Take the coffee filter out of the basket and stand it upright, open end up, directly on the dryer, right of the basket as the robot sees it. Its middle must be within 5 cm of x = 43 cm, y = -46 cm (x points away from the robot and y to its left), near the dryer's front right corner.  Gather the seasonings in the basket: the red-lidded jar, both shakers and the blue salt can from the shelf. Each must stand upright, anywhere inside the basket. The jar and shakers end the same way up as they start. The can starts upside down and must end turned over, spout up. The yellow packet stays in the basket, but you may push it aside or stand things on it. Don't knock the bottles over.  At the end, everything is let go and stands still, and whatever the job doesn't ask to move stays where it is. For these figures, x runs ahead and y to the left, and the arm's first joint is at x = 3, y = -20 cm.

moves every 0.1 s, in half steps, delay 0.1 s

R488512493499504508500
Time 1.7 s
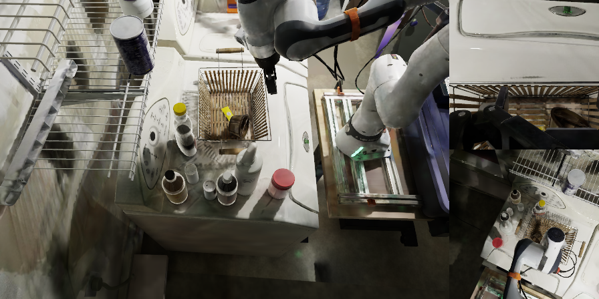C563 R542685404528596506500507400088e640599392

R475524486499508514500
R453548472498518532500
R437566458496526543500
R423584445496534554500
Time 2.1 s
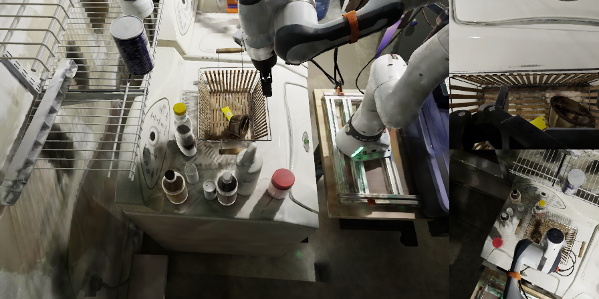C563 R535690402517598505495506400088e641599392

R419590438494538562500
R428586439495538561500
R437578442495536556500
R457556457495528545500
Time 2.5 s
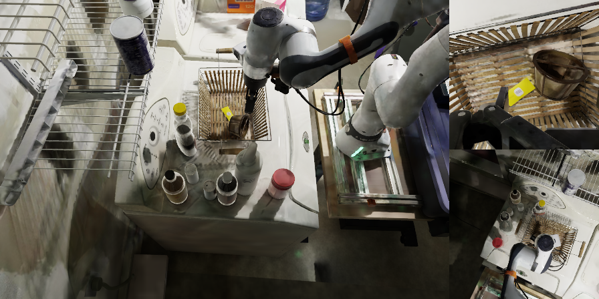C563 R521705393488599503477500403088e641599391

R468538468495522535500
R484520481496516522500
R491506490495510513500
R495500496497508507500
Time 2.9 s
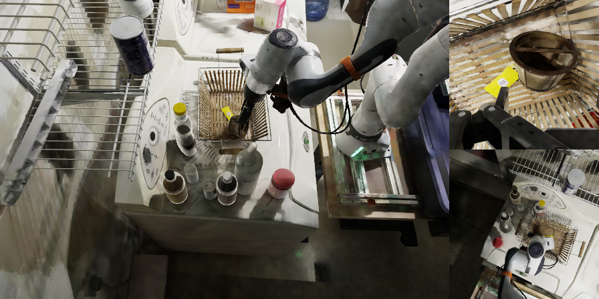C563 R517710390476597503470495405088e641599390

R497498497498506506500
R499498497499504504500
hold
hold
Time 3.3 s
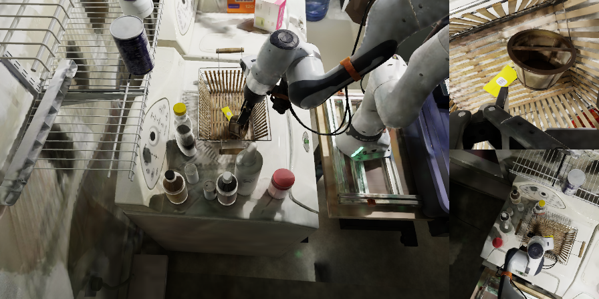C563 R517710390475597503470495405088e640599390

R498518499502508501500
R496538500507512499500
R492560503510512497500
R486578509512510496500
R481582514510508497500
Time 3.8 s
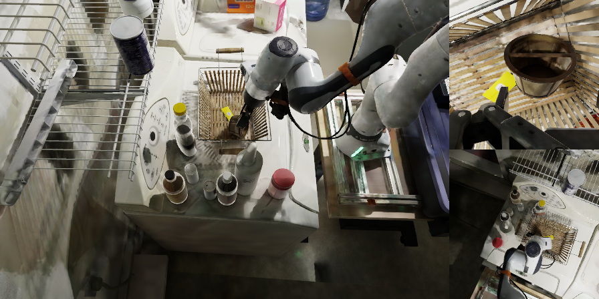C563 R517715388476597506465498406088e636599390

R476578516506506500500
R476570516
R479560515
R481550514
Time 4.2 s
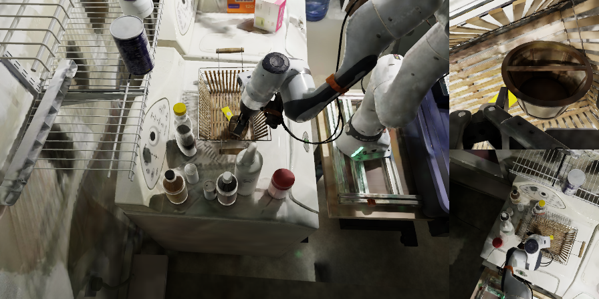C563 R515726390477597509463500407088e627599390

R483542510
R486528509
R486514507
R488504508
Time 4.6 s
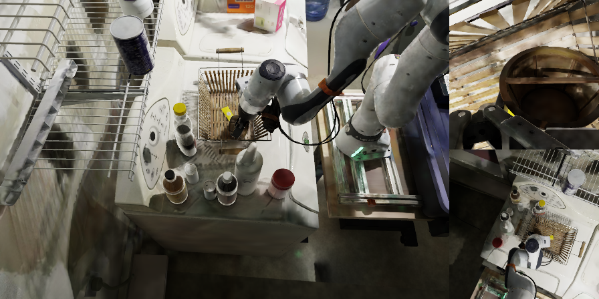C563 R514732390477597509463500407088e621600391

R488498508
R489498506
R489498506
R489498506
R491498507
R491498507
R491500507
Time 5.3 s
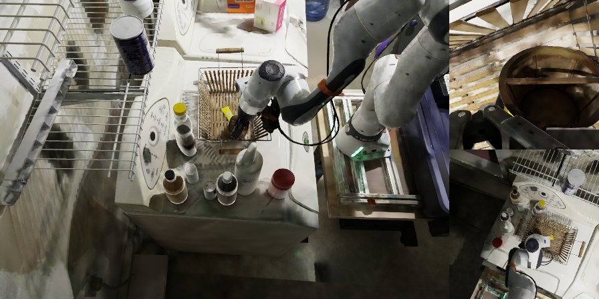C563 R514732390477597509463500407088e621600391

R491500505
R493500506
R493500506
R493500506
R493500506
R493500506
R494500504
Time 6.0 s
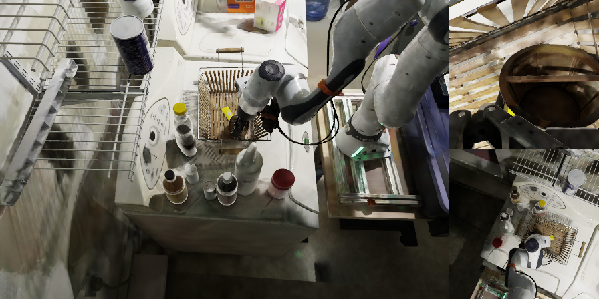C563 R513731391476597509463500407088e621600391

R495502502
hold
hold
hold
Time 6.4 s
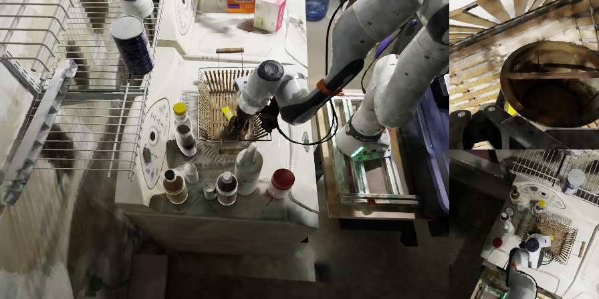C563 R513732391476597510463500407088e620600391

hold
hold
hold
R502498501500500500460
R502498501500500500460
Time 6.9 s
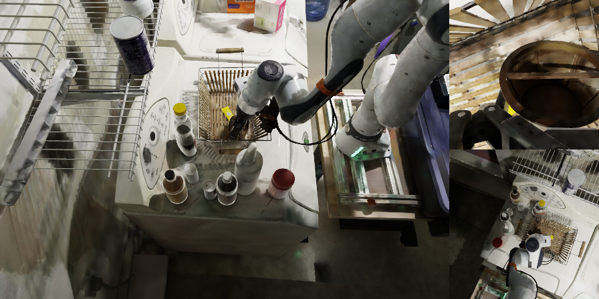C563 R513732391476597510463500407085e620600391

R502498501500500500460
R502500501500498500460
R503500499501498498460
R503500499501498498460
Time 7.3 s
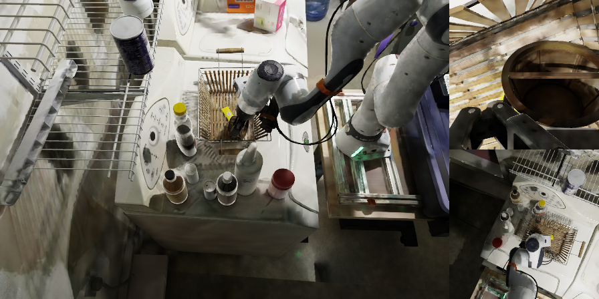C563 R512732391476597510463500407077e620600391

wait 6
R506472500
R509444499498500499490
R516404513484518498490
R525372525470534499490
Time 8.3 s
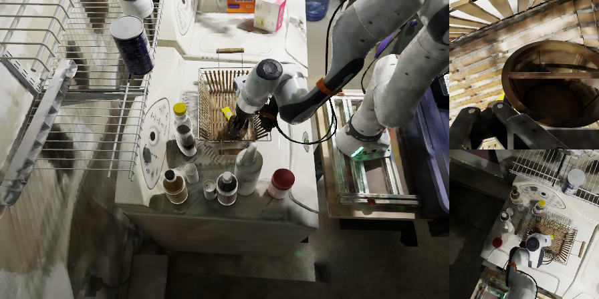C563 R512728392478597509461500408077e624600391

R535364553449558499490
R541370575432576498490
R549390597421586498490
R551406609416592499490
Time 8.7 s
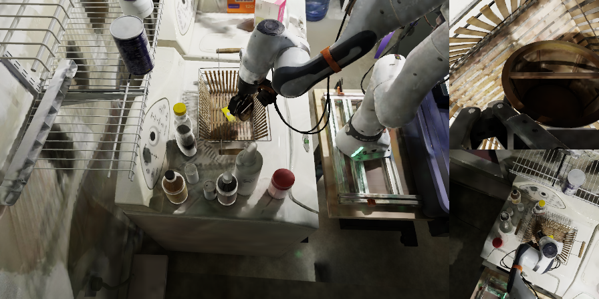C563 R516710404480597490431478431077e635599392

R553422620416592499490
R553430627416590499490
R553440631419588498490
R550446634422588497490
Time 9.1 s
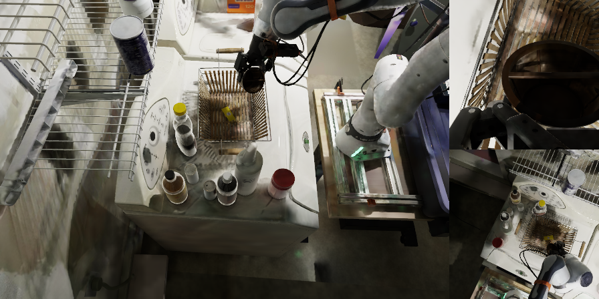C563 R525701425470588463410462481077e642599396

R547454635423588497490
R543462640424586496490
R540490641421590494490
R536514646418592495490
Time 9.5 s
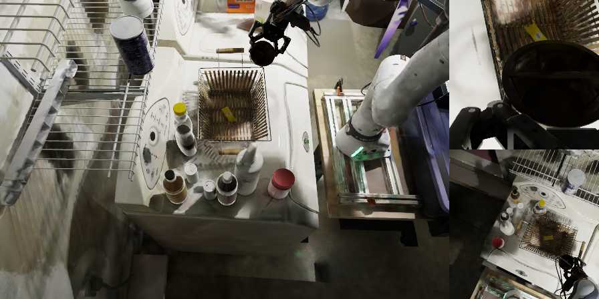C563 R535695447452572451413465535077e642599400

R527566621421588494490
R517610597427582494490
R502646555440566493490
R493666523451552493490
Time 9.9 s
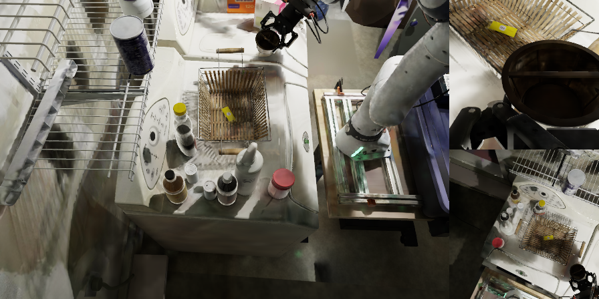C563 R540706463432555452436487576077e631601408

R483662500467534496490
R479650494479522498490
R478614496489512500490
R477582497495508502490
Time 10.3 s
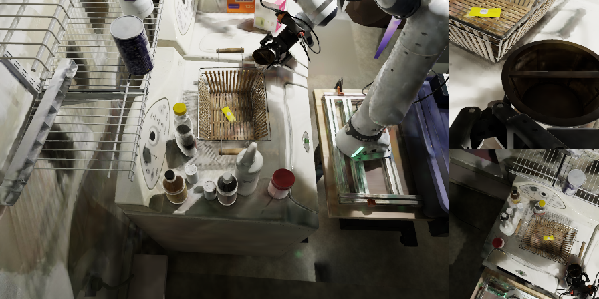C563 R539729461428551454446500584077e615605416

R481542505499506504490
R484514513500506504490
R490500515500506504490
R493500512501506503490
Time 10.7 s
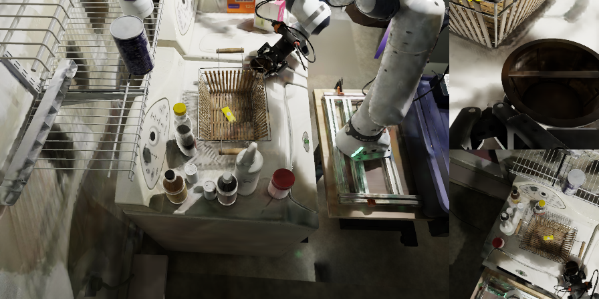C563 R537735460428551453446501584077e608608419

R494500510500506504490
R494500509500506504490
R494500509500506504490
R494500509500506504490
R494500509500506504514
R494500509500506504511
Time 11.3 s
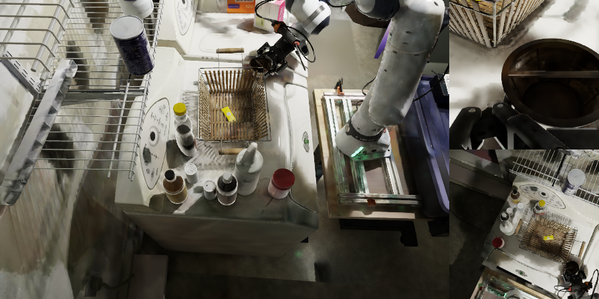C563 R537735460428551453446501584077e607608419

R494500509499506504511
R494498509499506504506
R495498507499506502500
R495498507
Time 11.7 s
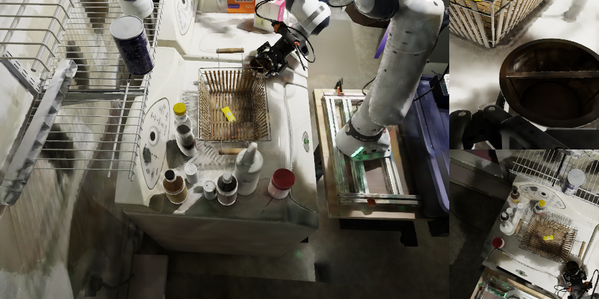C563 R537735461427551454447501585088e607608419

R495498507
R497498507
R497498507
R497498507
R497498507
R516482519
R537468530
R540432529499504504500
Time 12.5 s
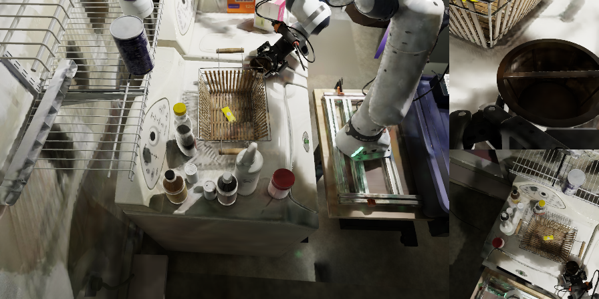C563 R538734463426551455448500586088e609608419

R538396519
R500362489495502507500
R465338464494502509500
R439330441492502510500
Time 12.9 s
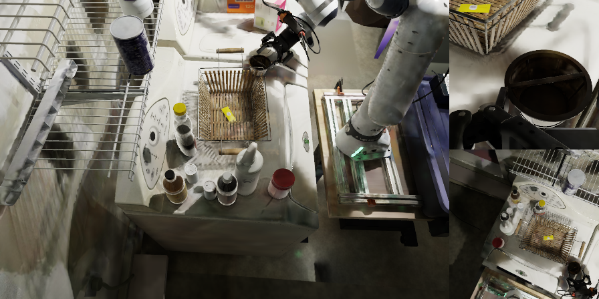C563 R538721467424547456449499586088e617604416

R432334428493502508500
R428346422493502506500
R429354420494502504500
R425362418493504506500
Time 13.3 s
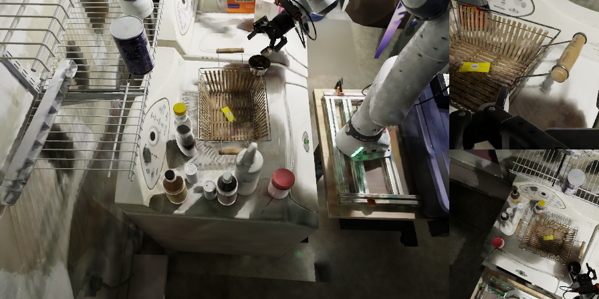C563 R525697458421541454449498586088e630600407

R421370419493506506500
R412378418491508507500
R405384415490510509500
R397394413489510511500
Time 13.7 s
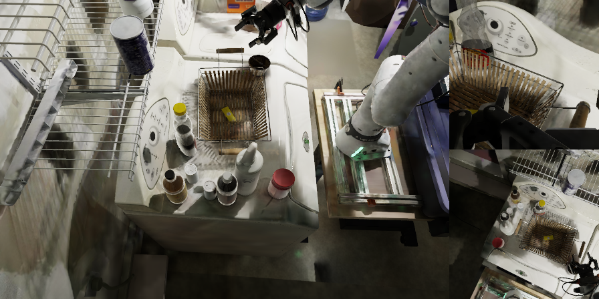C563 R512678447419536454450497586088e638599401

R391402411489508511500
R386412409489508511500
R381420409487508510500
R377426410487510512500
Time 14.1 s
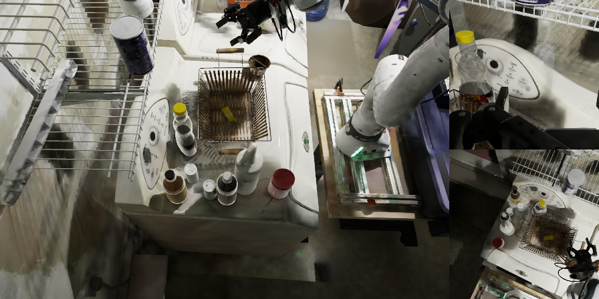C563 R495663433415527454452497587088e638599399

R373432413486510514500
R367440417485510516500
R362444419488510519500
R359452426486510525500
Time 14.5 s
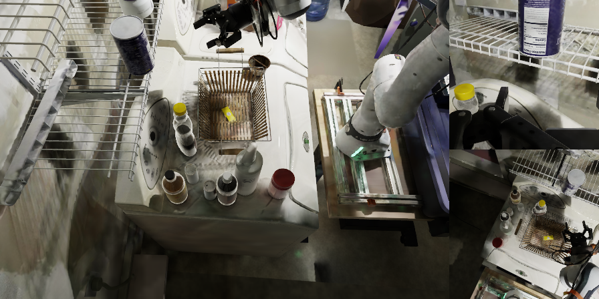C563 R477651418412514455455500589088e632599398

R357460432486512529500
R374480449490510520500
R392496463496506511500
R428502482
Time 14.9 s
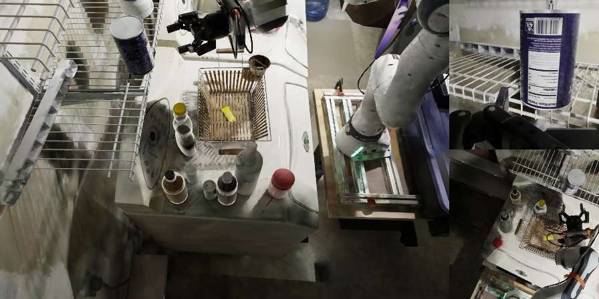C563 R459646407409500458458500591088e621600398

R457500496
R478498502
R490496503
R496498500
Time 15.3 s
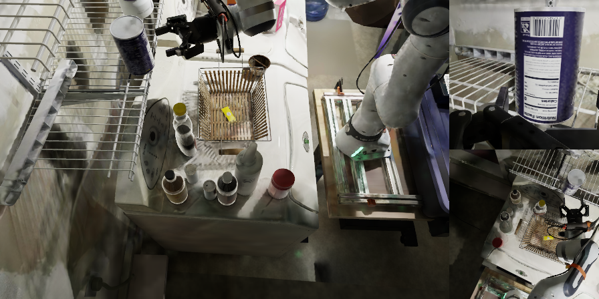C563 R454646407409499458458500591088e615601398

hold
hold
R501504498
hold
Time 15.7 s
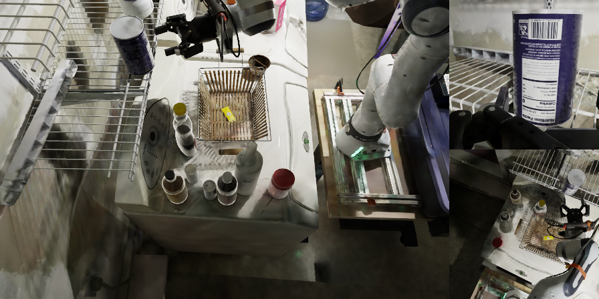C563 R454646407409499459459500591088e615601398

hold
hold
hold
hold
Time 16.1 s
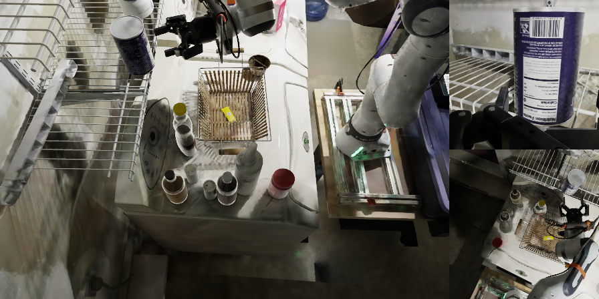C563 R454646407409500459459500591088e615601398

hold
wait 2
R481498494
R461498489
R441500481
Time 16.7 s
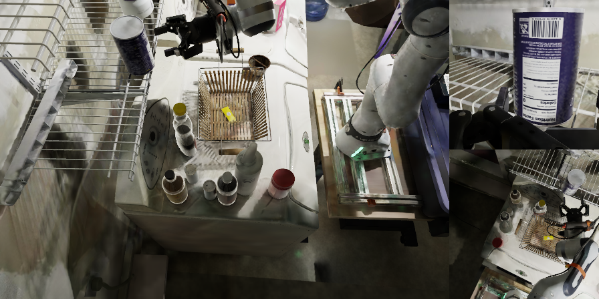C563 R453646407409499459459500591088e613602398

R426504475
R424508474
R425510477
R433508480
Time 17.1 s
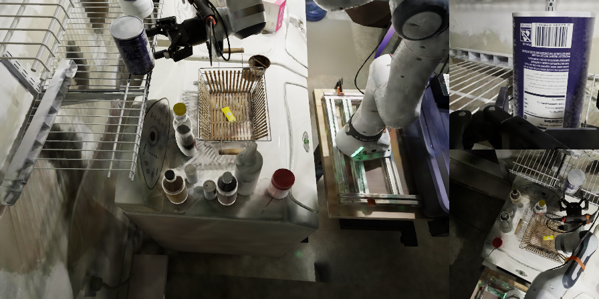C563 R445646402409499459459499591088e608603397

R436506483
R441504485
R444504484
R457504489
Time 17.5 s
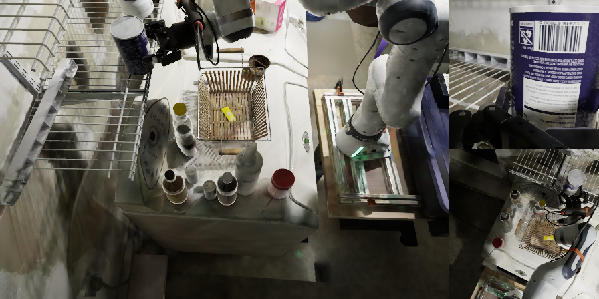C563 R437646400409500459459498591088e602606397

R470504494
R480504501
R488502504
R490502503
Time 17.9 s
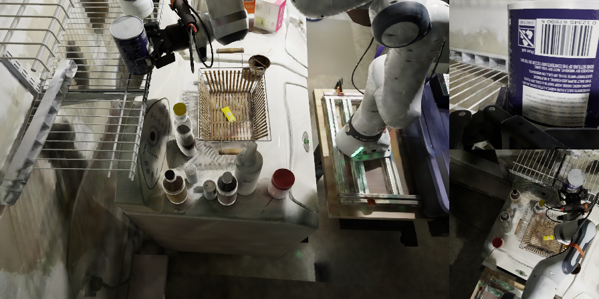C563 R435646399409500459459498591088e599607396

R493502501
R495502502
R495502502
R495502502
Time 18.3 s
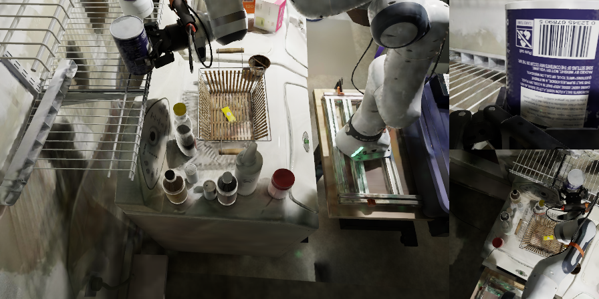C563 R434646399409500459459499591088e598607396

R497502503
hold
hold
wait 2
R500500504498500499460
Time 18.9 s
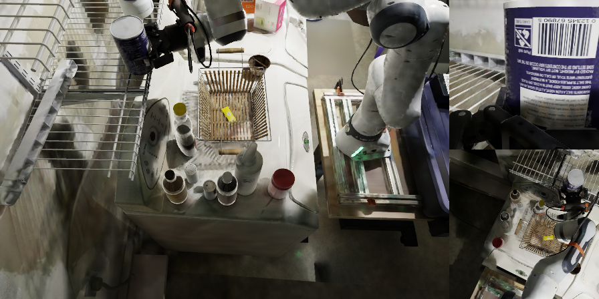C563 R434646399409500459459500591088e598607396

R500500504498500499460
R500500504501500498460
R500500504501500498460
R501500503501500498460
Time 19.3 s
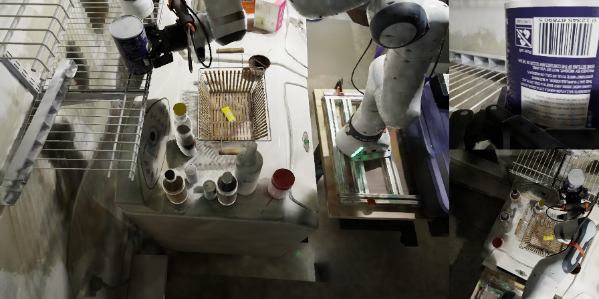C563 R434646399409500459459500591086e598607397

hold
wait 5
R501474503507500503490
R502450501513500505490
R501432498540500518490
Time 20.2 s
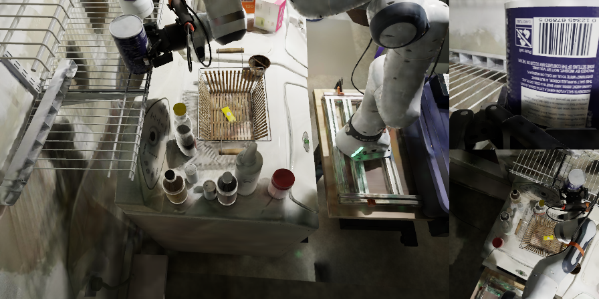C563 R433646400408501460460499592086e598607397

R500418494565498530490
R502424490603498550490
R505434487629496560490
R506452485640496565490
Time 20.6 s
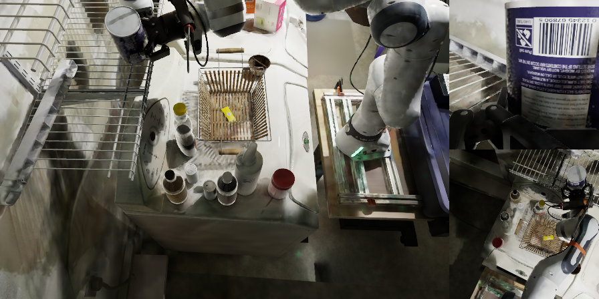C563 R432638401408501460464457582086e598607397

R507466483613496552490
R507474483615498552490
R509478484585498541490
R508478486600498546490
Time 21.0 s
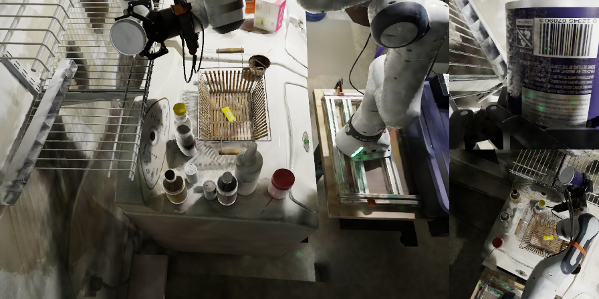C563 R432636401408502460479413544086e598607396

R507478488578498538490
R505478487596498545490
R505478487576498537490
R505478487596496545490
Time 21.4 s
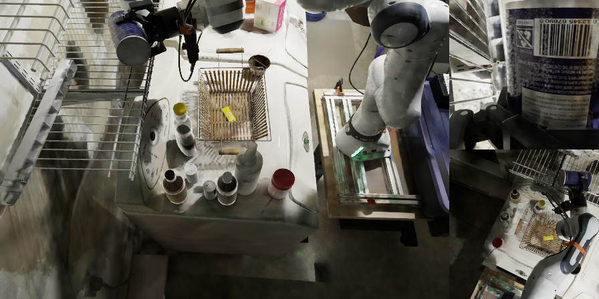C563 R432636401408502461496400504086e598607396

R505478487578496538490
R503480486596496545490
R503480486576498537490
R504484484594498544490
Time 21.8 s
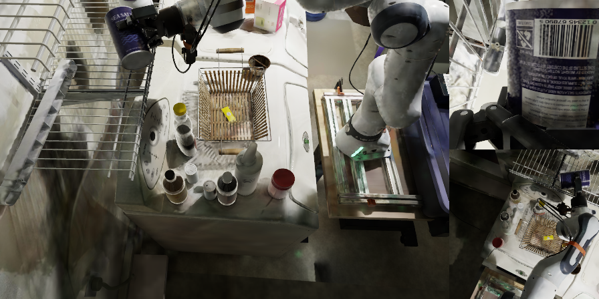C563 R432636401408502460514408464086e598607396

R503484486578498538490
R503486486596498545490
R504486489578498538490
R504490489592498545490
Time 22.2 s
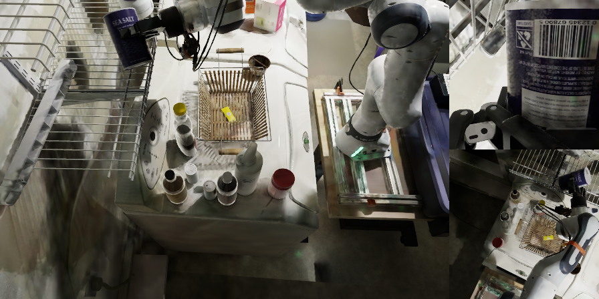C563 R432636401408502460528433431086e598607396

R504496489607496551490
R505508487605496551490
R505518487595496547490
R506524485564496534490
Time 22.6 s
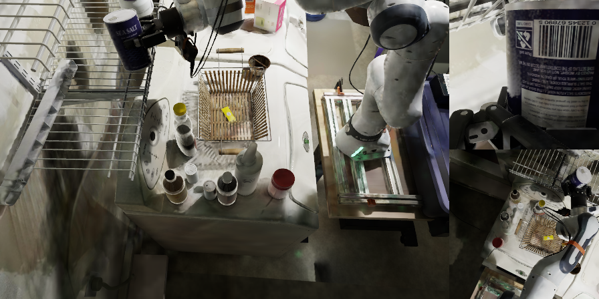C563 R431639401408503461538480410086e598607396

R506526485540496525490
R508516486521498517490
R509514488513498512490
R508512490507498509490
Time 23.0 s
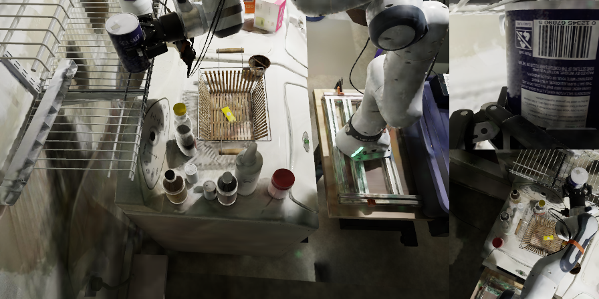C563 R431640400408502461539496408086e597608395

R508512490506498507490
R507512492506498507490
R507512492506498507490
R507512492506498507490
R507512492504498506490
R507512492504498506490
R507512492504498506490
R507512492504498506490
R507512492504498506490
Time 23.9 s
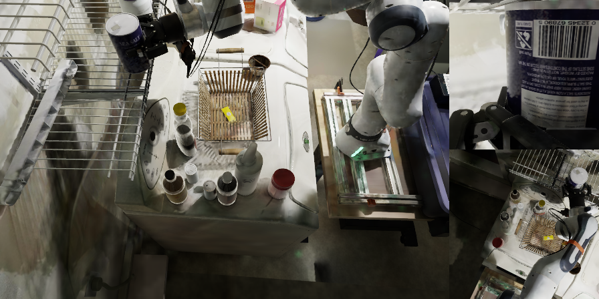C563 R431640400408502461539497408086e597608395

R507512492504498506490
R507512492
R505512493
R505512493
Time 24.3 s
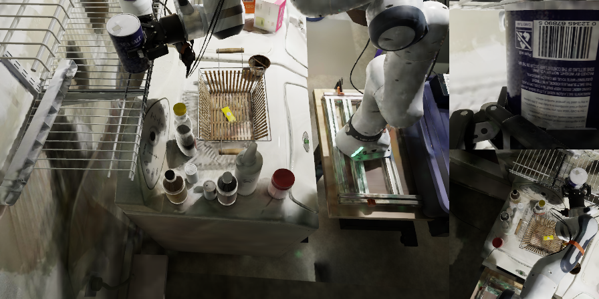C563 R431640400408499460540499408086e597607395

R505512493
R505512493503498499514
R505512493
R504512495
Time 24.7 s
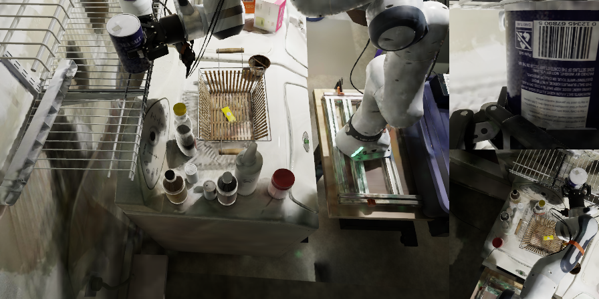C563 R432641400408500460540499408088e597608395

R504508495
R501494496
R501486496
R500484496
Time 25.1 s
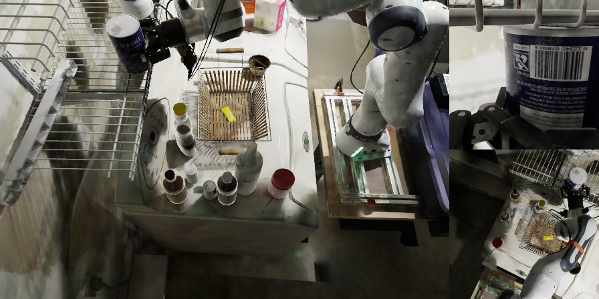C563 R432644400408501460540499408088e597608395

R500484496
R500484494
R500484494
R503470499507496492500
R507458503512492481500
R508444507519490464500
R511430511523490453500
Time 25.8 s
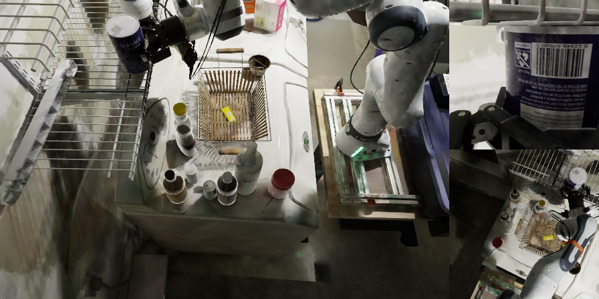C563 R433644400411510456544500410088e598607395

R507430509527494448500
R504438510528498447500
R499456508528502447500
R495470507528504447500
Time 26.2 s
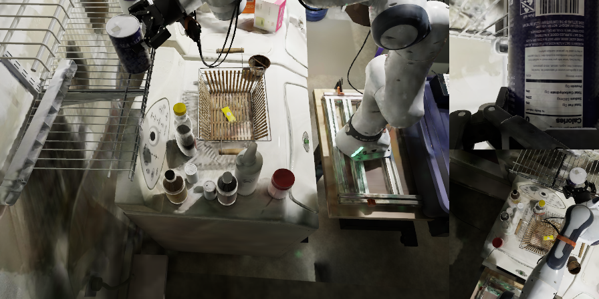C563 R435637400421541455550501413088e598607395

R489484506529508445500
R480494507529512445500
R474498505528514451500
R471498503525516458500
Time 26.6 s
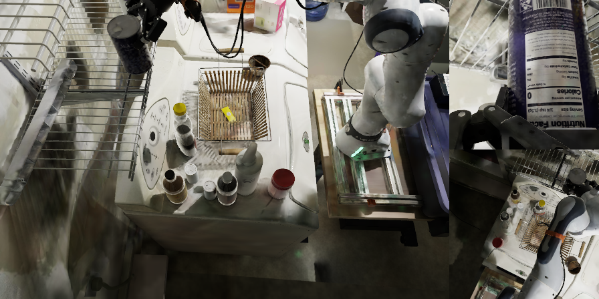C563 R437638401436567462549498413088e594609394

R471496503519514473500
R472490506512512486500
R477484508509510495500
R483484510508508497500
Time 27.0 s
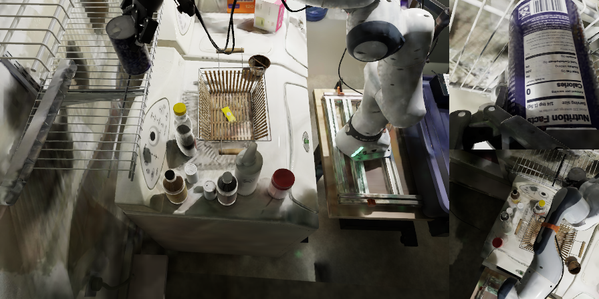C563 R435639400443575468547498412088e588613393

R487486512507508499500
R487484510504508500500
R487484510504508500500
R488484508504508500500
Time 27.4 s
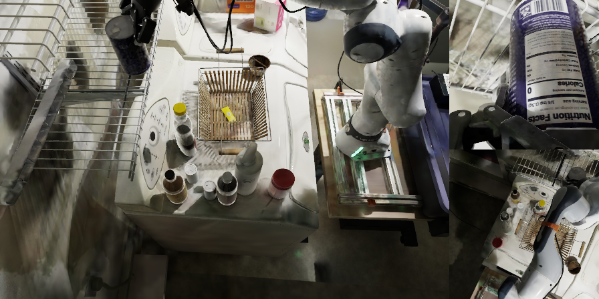C563 R435639400443576469546498411088e587614393

R488484508504506500500
R488484508504506500500
R488484508504506500500
R488484508504508500500
R487484510504508500500
R488484508504508500500
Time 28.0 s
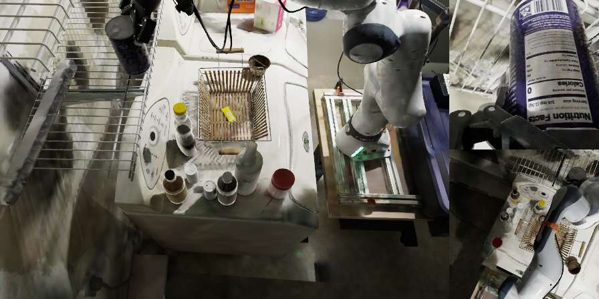C563 R435639400443576469546498411088e586614393

R490484509504506500500
R490484509504506501500
R490486509504506501500
R490484509504506501500
R490484509504506501500
R490484509504506501500
R490484509504506501500
R490484509504506501500
R488486508504506501500
R491486507504506501500
R491490505
R493492506
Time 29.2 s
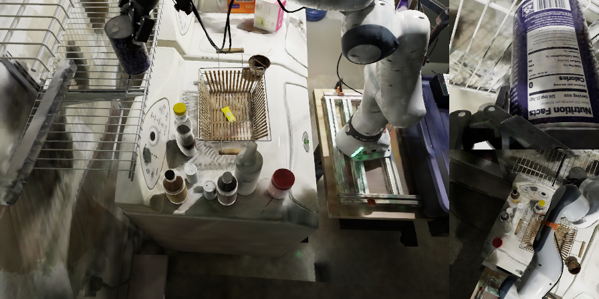C563 R434638400443577471545499410088e586615393

R496492505
R496492505
R496494505
R496494505501502503460
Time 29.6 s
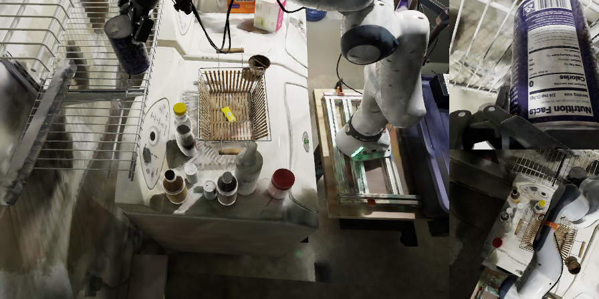C563 R434638400443577471544499410088e585615393

R496494505501502503460
R496494505501502503460
R496494505499502502460
R496494505499502502460
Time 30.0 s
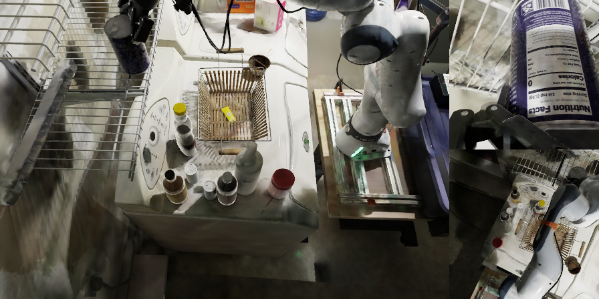C563 R434638401443577471544500410085e585615393

R496494505
R496494505
R496494505
R497494503
R497494503
R497494501
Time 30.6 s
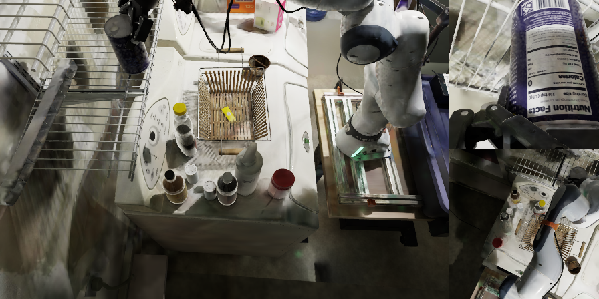C563 R434638401443577471544499410085e585615393

R497464501
R500434500
R539414511
R578406520
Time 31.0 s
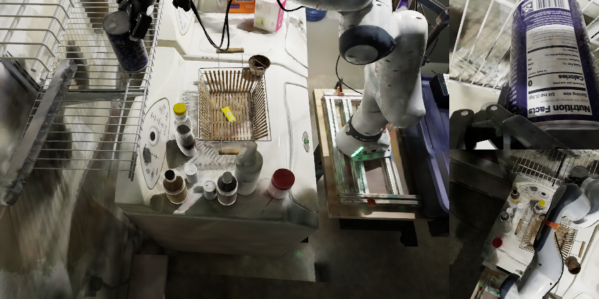C563 R434633402442577473543500410085e586614394

R627440532
R666474536
R691522534497496497490
R702558523496492499490
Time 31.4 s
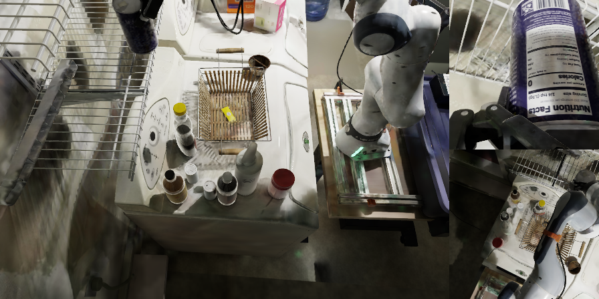C563 R447626411441578476539502408085e598608396

R694600505496490500490
R684628492495488502490
R668648483494488504490
R659656480496488505490
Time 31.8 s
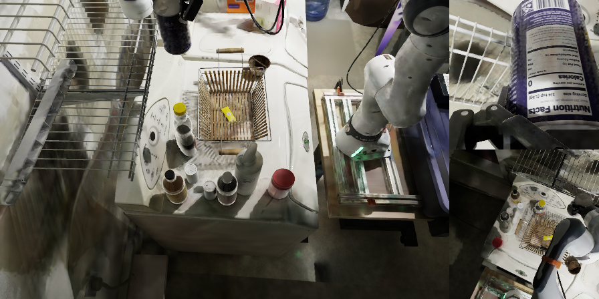C563 R469641417443578476539500408085e619601399

R648658480498490506490
R641654481498490506490
R637650486497492507490
R633648491497492507490
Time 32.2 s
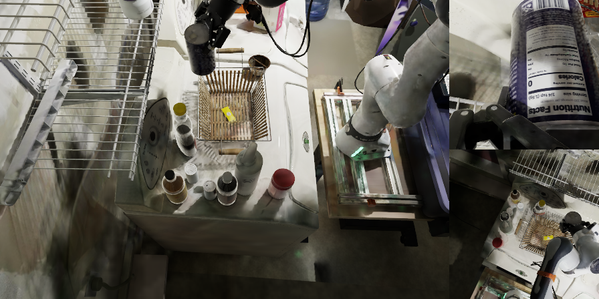C563 R485665418444579475541500409085e634599402

R630644494496494509490
R628644493494494509490
R620642490494494510490
R615640488494494510490
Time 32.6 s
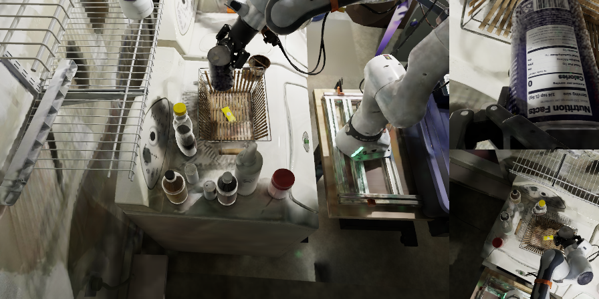C563 R501689421445580476541501409085e642600405

R587630481494494510490
R562622475494494509490
R535592471494494509490
R519570473495494507490
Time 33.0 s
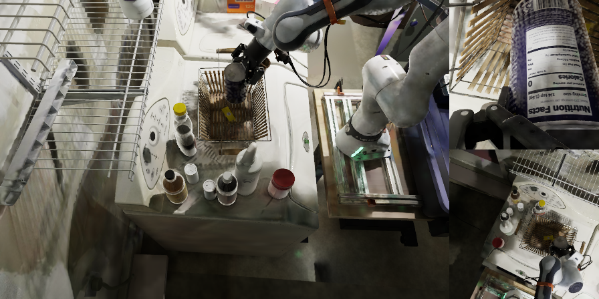C563 R511708422443578475542500409085e643601408

R508542480496494505490
R504522484498496506490
R503508486498496506490
R503502486498498506490
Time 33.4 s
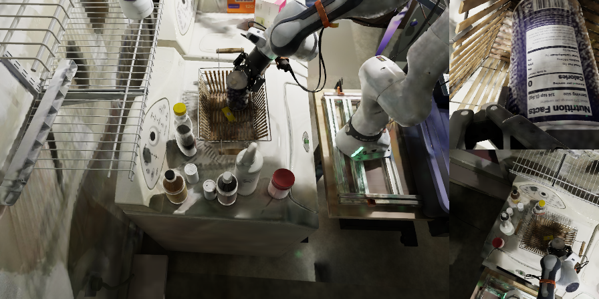C563 R512713421443578474542500409085e640601411

R503500486496498505490
R504500484496498505490
R504500484496496505490
R504500484496496505490
R504500484496496505490
R504500484496496505490
R504500484496496505490
R503500486496498505490
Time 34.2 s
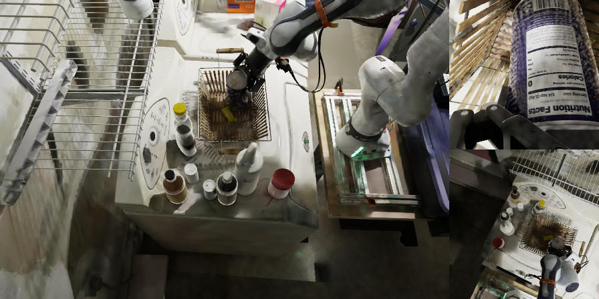C563 R512714421443578473543500410085e640601411

R504498489
R506496491
R505494493
R504494495
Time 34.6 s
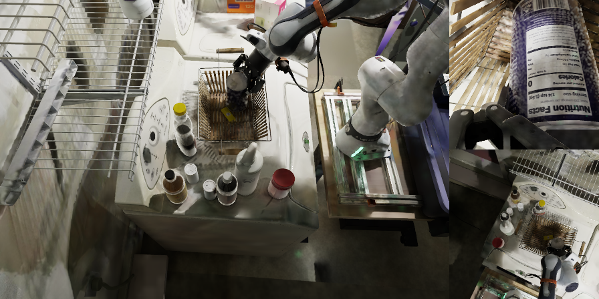C563 R512714420443577472543500410085e640601412

R504494495
R504494495
R504494495
R504494495
R505494493
R506496496
R504498495
R503500497
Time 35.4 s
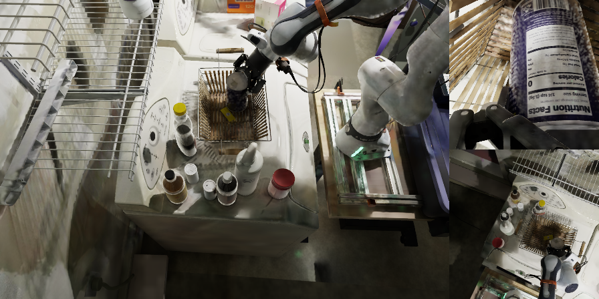C563 R512713419442576472543500410085e641601413

hold
hold
hold
R502500501500500500514
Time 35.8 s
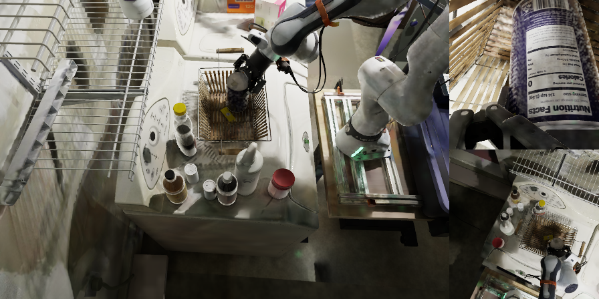C563 R512713419442576472543500410085e641602413

hold
hold
hold
R502506501
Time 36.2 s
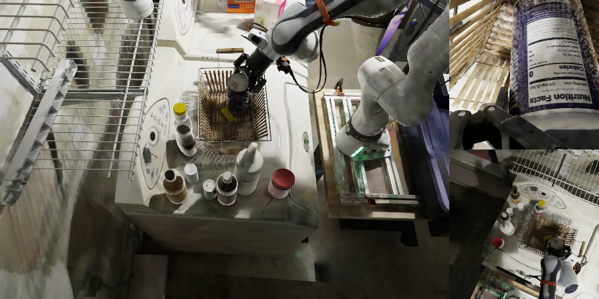C563 R512712419441576472543500410088e642602413

R504510501
R504512501
R504512501
R504512501
R504512501
R517486507
R530458512
R548426498502500494500
R566402481500502494500
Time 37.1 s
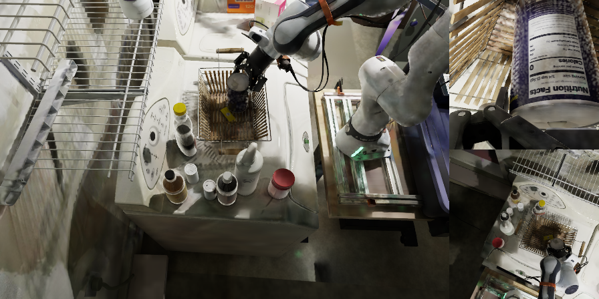C563 R513709420442576473544501410088e647602411

R576410429499504491500
R582430382501506487500
R587456347502508484500
R590476336506510481500
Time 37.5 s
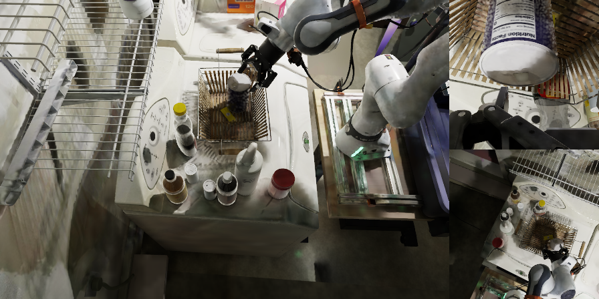C563 R520694406443577472544500410088e663605403

R590486340506512479500
R591490349509514478500
R590492357510516476500
R588494361510518476500
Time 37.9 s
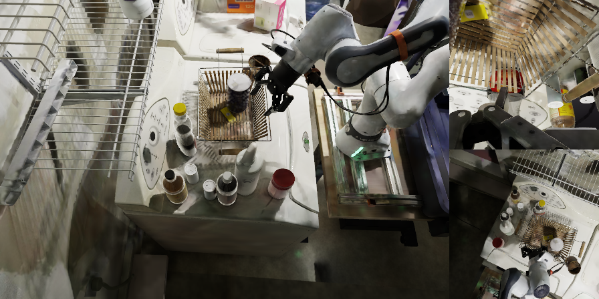C563 R531690378448582474542498409088e678611394

R585500364512520475500
R581504362513522473500e547538448
R576510354516524465500e513514445
R570512347516526459500
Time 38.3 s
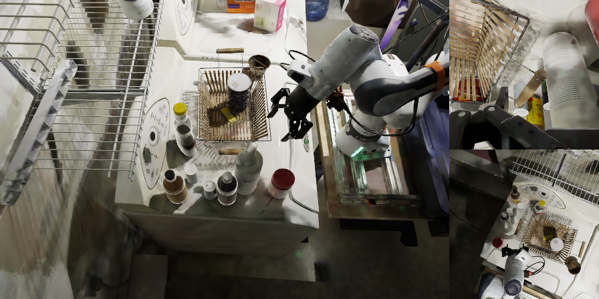C563 R542688355455588481537499407088e686617388

R555528352518532449500
R541544359520536439500
R511566408516530448500
R486580449514522460500
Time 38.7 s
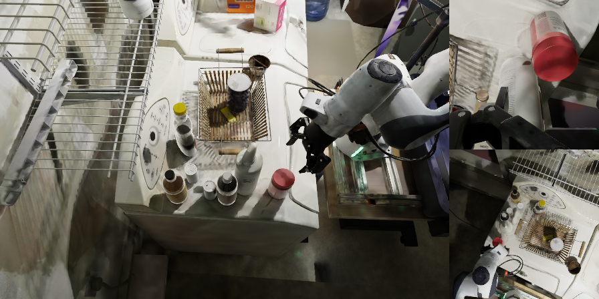C563 R553691332471595492526499403088e682615382

R478568485509516471500
R483550500508512480500
R487526501507510488500
R491514501507510494500
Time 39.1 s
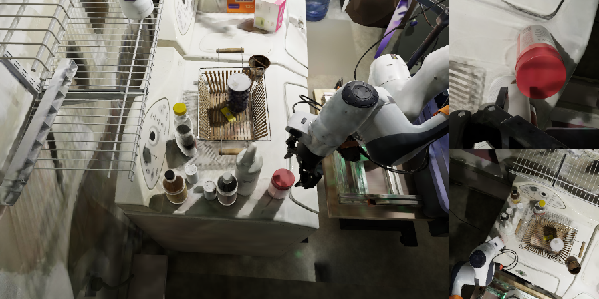C563 R551698330481598493523498403088e672610378

R492510503508510497500
R493512506508510497500
R494512509508508497500
R494512509508508497500
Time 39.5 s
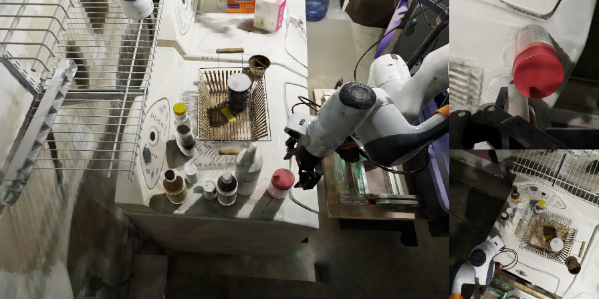C563 R550698329481598493522497403088e671609377

R494512509508508497500
R494512509508508497500
R494512509508508497500
R494512509508508497500
R495512507506508496500
R494510504504506495500
R495506502
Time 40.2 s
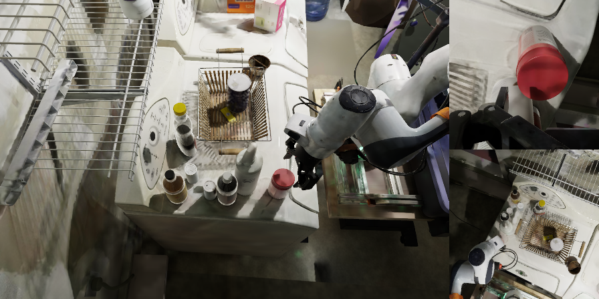C563 R550699330481598496520500402088e671609377

hold
hold
hold
hold
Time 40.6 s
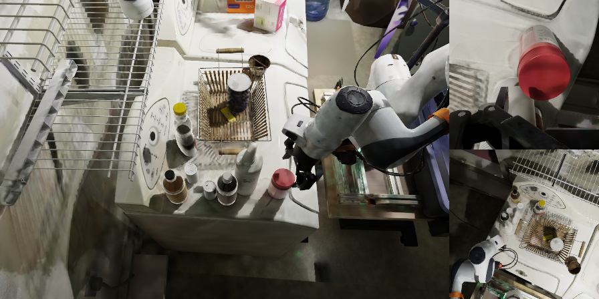C563 R549700330482598496519500402088e669608376

hold
hold
R504500501
R504500501
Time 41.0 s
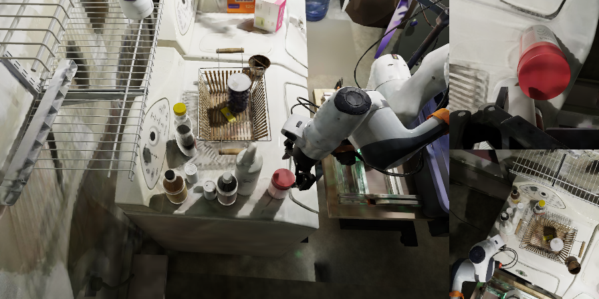C563 R549700330483598497519500402088e669608376

hold
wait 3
R501522503
R501544503
R497570503
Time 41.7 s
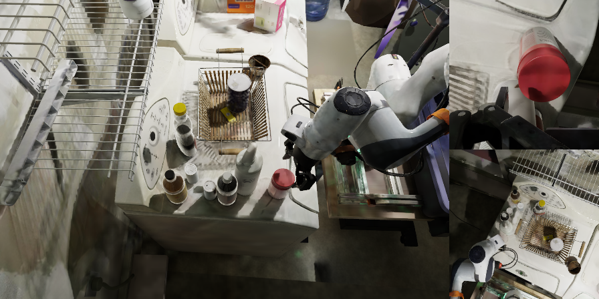C563 R550701330484599497519500402088e668608376

R490588503
R485590500
R484586498
R484570496
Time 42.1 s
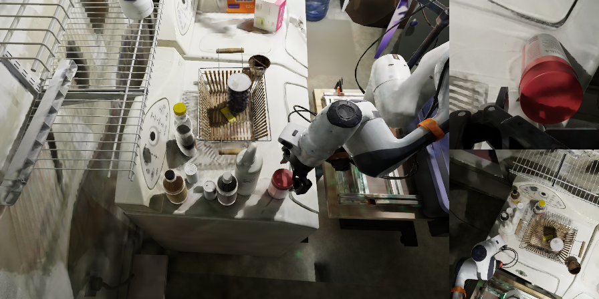C563 R549712331484599499519502402088e663606375

R487558495
R489538496
R493524497
R494514500
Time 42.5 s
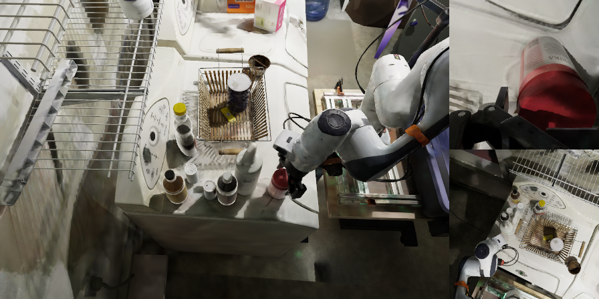C563 R548719330485599498519501402088e657604374

R496508500
R496506500
R496506500
R496506500
R495506502
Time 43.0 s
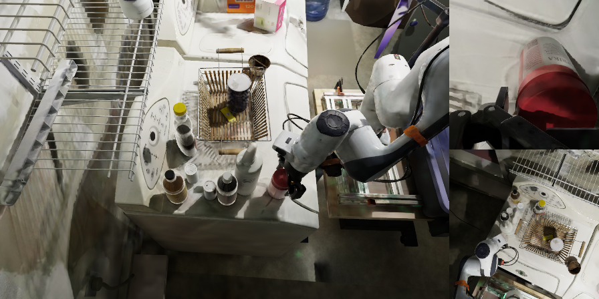C563 R548719330485599497519500402088e656604374

R497506503
R499506502
R502504501
R502504501
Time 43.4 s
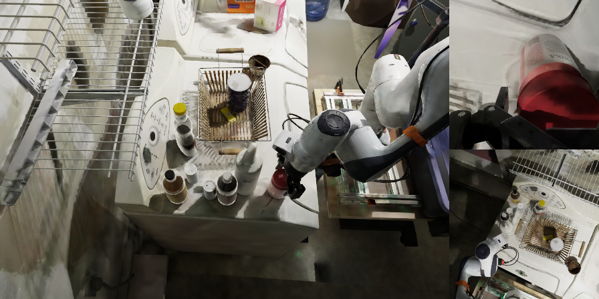C563 R547719330484599497519501402088e656604374

R502504501
R502504501
R500504500
R503504499
R503502497
R503502497
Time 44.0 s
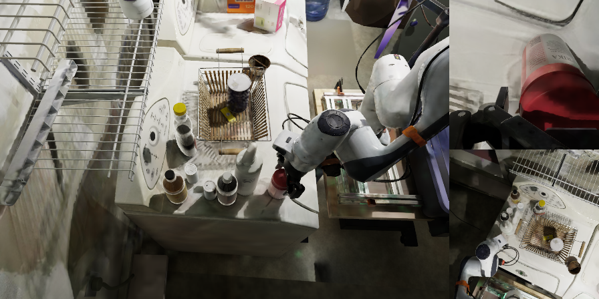C563 R547720331483599498519501402088e656604374

R501500496
R501500496
R501500496
R501500496
R501500496
R503500497
R503500497
R503500497
hold
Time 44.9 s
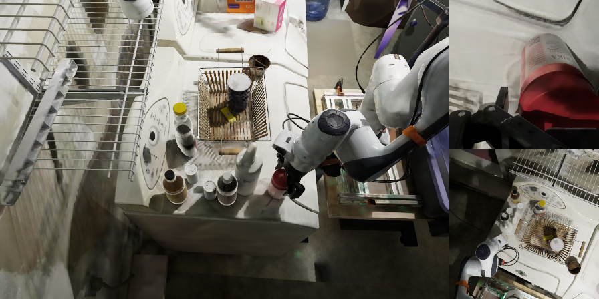C563 R547719331483599497518500402088e656604374

R503500497500498500460
R503500499500498500460
R503500499500498500460
R503500499500498500460
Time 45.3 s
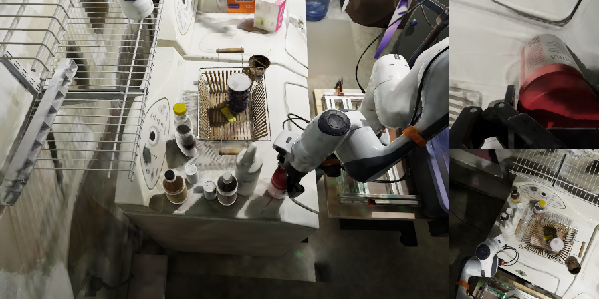C563 R547719330483598497518500402069e656604374

R503500499500498500460
R503500499500498500460
R503500499500498500460
hold
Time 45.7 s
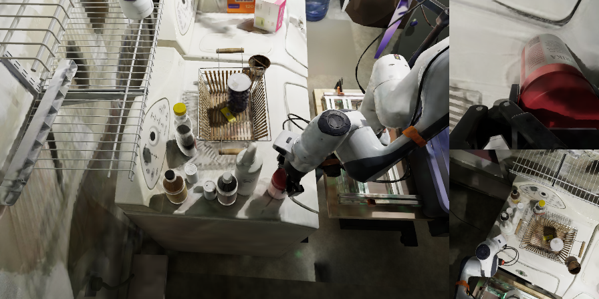C563 R547719330483598497519500402069e657604374

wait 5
R501472503
R501442503
R499396523500504500490
R496354543500506500490
R486338578501512503490
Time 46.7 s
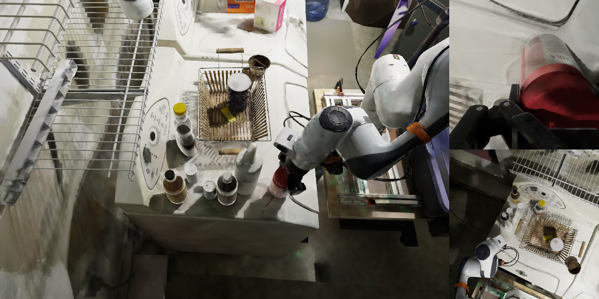C563 R548712332484599496518499402069e661605375

R483338607503516503490
R471362633506524502490
R459382652506528500490
R438408665508534501490
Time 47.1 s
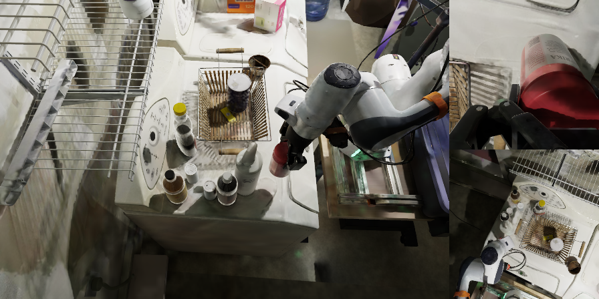C563 R544692346482598495508497400069e670609376

R423428670507538499490
R411458669508542497490
R402480665507544494490
R399524649505542493490
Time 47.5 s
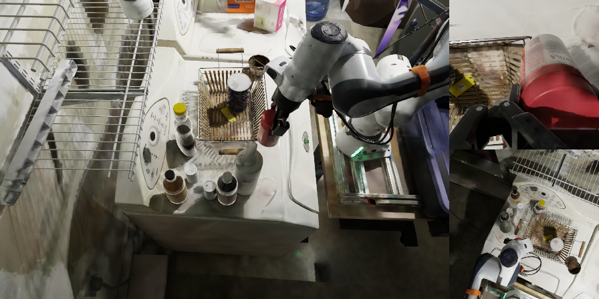C563 R534686369481598500490498401069e665607373

R394558634504542495490
R407600603504536495490
R423628575504530495490
R444632544504522495490
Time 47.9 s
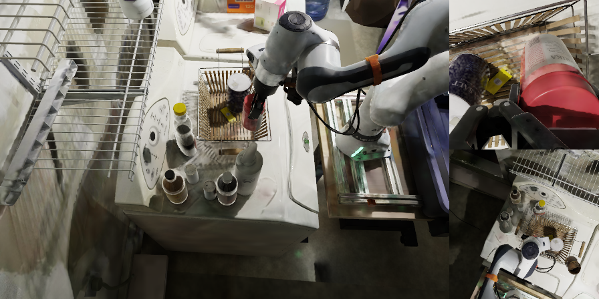C563 R522698385482598503473498404069e650603374

R463628528505514498490
R475596520504510500490
R482566519506508500490
R486532518506506500490
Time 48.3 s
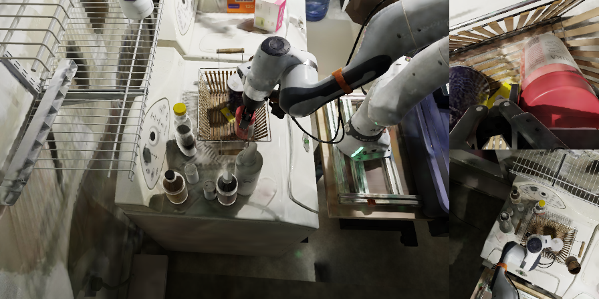C563 R519716388484599503470498405069e637600378

R489514511506506500490
R491504507504506500490
R491500507504506500490e490498509
R491500507504506500490
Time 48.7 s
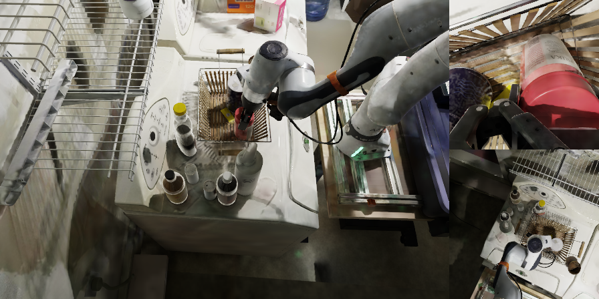C563 R519718388484599504469499405069e634600379

R491500505504506501490
R491498505
R491498505
R491498505
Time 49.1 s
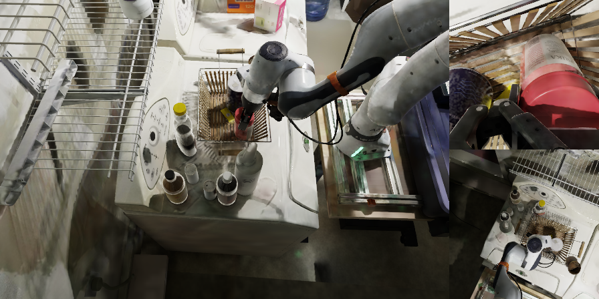C563 R519718388484599504469499405069e634600379

R491498505
R491498505
R491498505
R491498505
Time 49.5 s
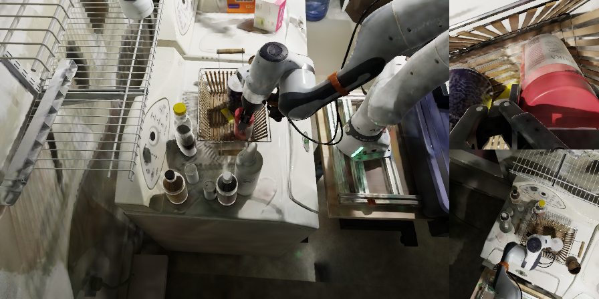C563 R519718388483598505468500405069e634600380

R493498506
R495498507
R496498505
R496498505
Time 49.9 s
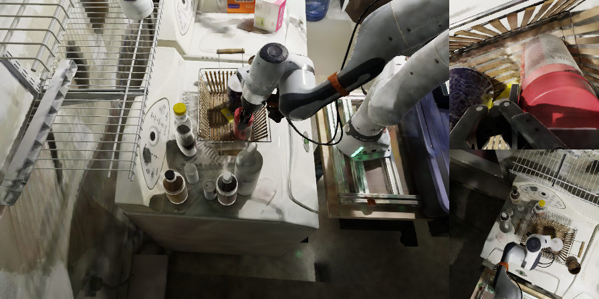C563 R518718388483598506467500406069e634600380

R496498505
R496498505
R496498505
R496498505
R496498505
R497498503
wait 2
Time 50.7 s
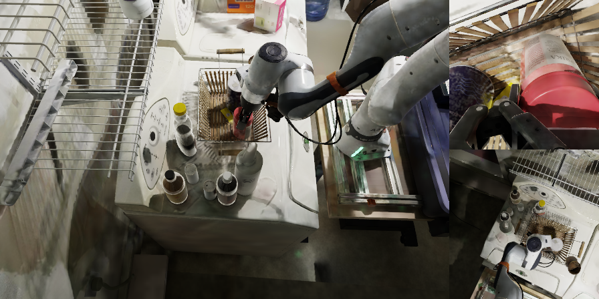C563 R518718389483598506467500406069e633600380

hold
hold
hold
R503498503501500498520
R503498503501500498520
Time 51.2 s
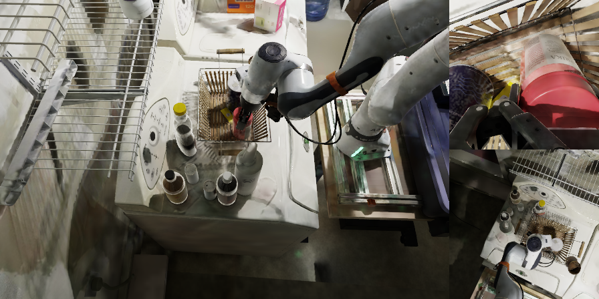C563 R517718389483598506467500406069e633600381

R501498503501500498520
R504500501501500498513
R506502500
R508504501
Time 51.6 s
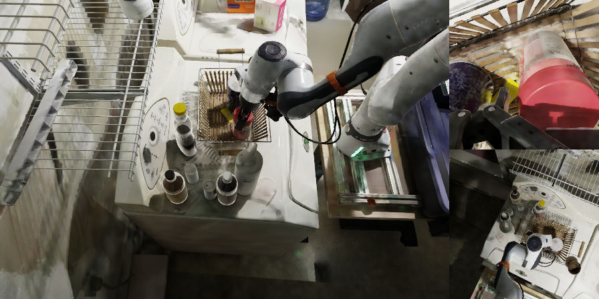C563 R517717389482598506467499406088e633600381

R508504501
R508504501
R508504501
R508504501
R506504500
R504502500
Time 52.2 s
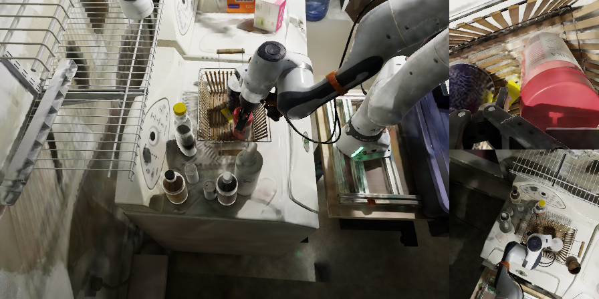C563 R517717389483598506467500406088e633600380

R508472497
R510444496
R500410472498500495500
R493386448494500489500
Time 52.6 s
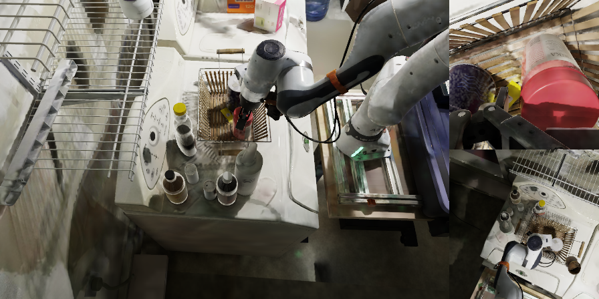C563 R518713389486599506467501406088e634600380

R470392404490502481500
R449408363486504477500
R430434336484506476500
R414452328484504476500
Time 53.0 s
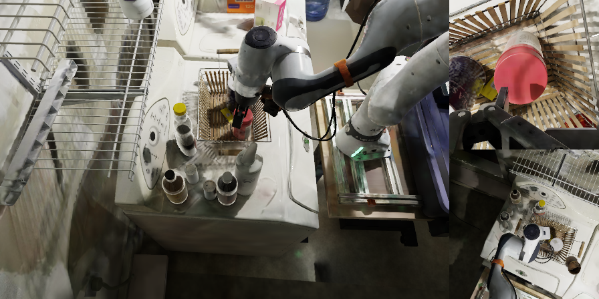C563 R514697375495600504465502406088e631600380

R402474329483504474500
R395486331483504474500
R388510332479506466500
R382532332475508460500
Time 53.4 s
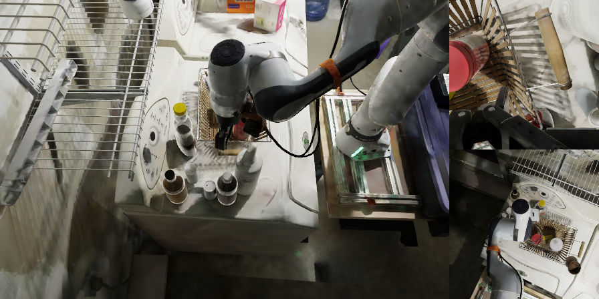C563 R502691352505600501464503407088e610604387

R382562343474508453500
R381586351471510448500
R416600387478508459500
R444598415483506474500
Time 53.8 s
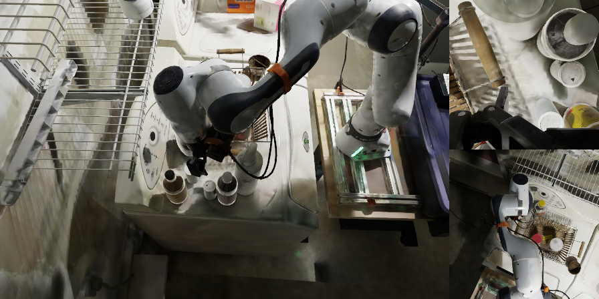C563 R489700334526596491461502408088e582618393

R470562445491504486500
R493524463497500492500
R501496470
R504488474
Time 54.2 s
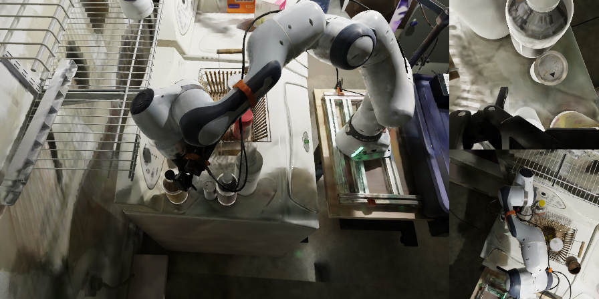C563 R485709331532594485458500409088e570630392

R506492474
R510500476
R509504478
R511506478
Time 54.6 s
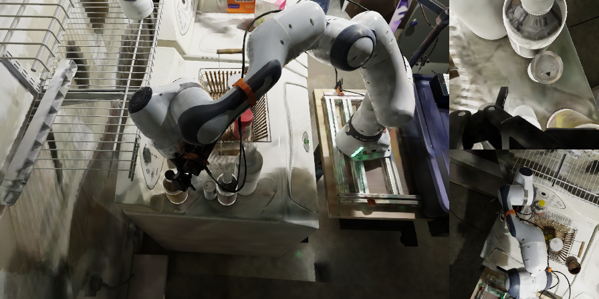C563 R484707330531594485458500409088e570630392

R511506478
R511506478
R511506478
R511506478
R507506481
R505504487
R502502494
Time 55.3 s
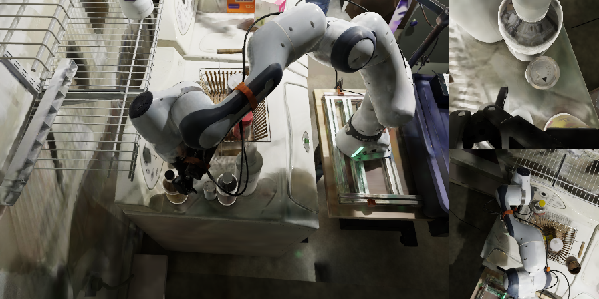C563 R486708327532594487460501409088e570630391

hold
hold
hold
hold
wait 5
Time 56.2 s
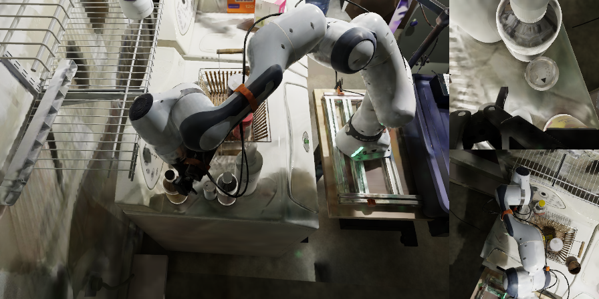C563 R485708328532594487459501409088e570630390

hold
R513522499498500499488
R523546501498500499488
R531570497497500501491
R534584496
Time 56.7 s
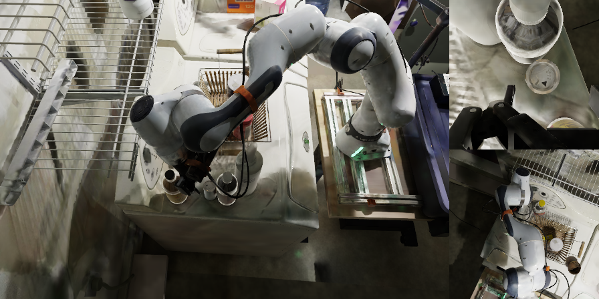C563 R487712327533594487459501409076e570630390

R531574497
R528560500
R521534502
R514516503
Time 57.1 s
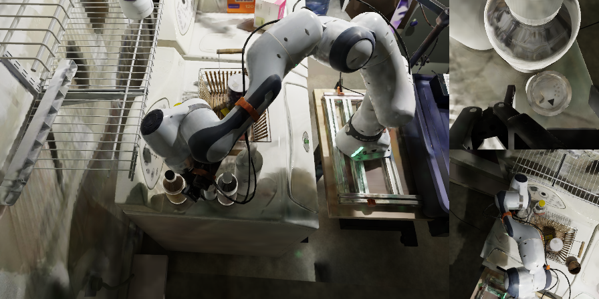C563 R490723326533593486459501409076e570630391

R509504506
R507498505
R507498505
R509498506
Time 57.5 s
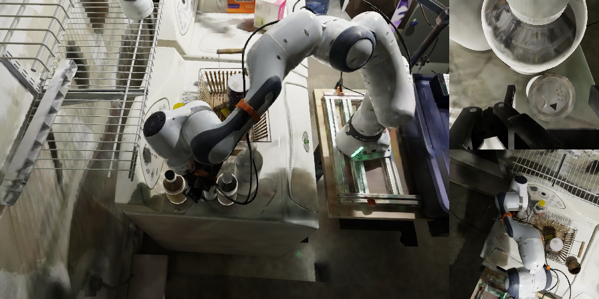C563 R490723326532594486459500409076e570630392

R509498504
R508498501
R507500499
R505500498
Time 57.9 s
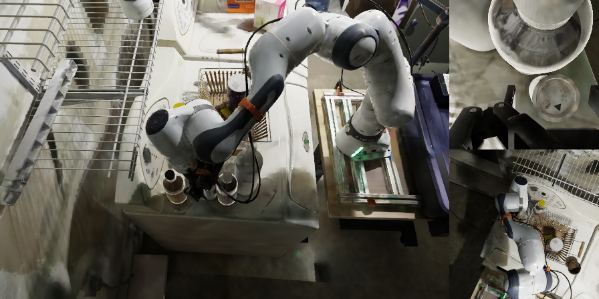C563 R491723327531594486458500409076e571628392

hold
hold
hold
hold
R501500498500498500460
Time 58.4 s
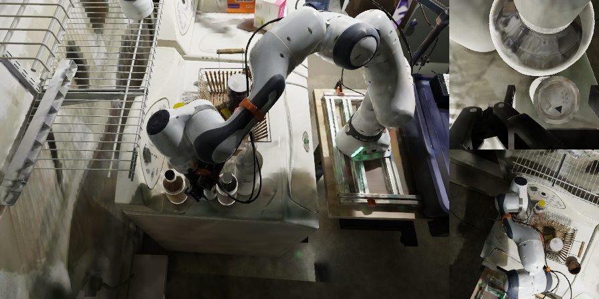C563 R491723327531594486458500409076e571628392

R501500498500498500460
R500500500500498500460
R500500500500498500460
R500500500500498500460
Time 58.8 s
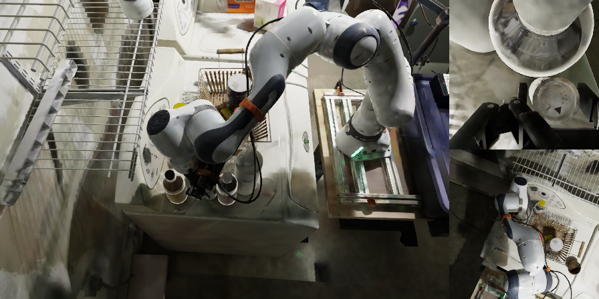C563 R492723326531594486459500409045e571628392

R500500500500498500460
R500500500500500500460
R500500500500500500460
R500500500500500500460
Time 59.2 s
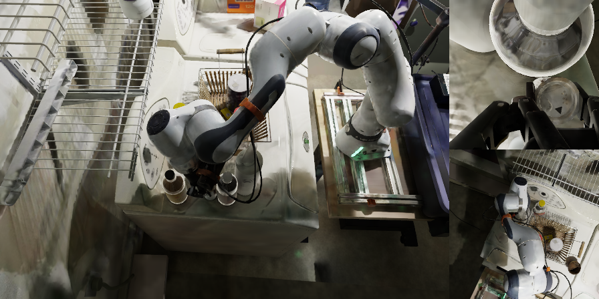C563 R492723326531594486459500409040e572628392

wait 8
R499470502
R499440502
R487394516
R477354532
R467340562
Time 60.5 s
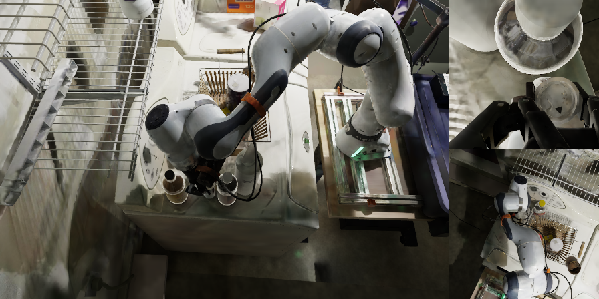C563 R490713328530594486459500409040e573626393

R459340585
R468356608
R475370621498500495490
R488384631498500495490
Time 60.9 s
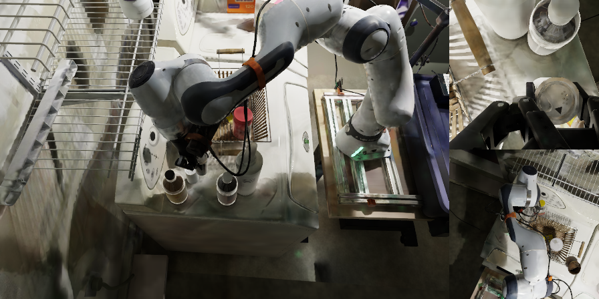C563 R485690342529595487459500409040e576623394

R499390637498500495490
R511402644
R519412652
R527446659
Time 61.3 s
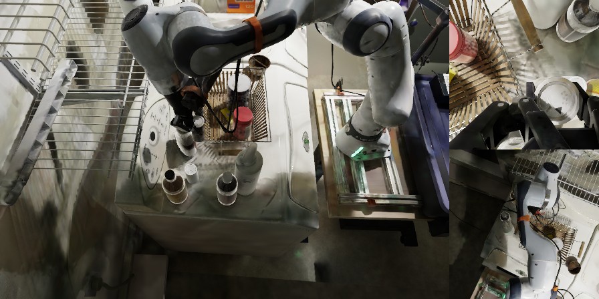C563 R485675364529595487459500409040e579621400

R533476666
R536524663
R543562657500498494490
R542596642
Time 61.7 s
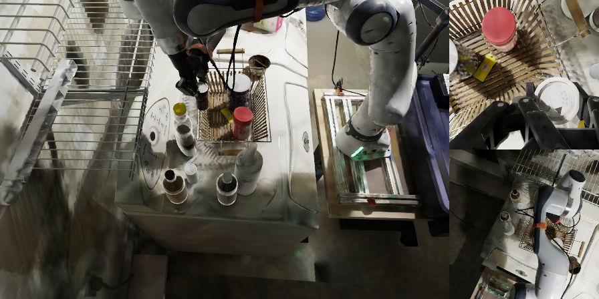C563 R488674389530594486459500409040e584618406

R541618629
R540628620
R541630618
R539628613
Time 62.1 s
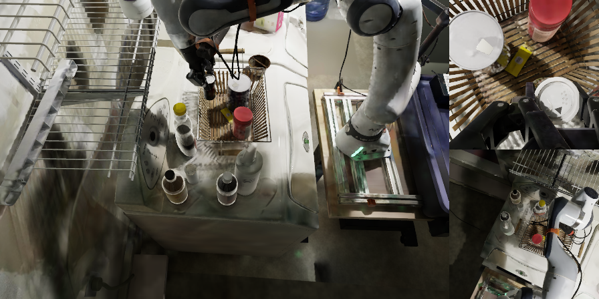C563 R492693409532594485459499409040e588616412

R536626609
R527624582e502502512
R518622557e491510507
R509598527
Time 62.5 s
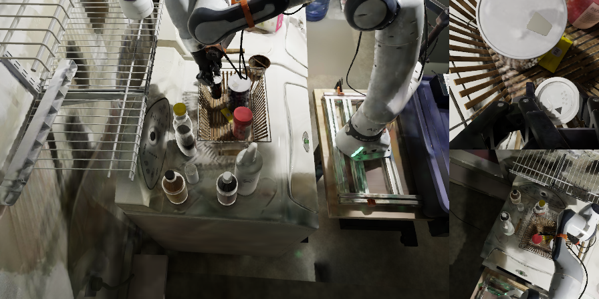C563 R497712423531594484458498409040e590616416

R500576506
R492544499
R487522501504496500490
R487510506504496500490
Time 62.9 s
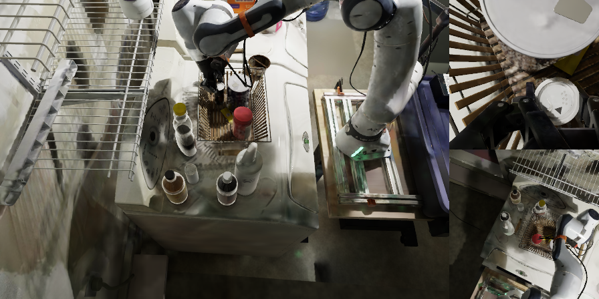C563 R499721423531593484458498409040e589617417

R486506507
R486506507
R486506507
R484506507
R485506505
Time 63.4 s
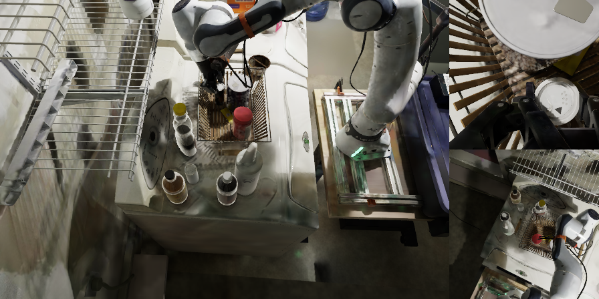C563 R499721423532594484458499409040e589617416

R488504504
R488504504
R489504506
R489504506
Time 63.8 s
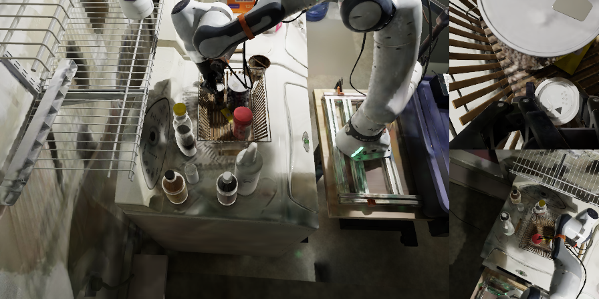C563 R499721423532594485459499409040e589617416

R494504504502500501524
R497504501502500501524
R492476503502500501524
R485450505502500501517
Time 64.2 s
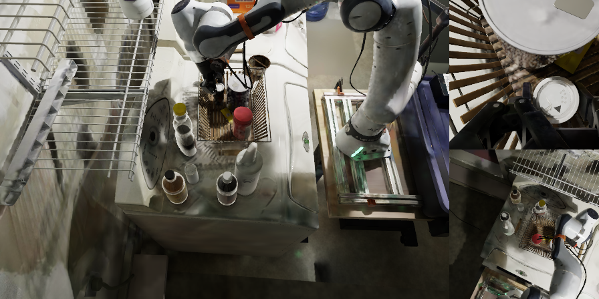C563 R498721424531594485459499409055e589617416

R484410496502500501508
R491378486
R509358452501504496500
R524350419500508496500
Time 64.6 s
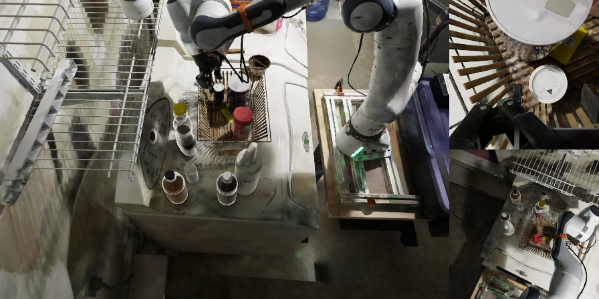C563 R495708424530595487460500409064e590615414

R532356388500518496500
R537364370501526496500
R529386357503536497500
R522402347503546497500
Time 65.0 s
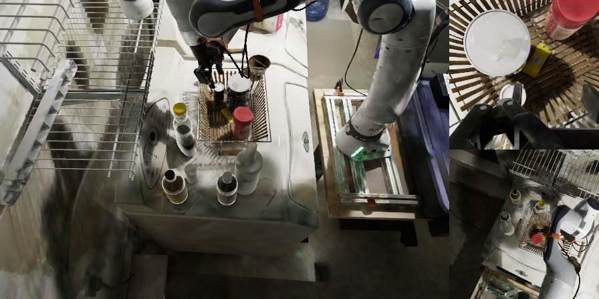C563 R497688407528595485452501412064e595610407

R507434337503558497500
R498458333505566498500
R483488332505574498500
R470512333506580500500
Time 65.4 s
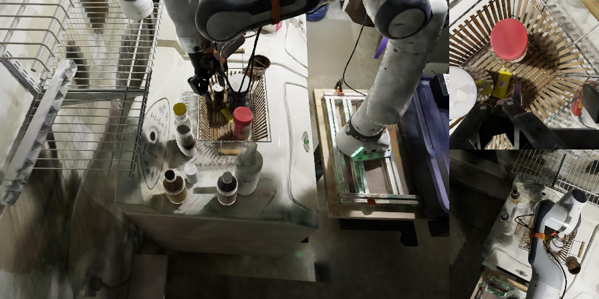C563 R495679383522596481430502429064e598607400

R461532338506588500500
R455544342506594500500
R451554358506598500500
R448564367504600500500
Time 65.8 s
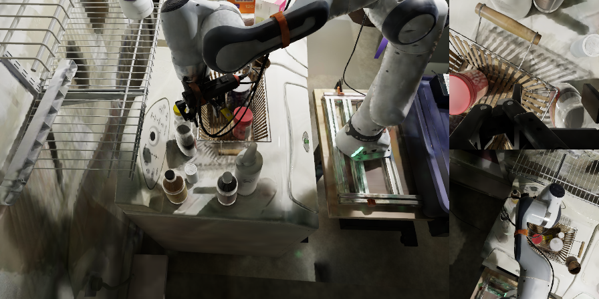C563 R487684360510597479407502465064e597608396

R446576392504602500500
R444586415506602500500
R444596445509598499500
R447602466509592499500
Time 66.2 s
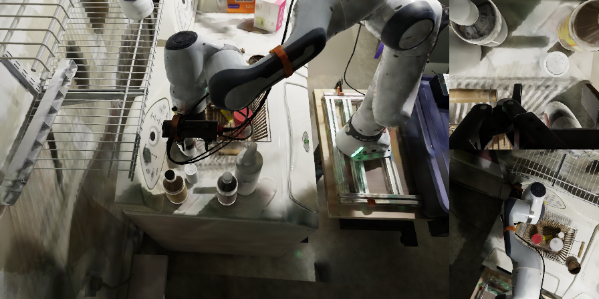C563 R479695344498598480401501513064e593610393

R463596479507566499500e463524479
R475590486503542499500e468522483
R488560491501524498500
R495532496501514498500
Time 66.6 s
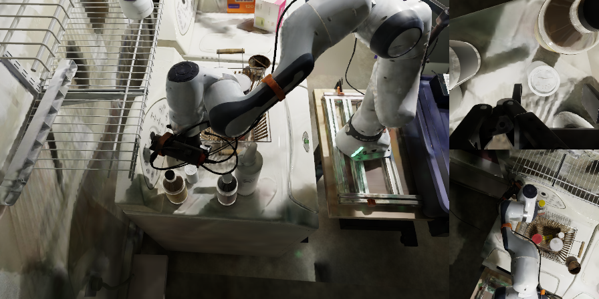C563 R474708341494598483407500537064e589612390

R500512500501510498500
R500502500502508501500
R501502498502508501500
R503502499502508501500
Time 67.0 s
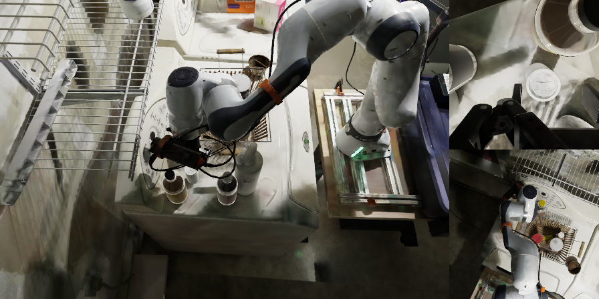C563 R473709342493598483407500538064e588613390

R504502500501508498500
R504502500501506498500
R504502500501506498500
R504502500501506498500
R504502500501506498500
R508526501501506498512
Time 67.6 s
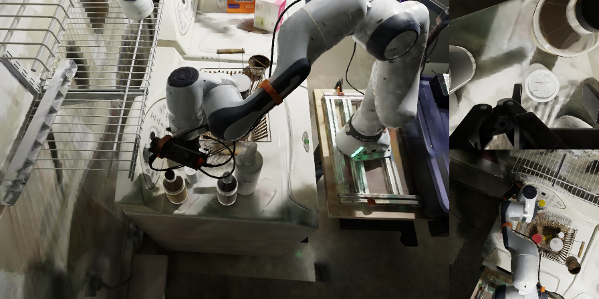C563 R473709342493598483408500538064e588613390

R511552504501506498512
R508570501501504498510
R504582495
R499574491
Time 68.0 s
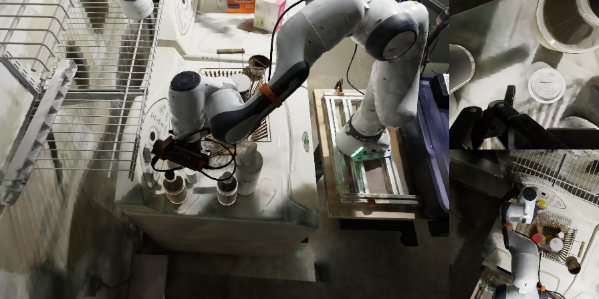C563 R474716342494598484408501540076e586614390

R497562490
R497538492
R496520494
R497508497
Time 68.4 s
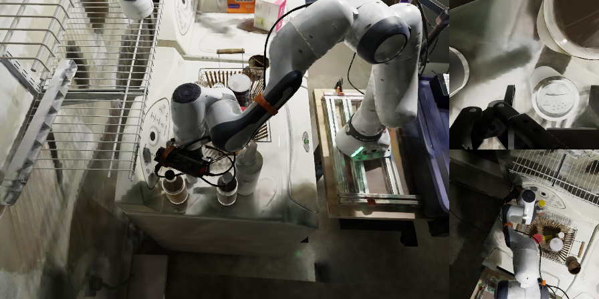C563 R474724341494598483408501540076e584616390

R497504497
R499504497
R498504499
R498504499
R498504499
R499504497502502501460
R499504497502502501460
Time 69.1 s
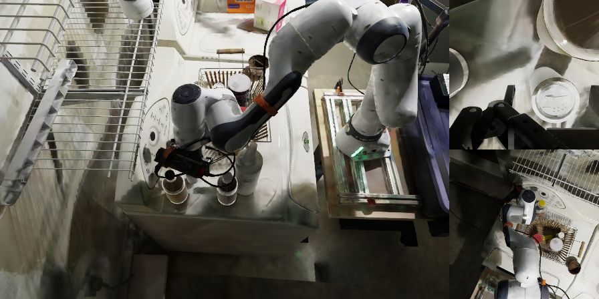C563 R474724341494598484408501540073e583616390

R499504497502502501460
R499504497500502500460
R498504499500502500460
R498502499500502500460
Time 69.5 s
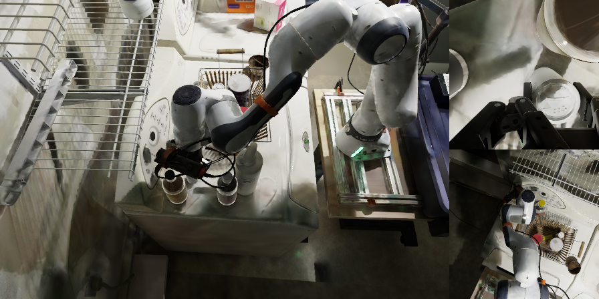C563 R474724341494599484408501540042e583616390

R498504499500502500460
R498504499500502500460
R498504499500502500460
hold
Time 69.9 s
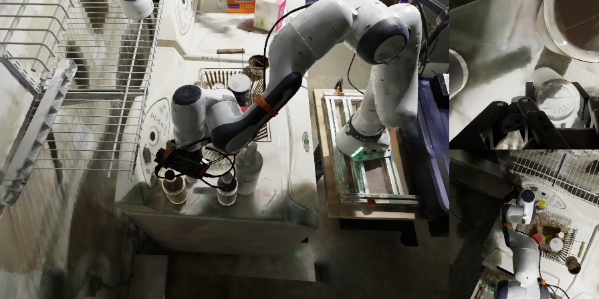C563 R474724341494599484408501540041e583616390

hold
hold
hold
hold
hold
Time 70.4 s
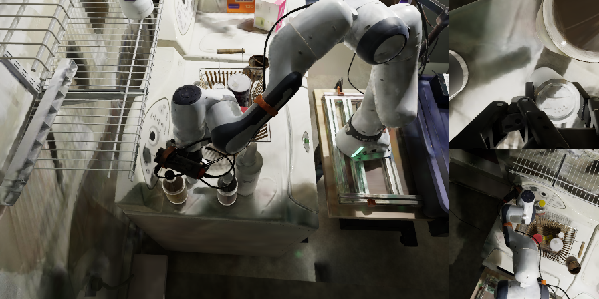C563 R474724341494599484409501541041e584616390

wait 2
R500472500
R500442500
R508392512500496500490
R521344523500492500490
R546316546501482498490
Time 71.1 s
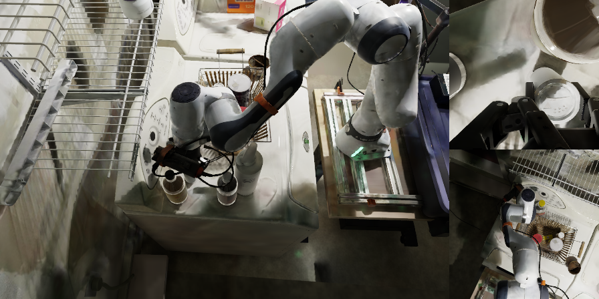C563 R472717342492599485409499541041e586614390

R566306565499470497490
R586318586495454496490
R595336601496442494490
R600370616496424494490
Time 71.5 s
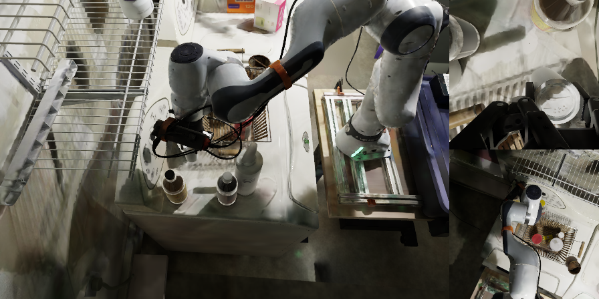C563 R478692354494599486403498526041e597608391

R602400623494410493490
R596462627493406495490
R589514628491408494490
R575572614491426494490
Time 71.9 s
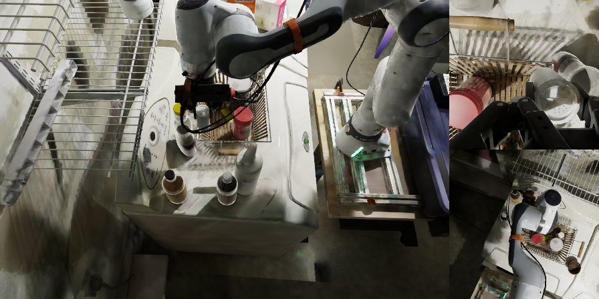C563 R488683376501599487401499484041e606604394

R565610595491442494490
R549632571491458496490
R534642555491470501490
R522636532493478501490
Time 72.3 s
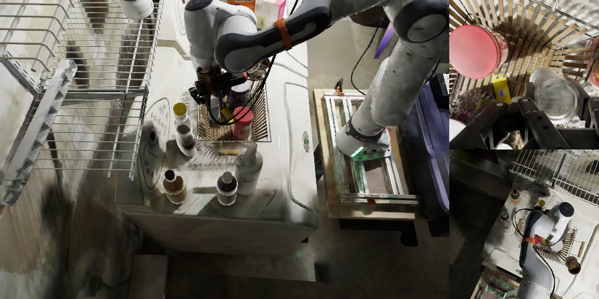C563 R495702391507599486407502462041e605604397

R517626517493484501490
R513592505496488500490
R511564500497490501490
R506526500497492501490
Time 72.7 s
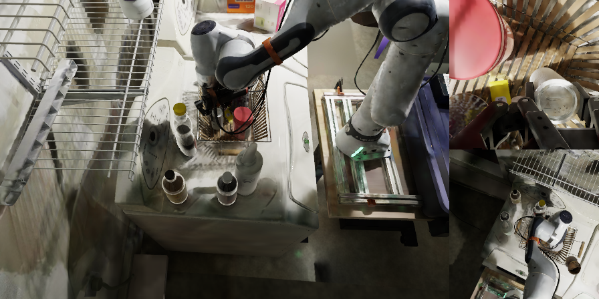C563 R496722393508599485409502459041e600606399

R506502500499492502490
R504496500497494501490
R504496500497494501490
R504496500497494501490
R504496500497494501490
R504496500497494501490
R504496500497494501490
R504496500497494501522
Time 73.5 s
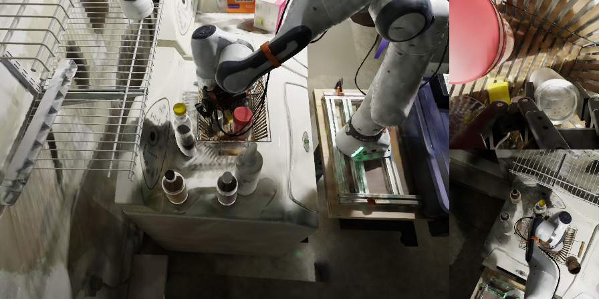C563 R496722393508599485409501459042e599607400

R504496500497494501522
R504496500497494501522
R507496499497492501516
R507496499497494501508
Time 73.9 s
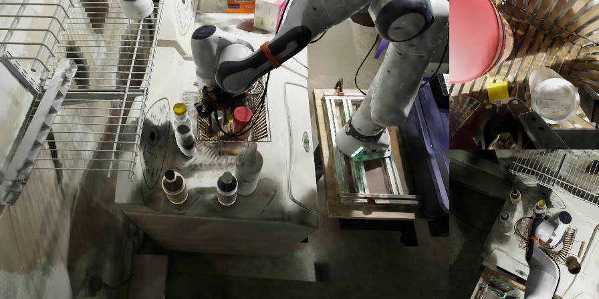C563 R496722393508599485409501458064e599607400

R507496499
R505494498
R505494498
R505494498
R505494498
R505494498
R505494498
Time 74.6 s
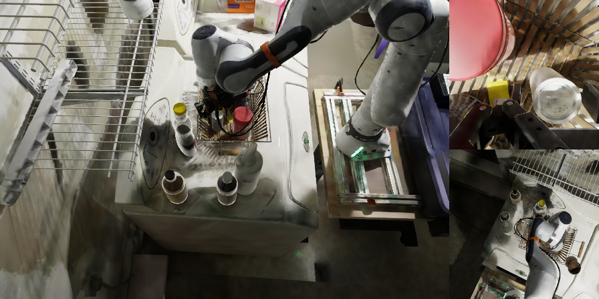C563 R496723393508599485410501457064e599607400

R504470500
R504444500
R506408500
R511378500
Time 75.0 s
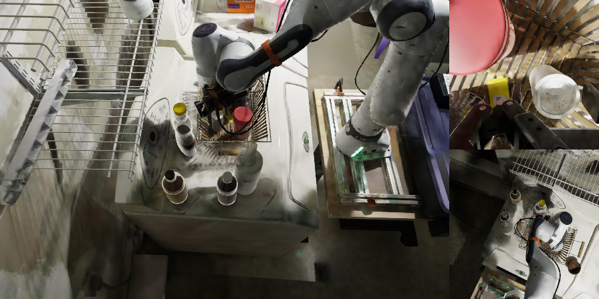C563 R496719394507599485410500456064e602606399

R521356496
R533346494
R536366491
R534392490
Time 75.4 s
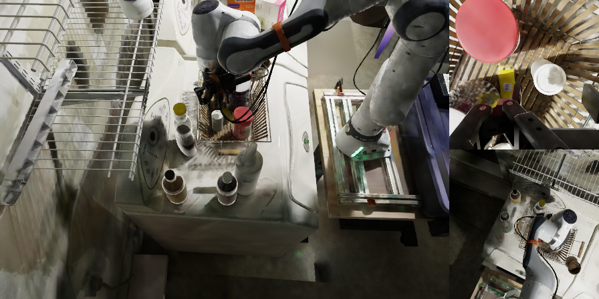C563 R498699395507599486410500456064e609603396

R525432491
R516464491
R509484493495500496500
R507492494495500496500
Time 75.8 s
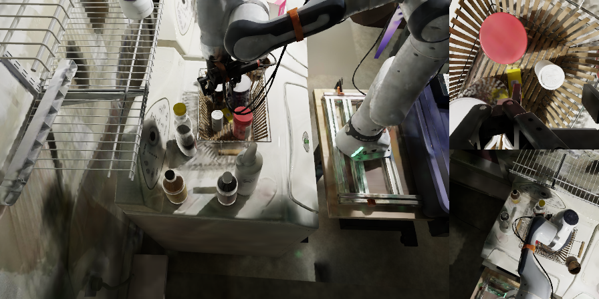C563 R500692394506599487410500456064e614601394

R504494495495500496500
R505494493495500496500
R505494493495500496500
R505494493495500496500
R505494493495500496500
R505494493495500496500
R504492495
R501492498
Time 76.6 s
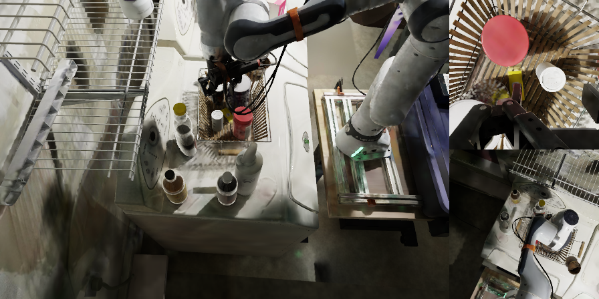C563 R501692393507599485410500456064e614601394

R498494499
R497494501
R497496501
R497496501
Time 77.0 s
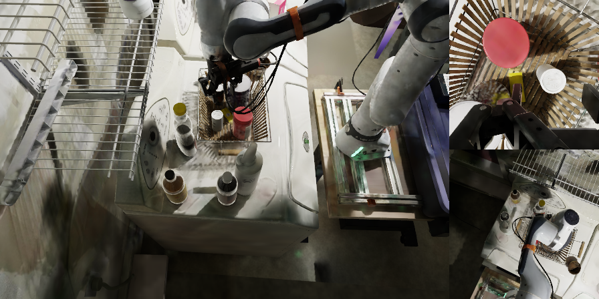C563 R501691393508599485410500456064e614601394

R497496501
R497496501
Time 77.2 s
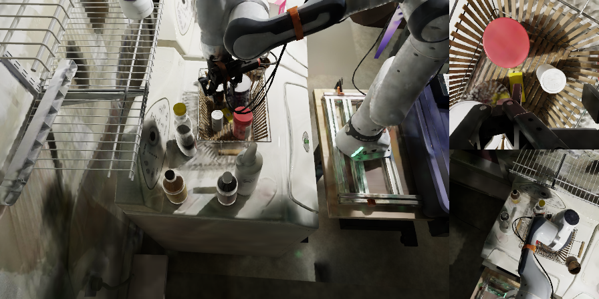C563 R501691393508599485410500456064e614601394

done
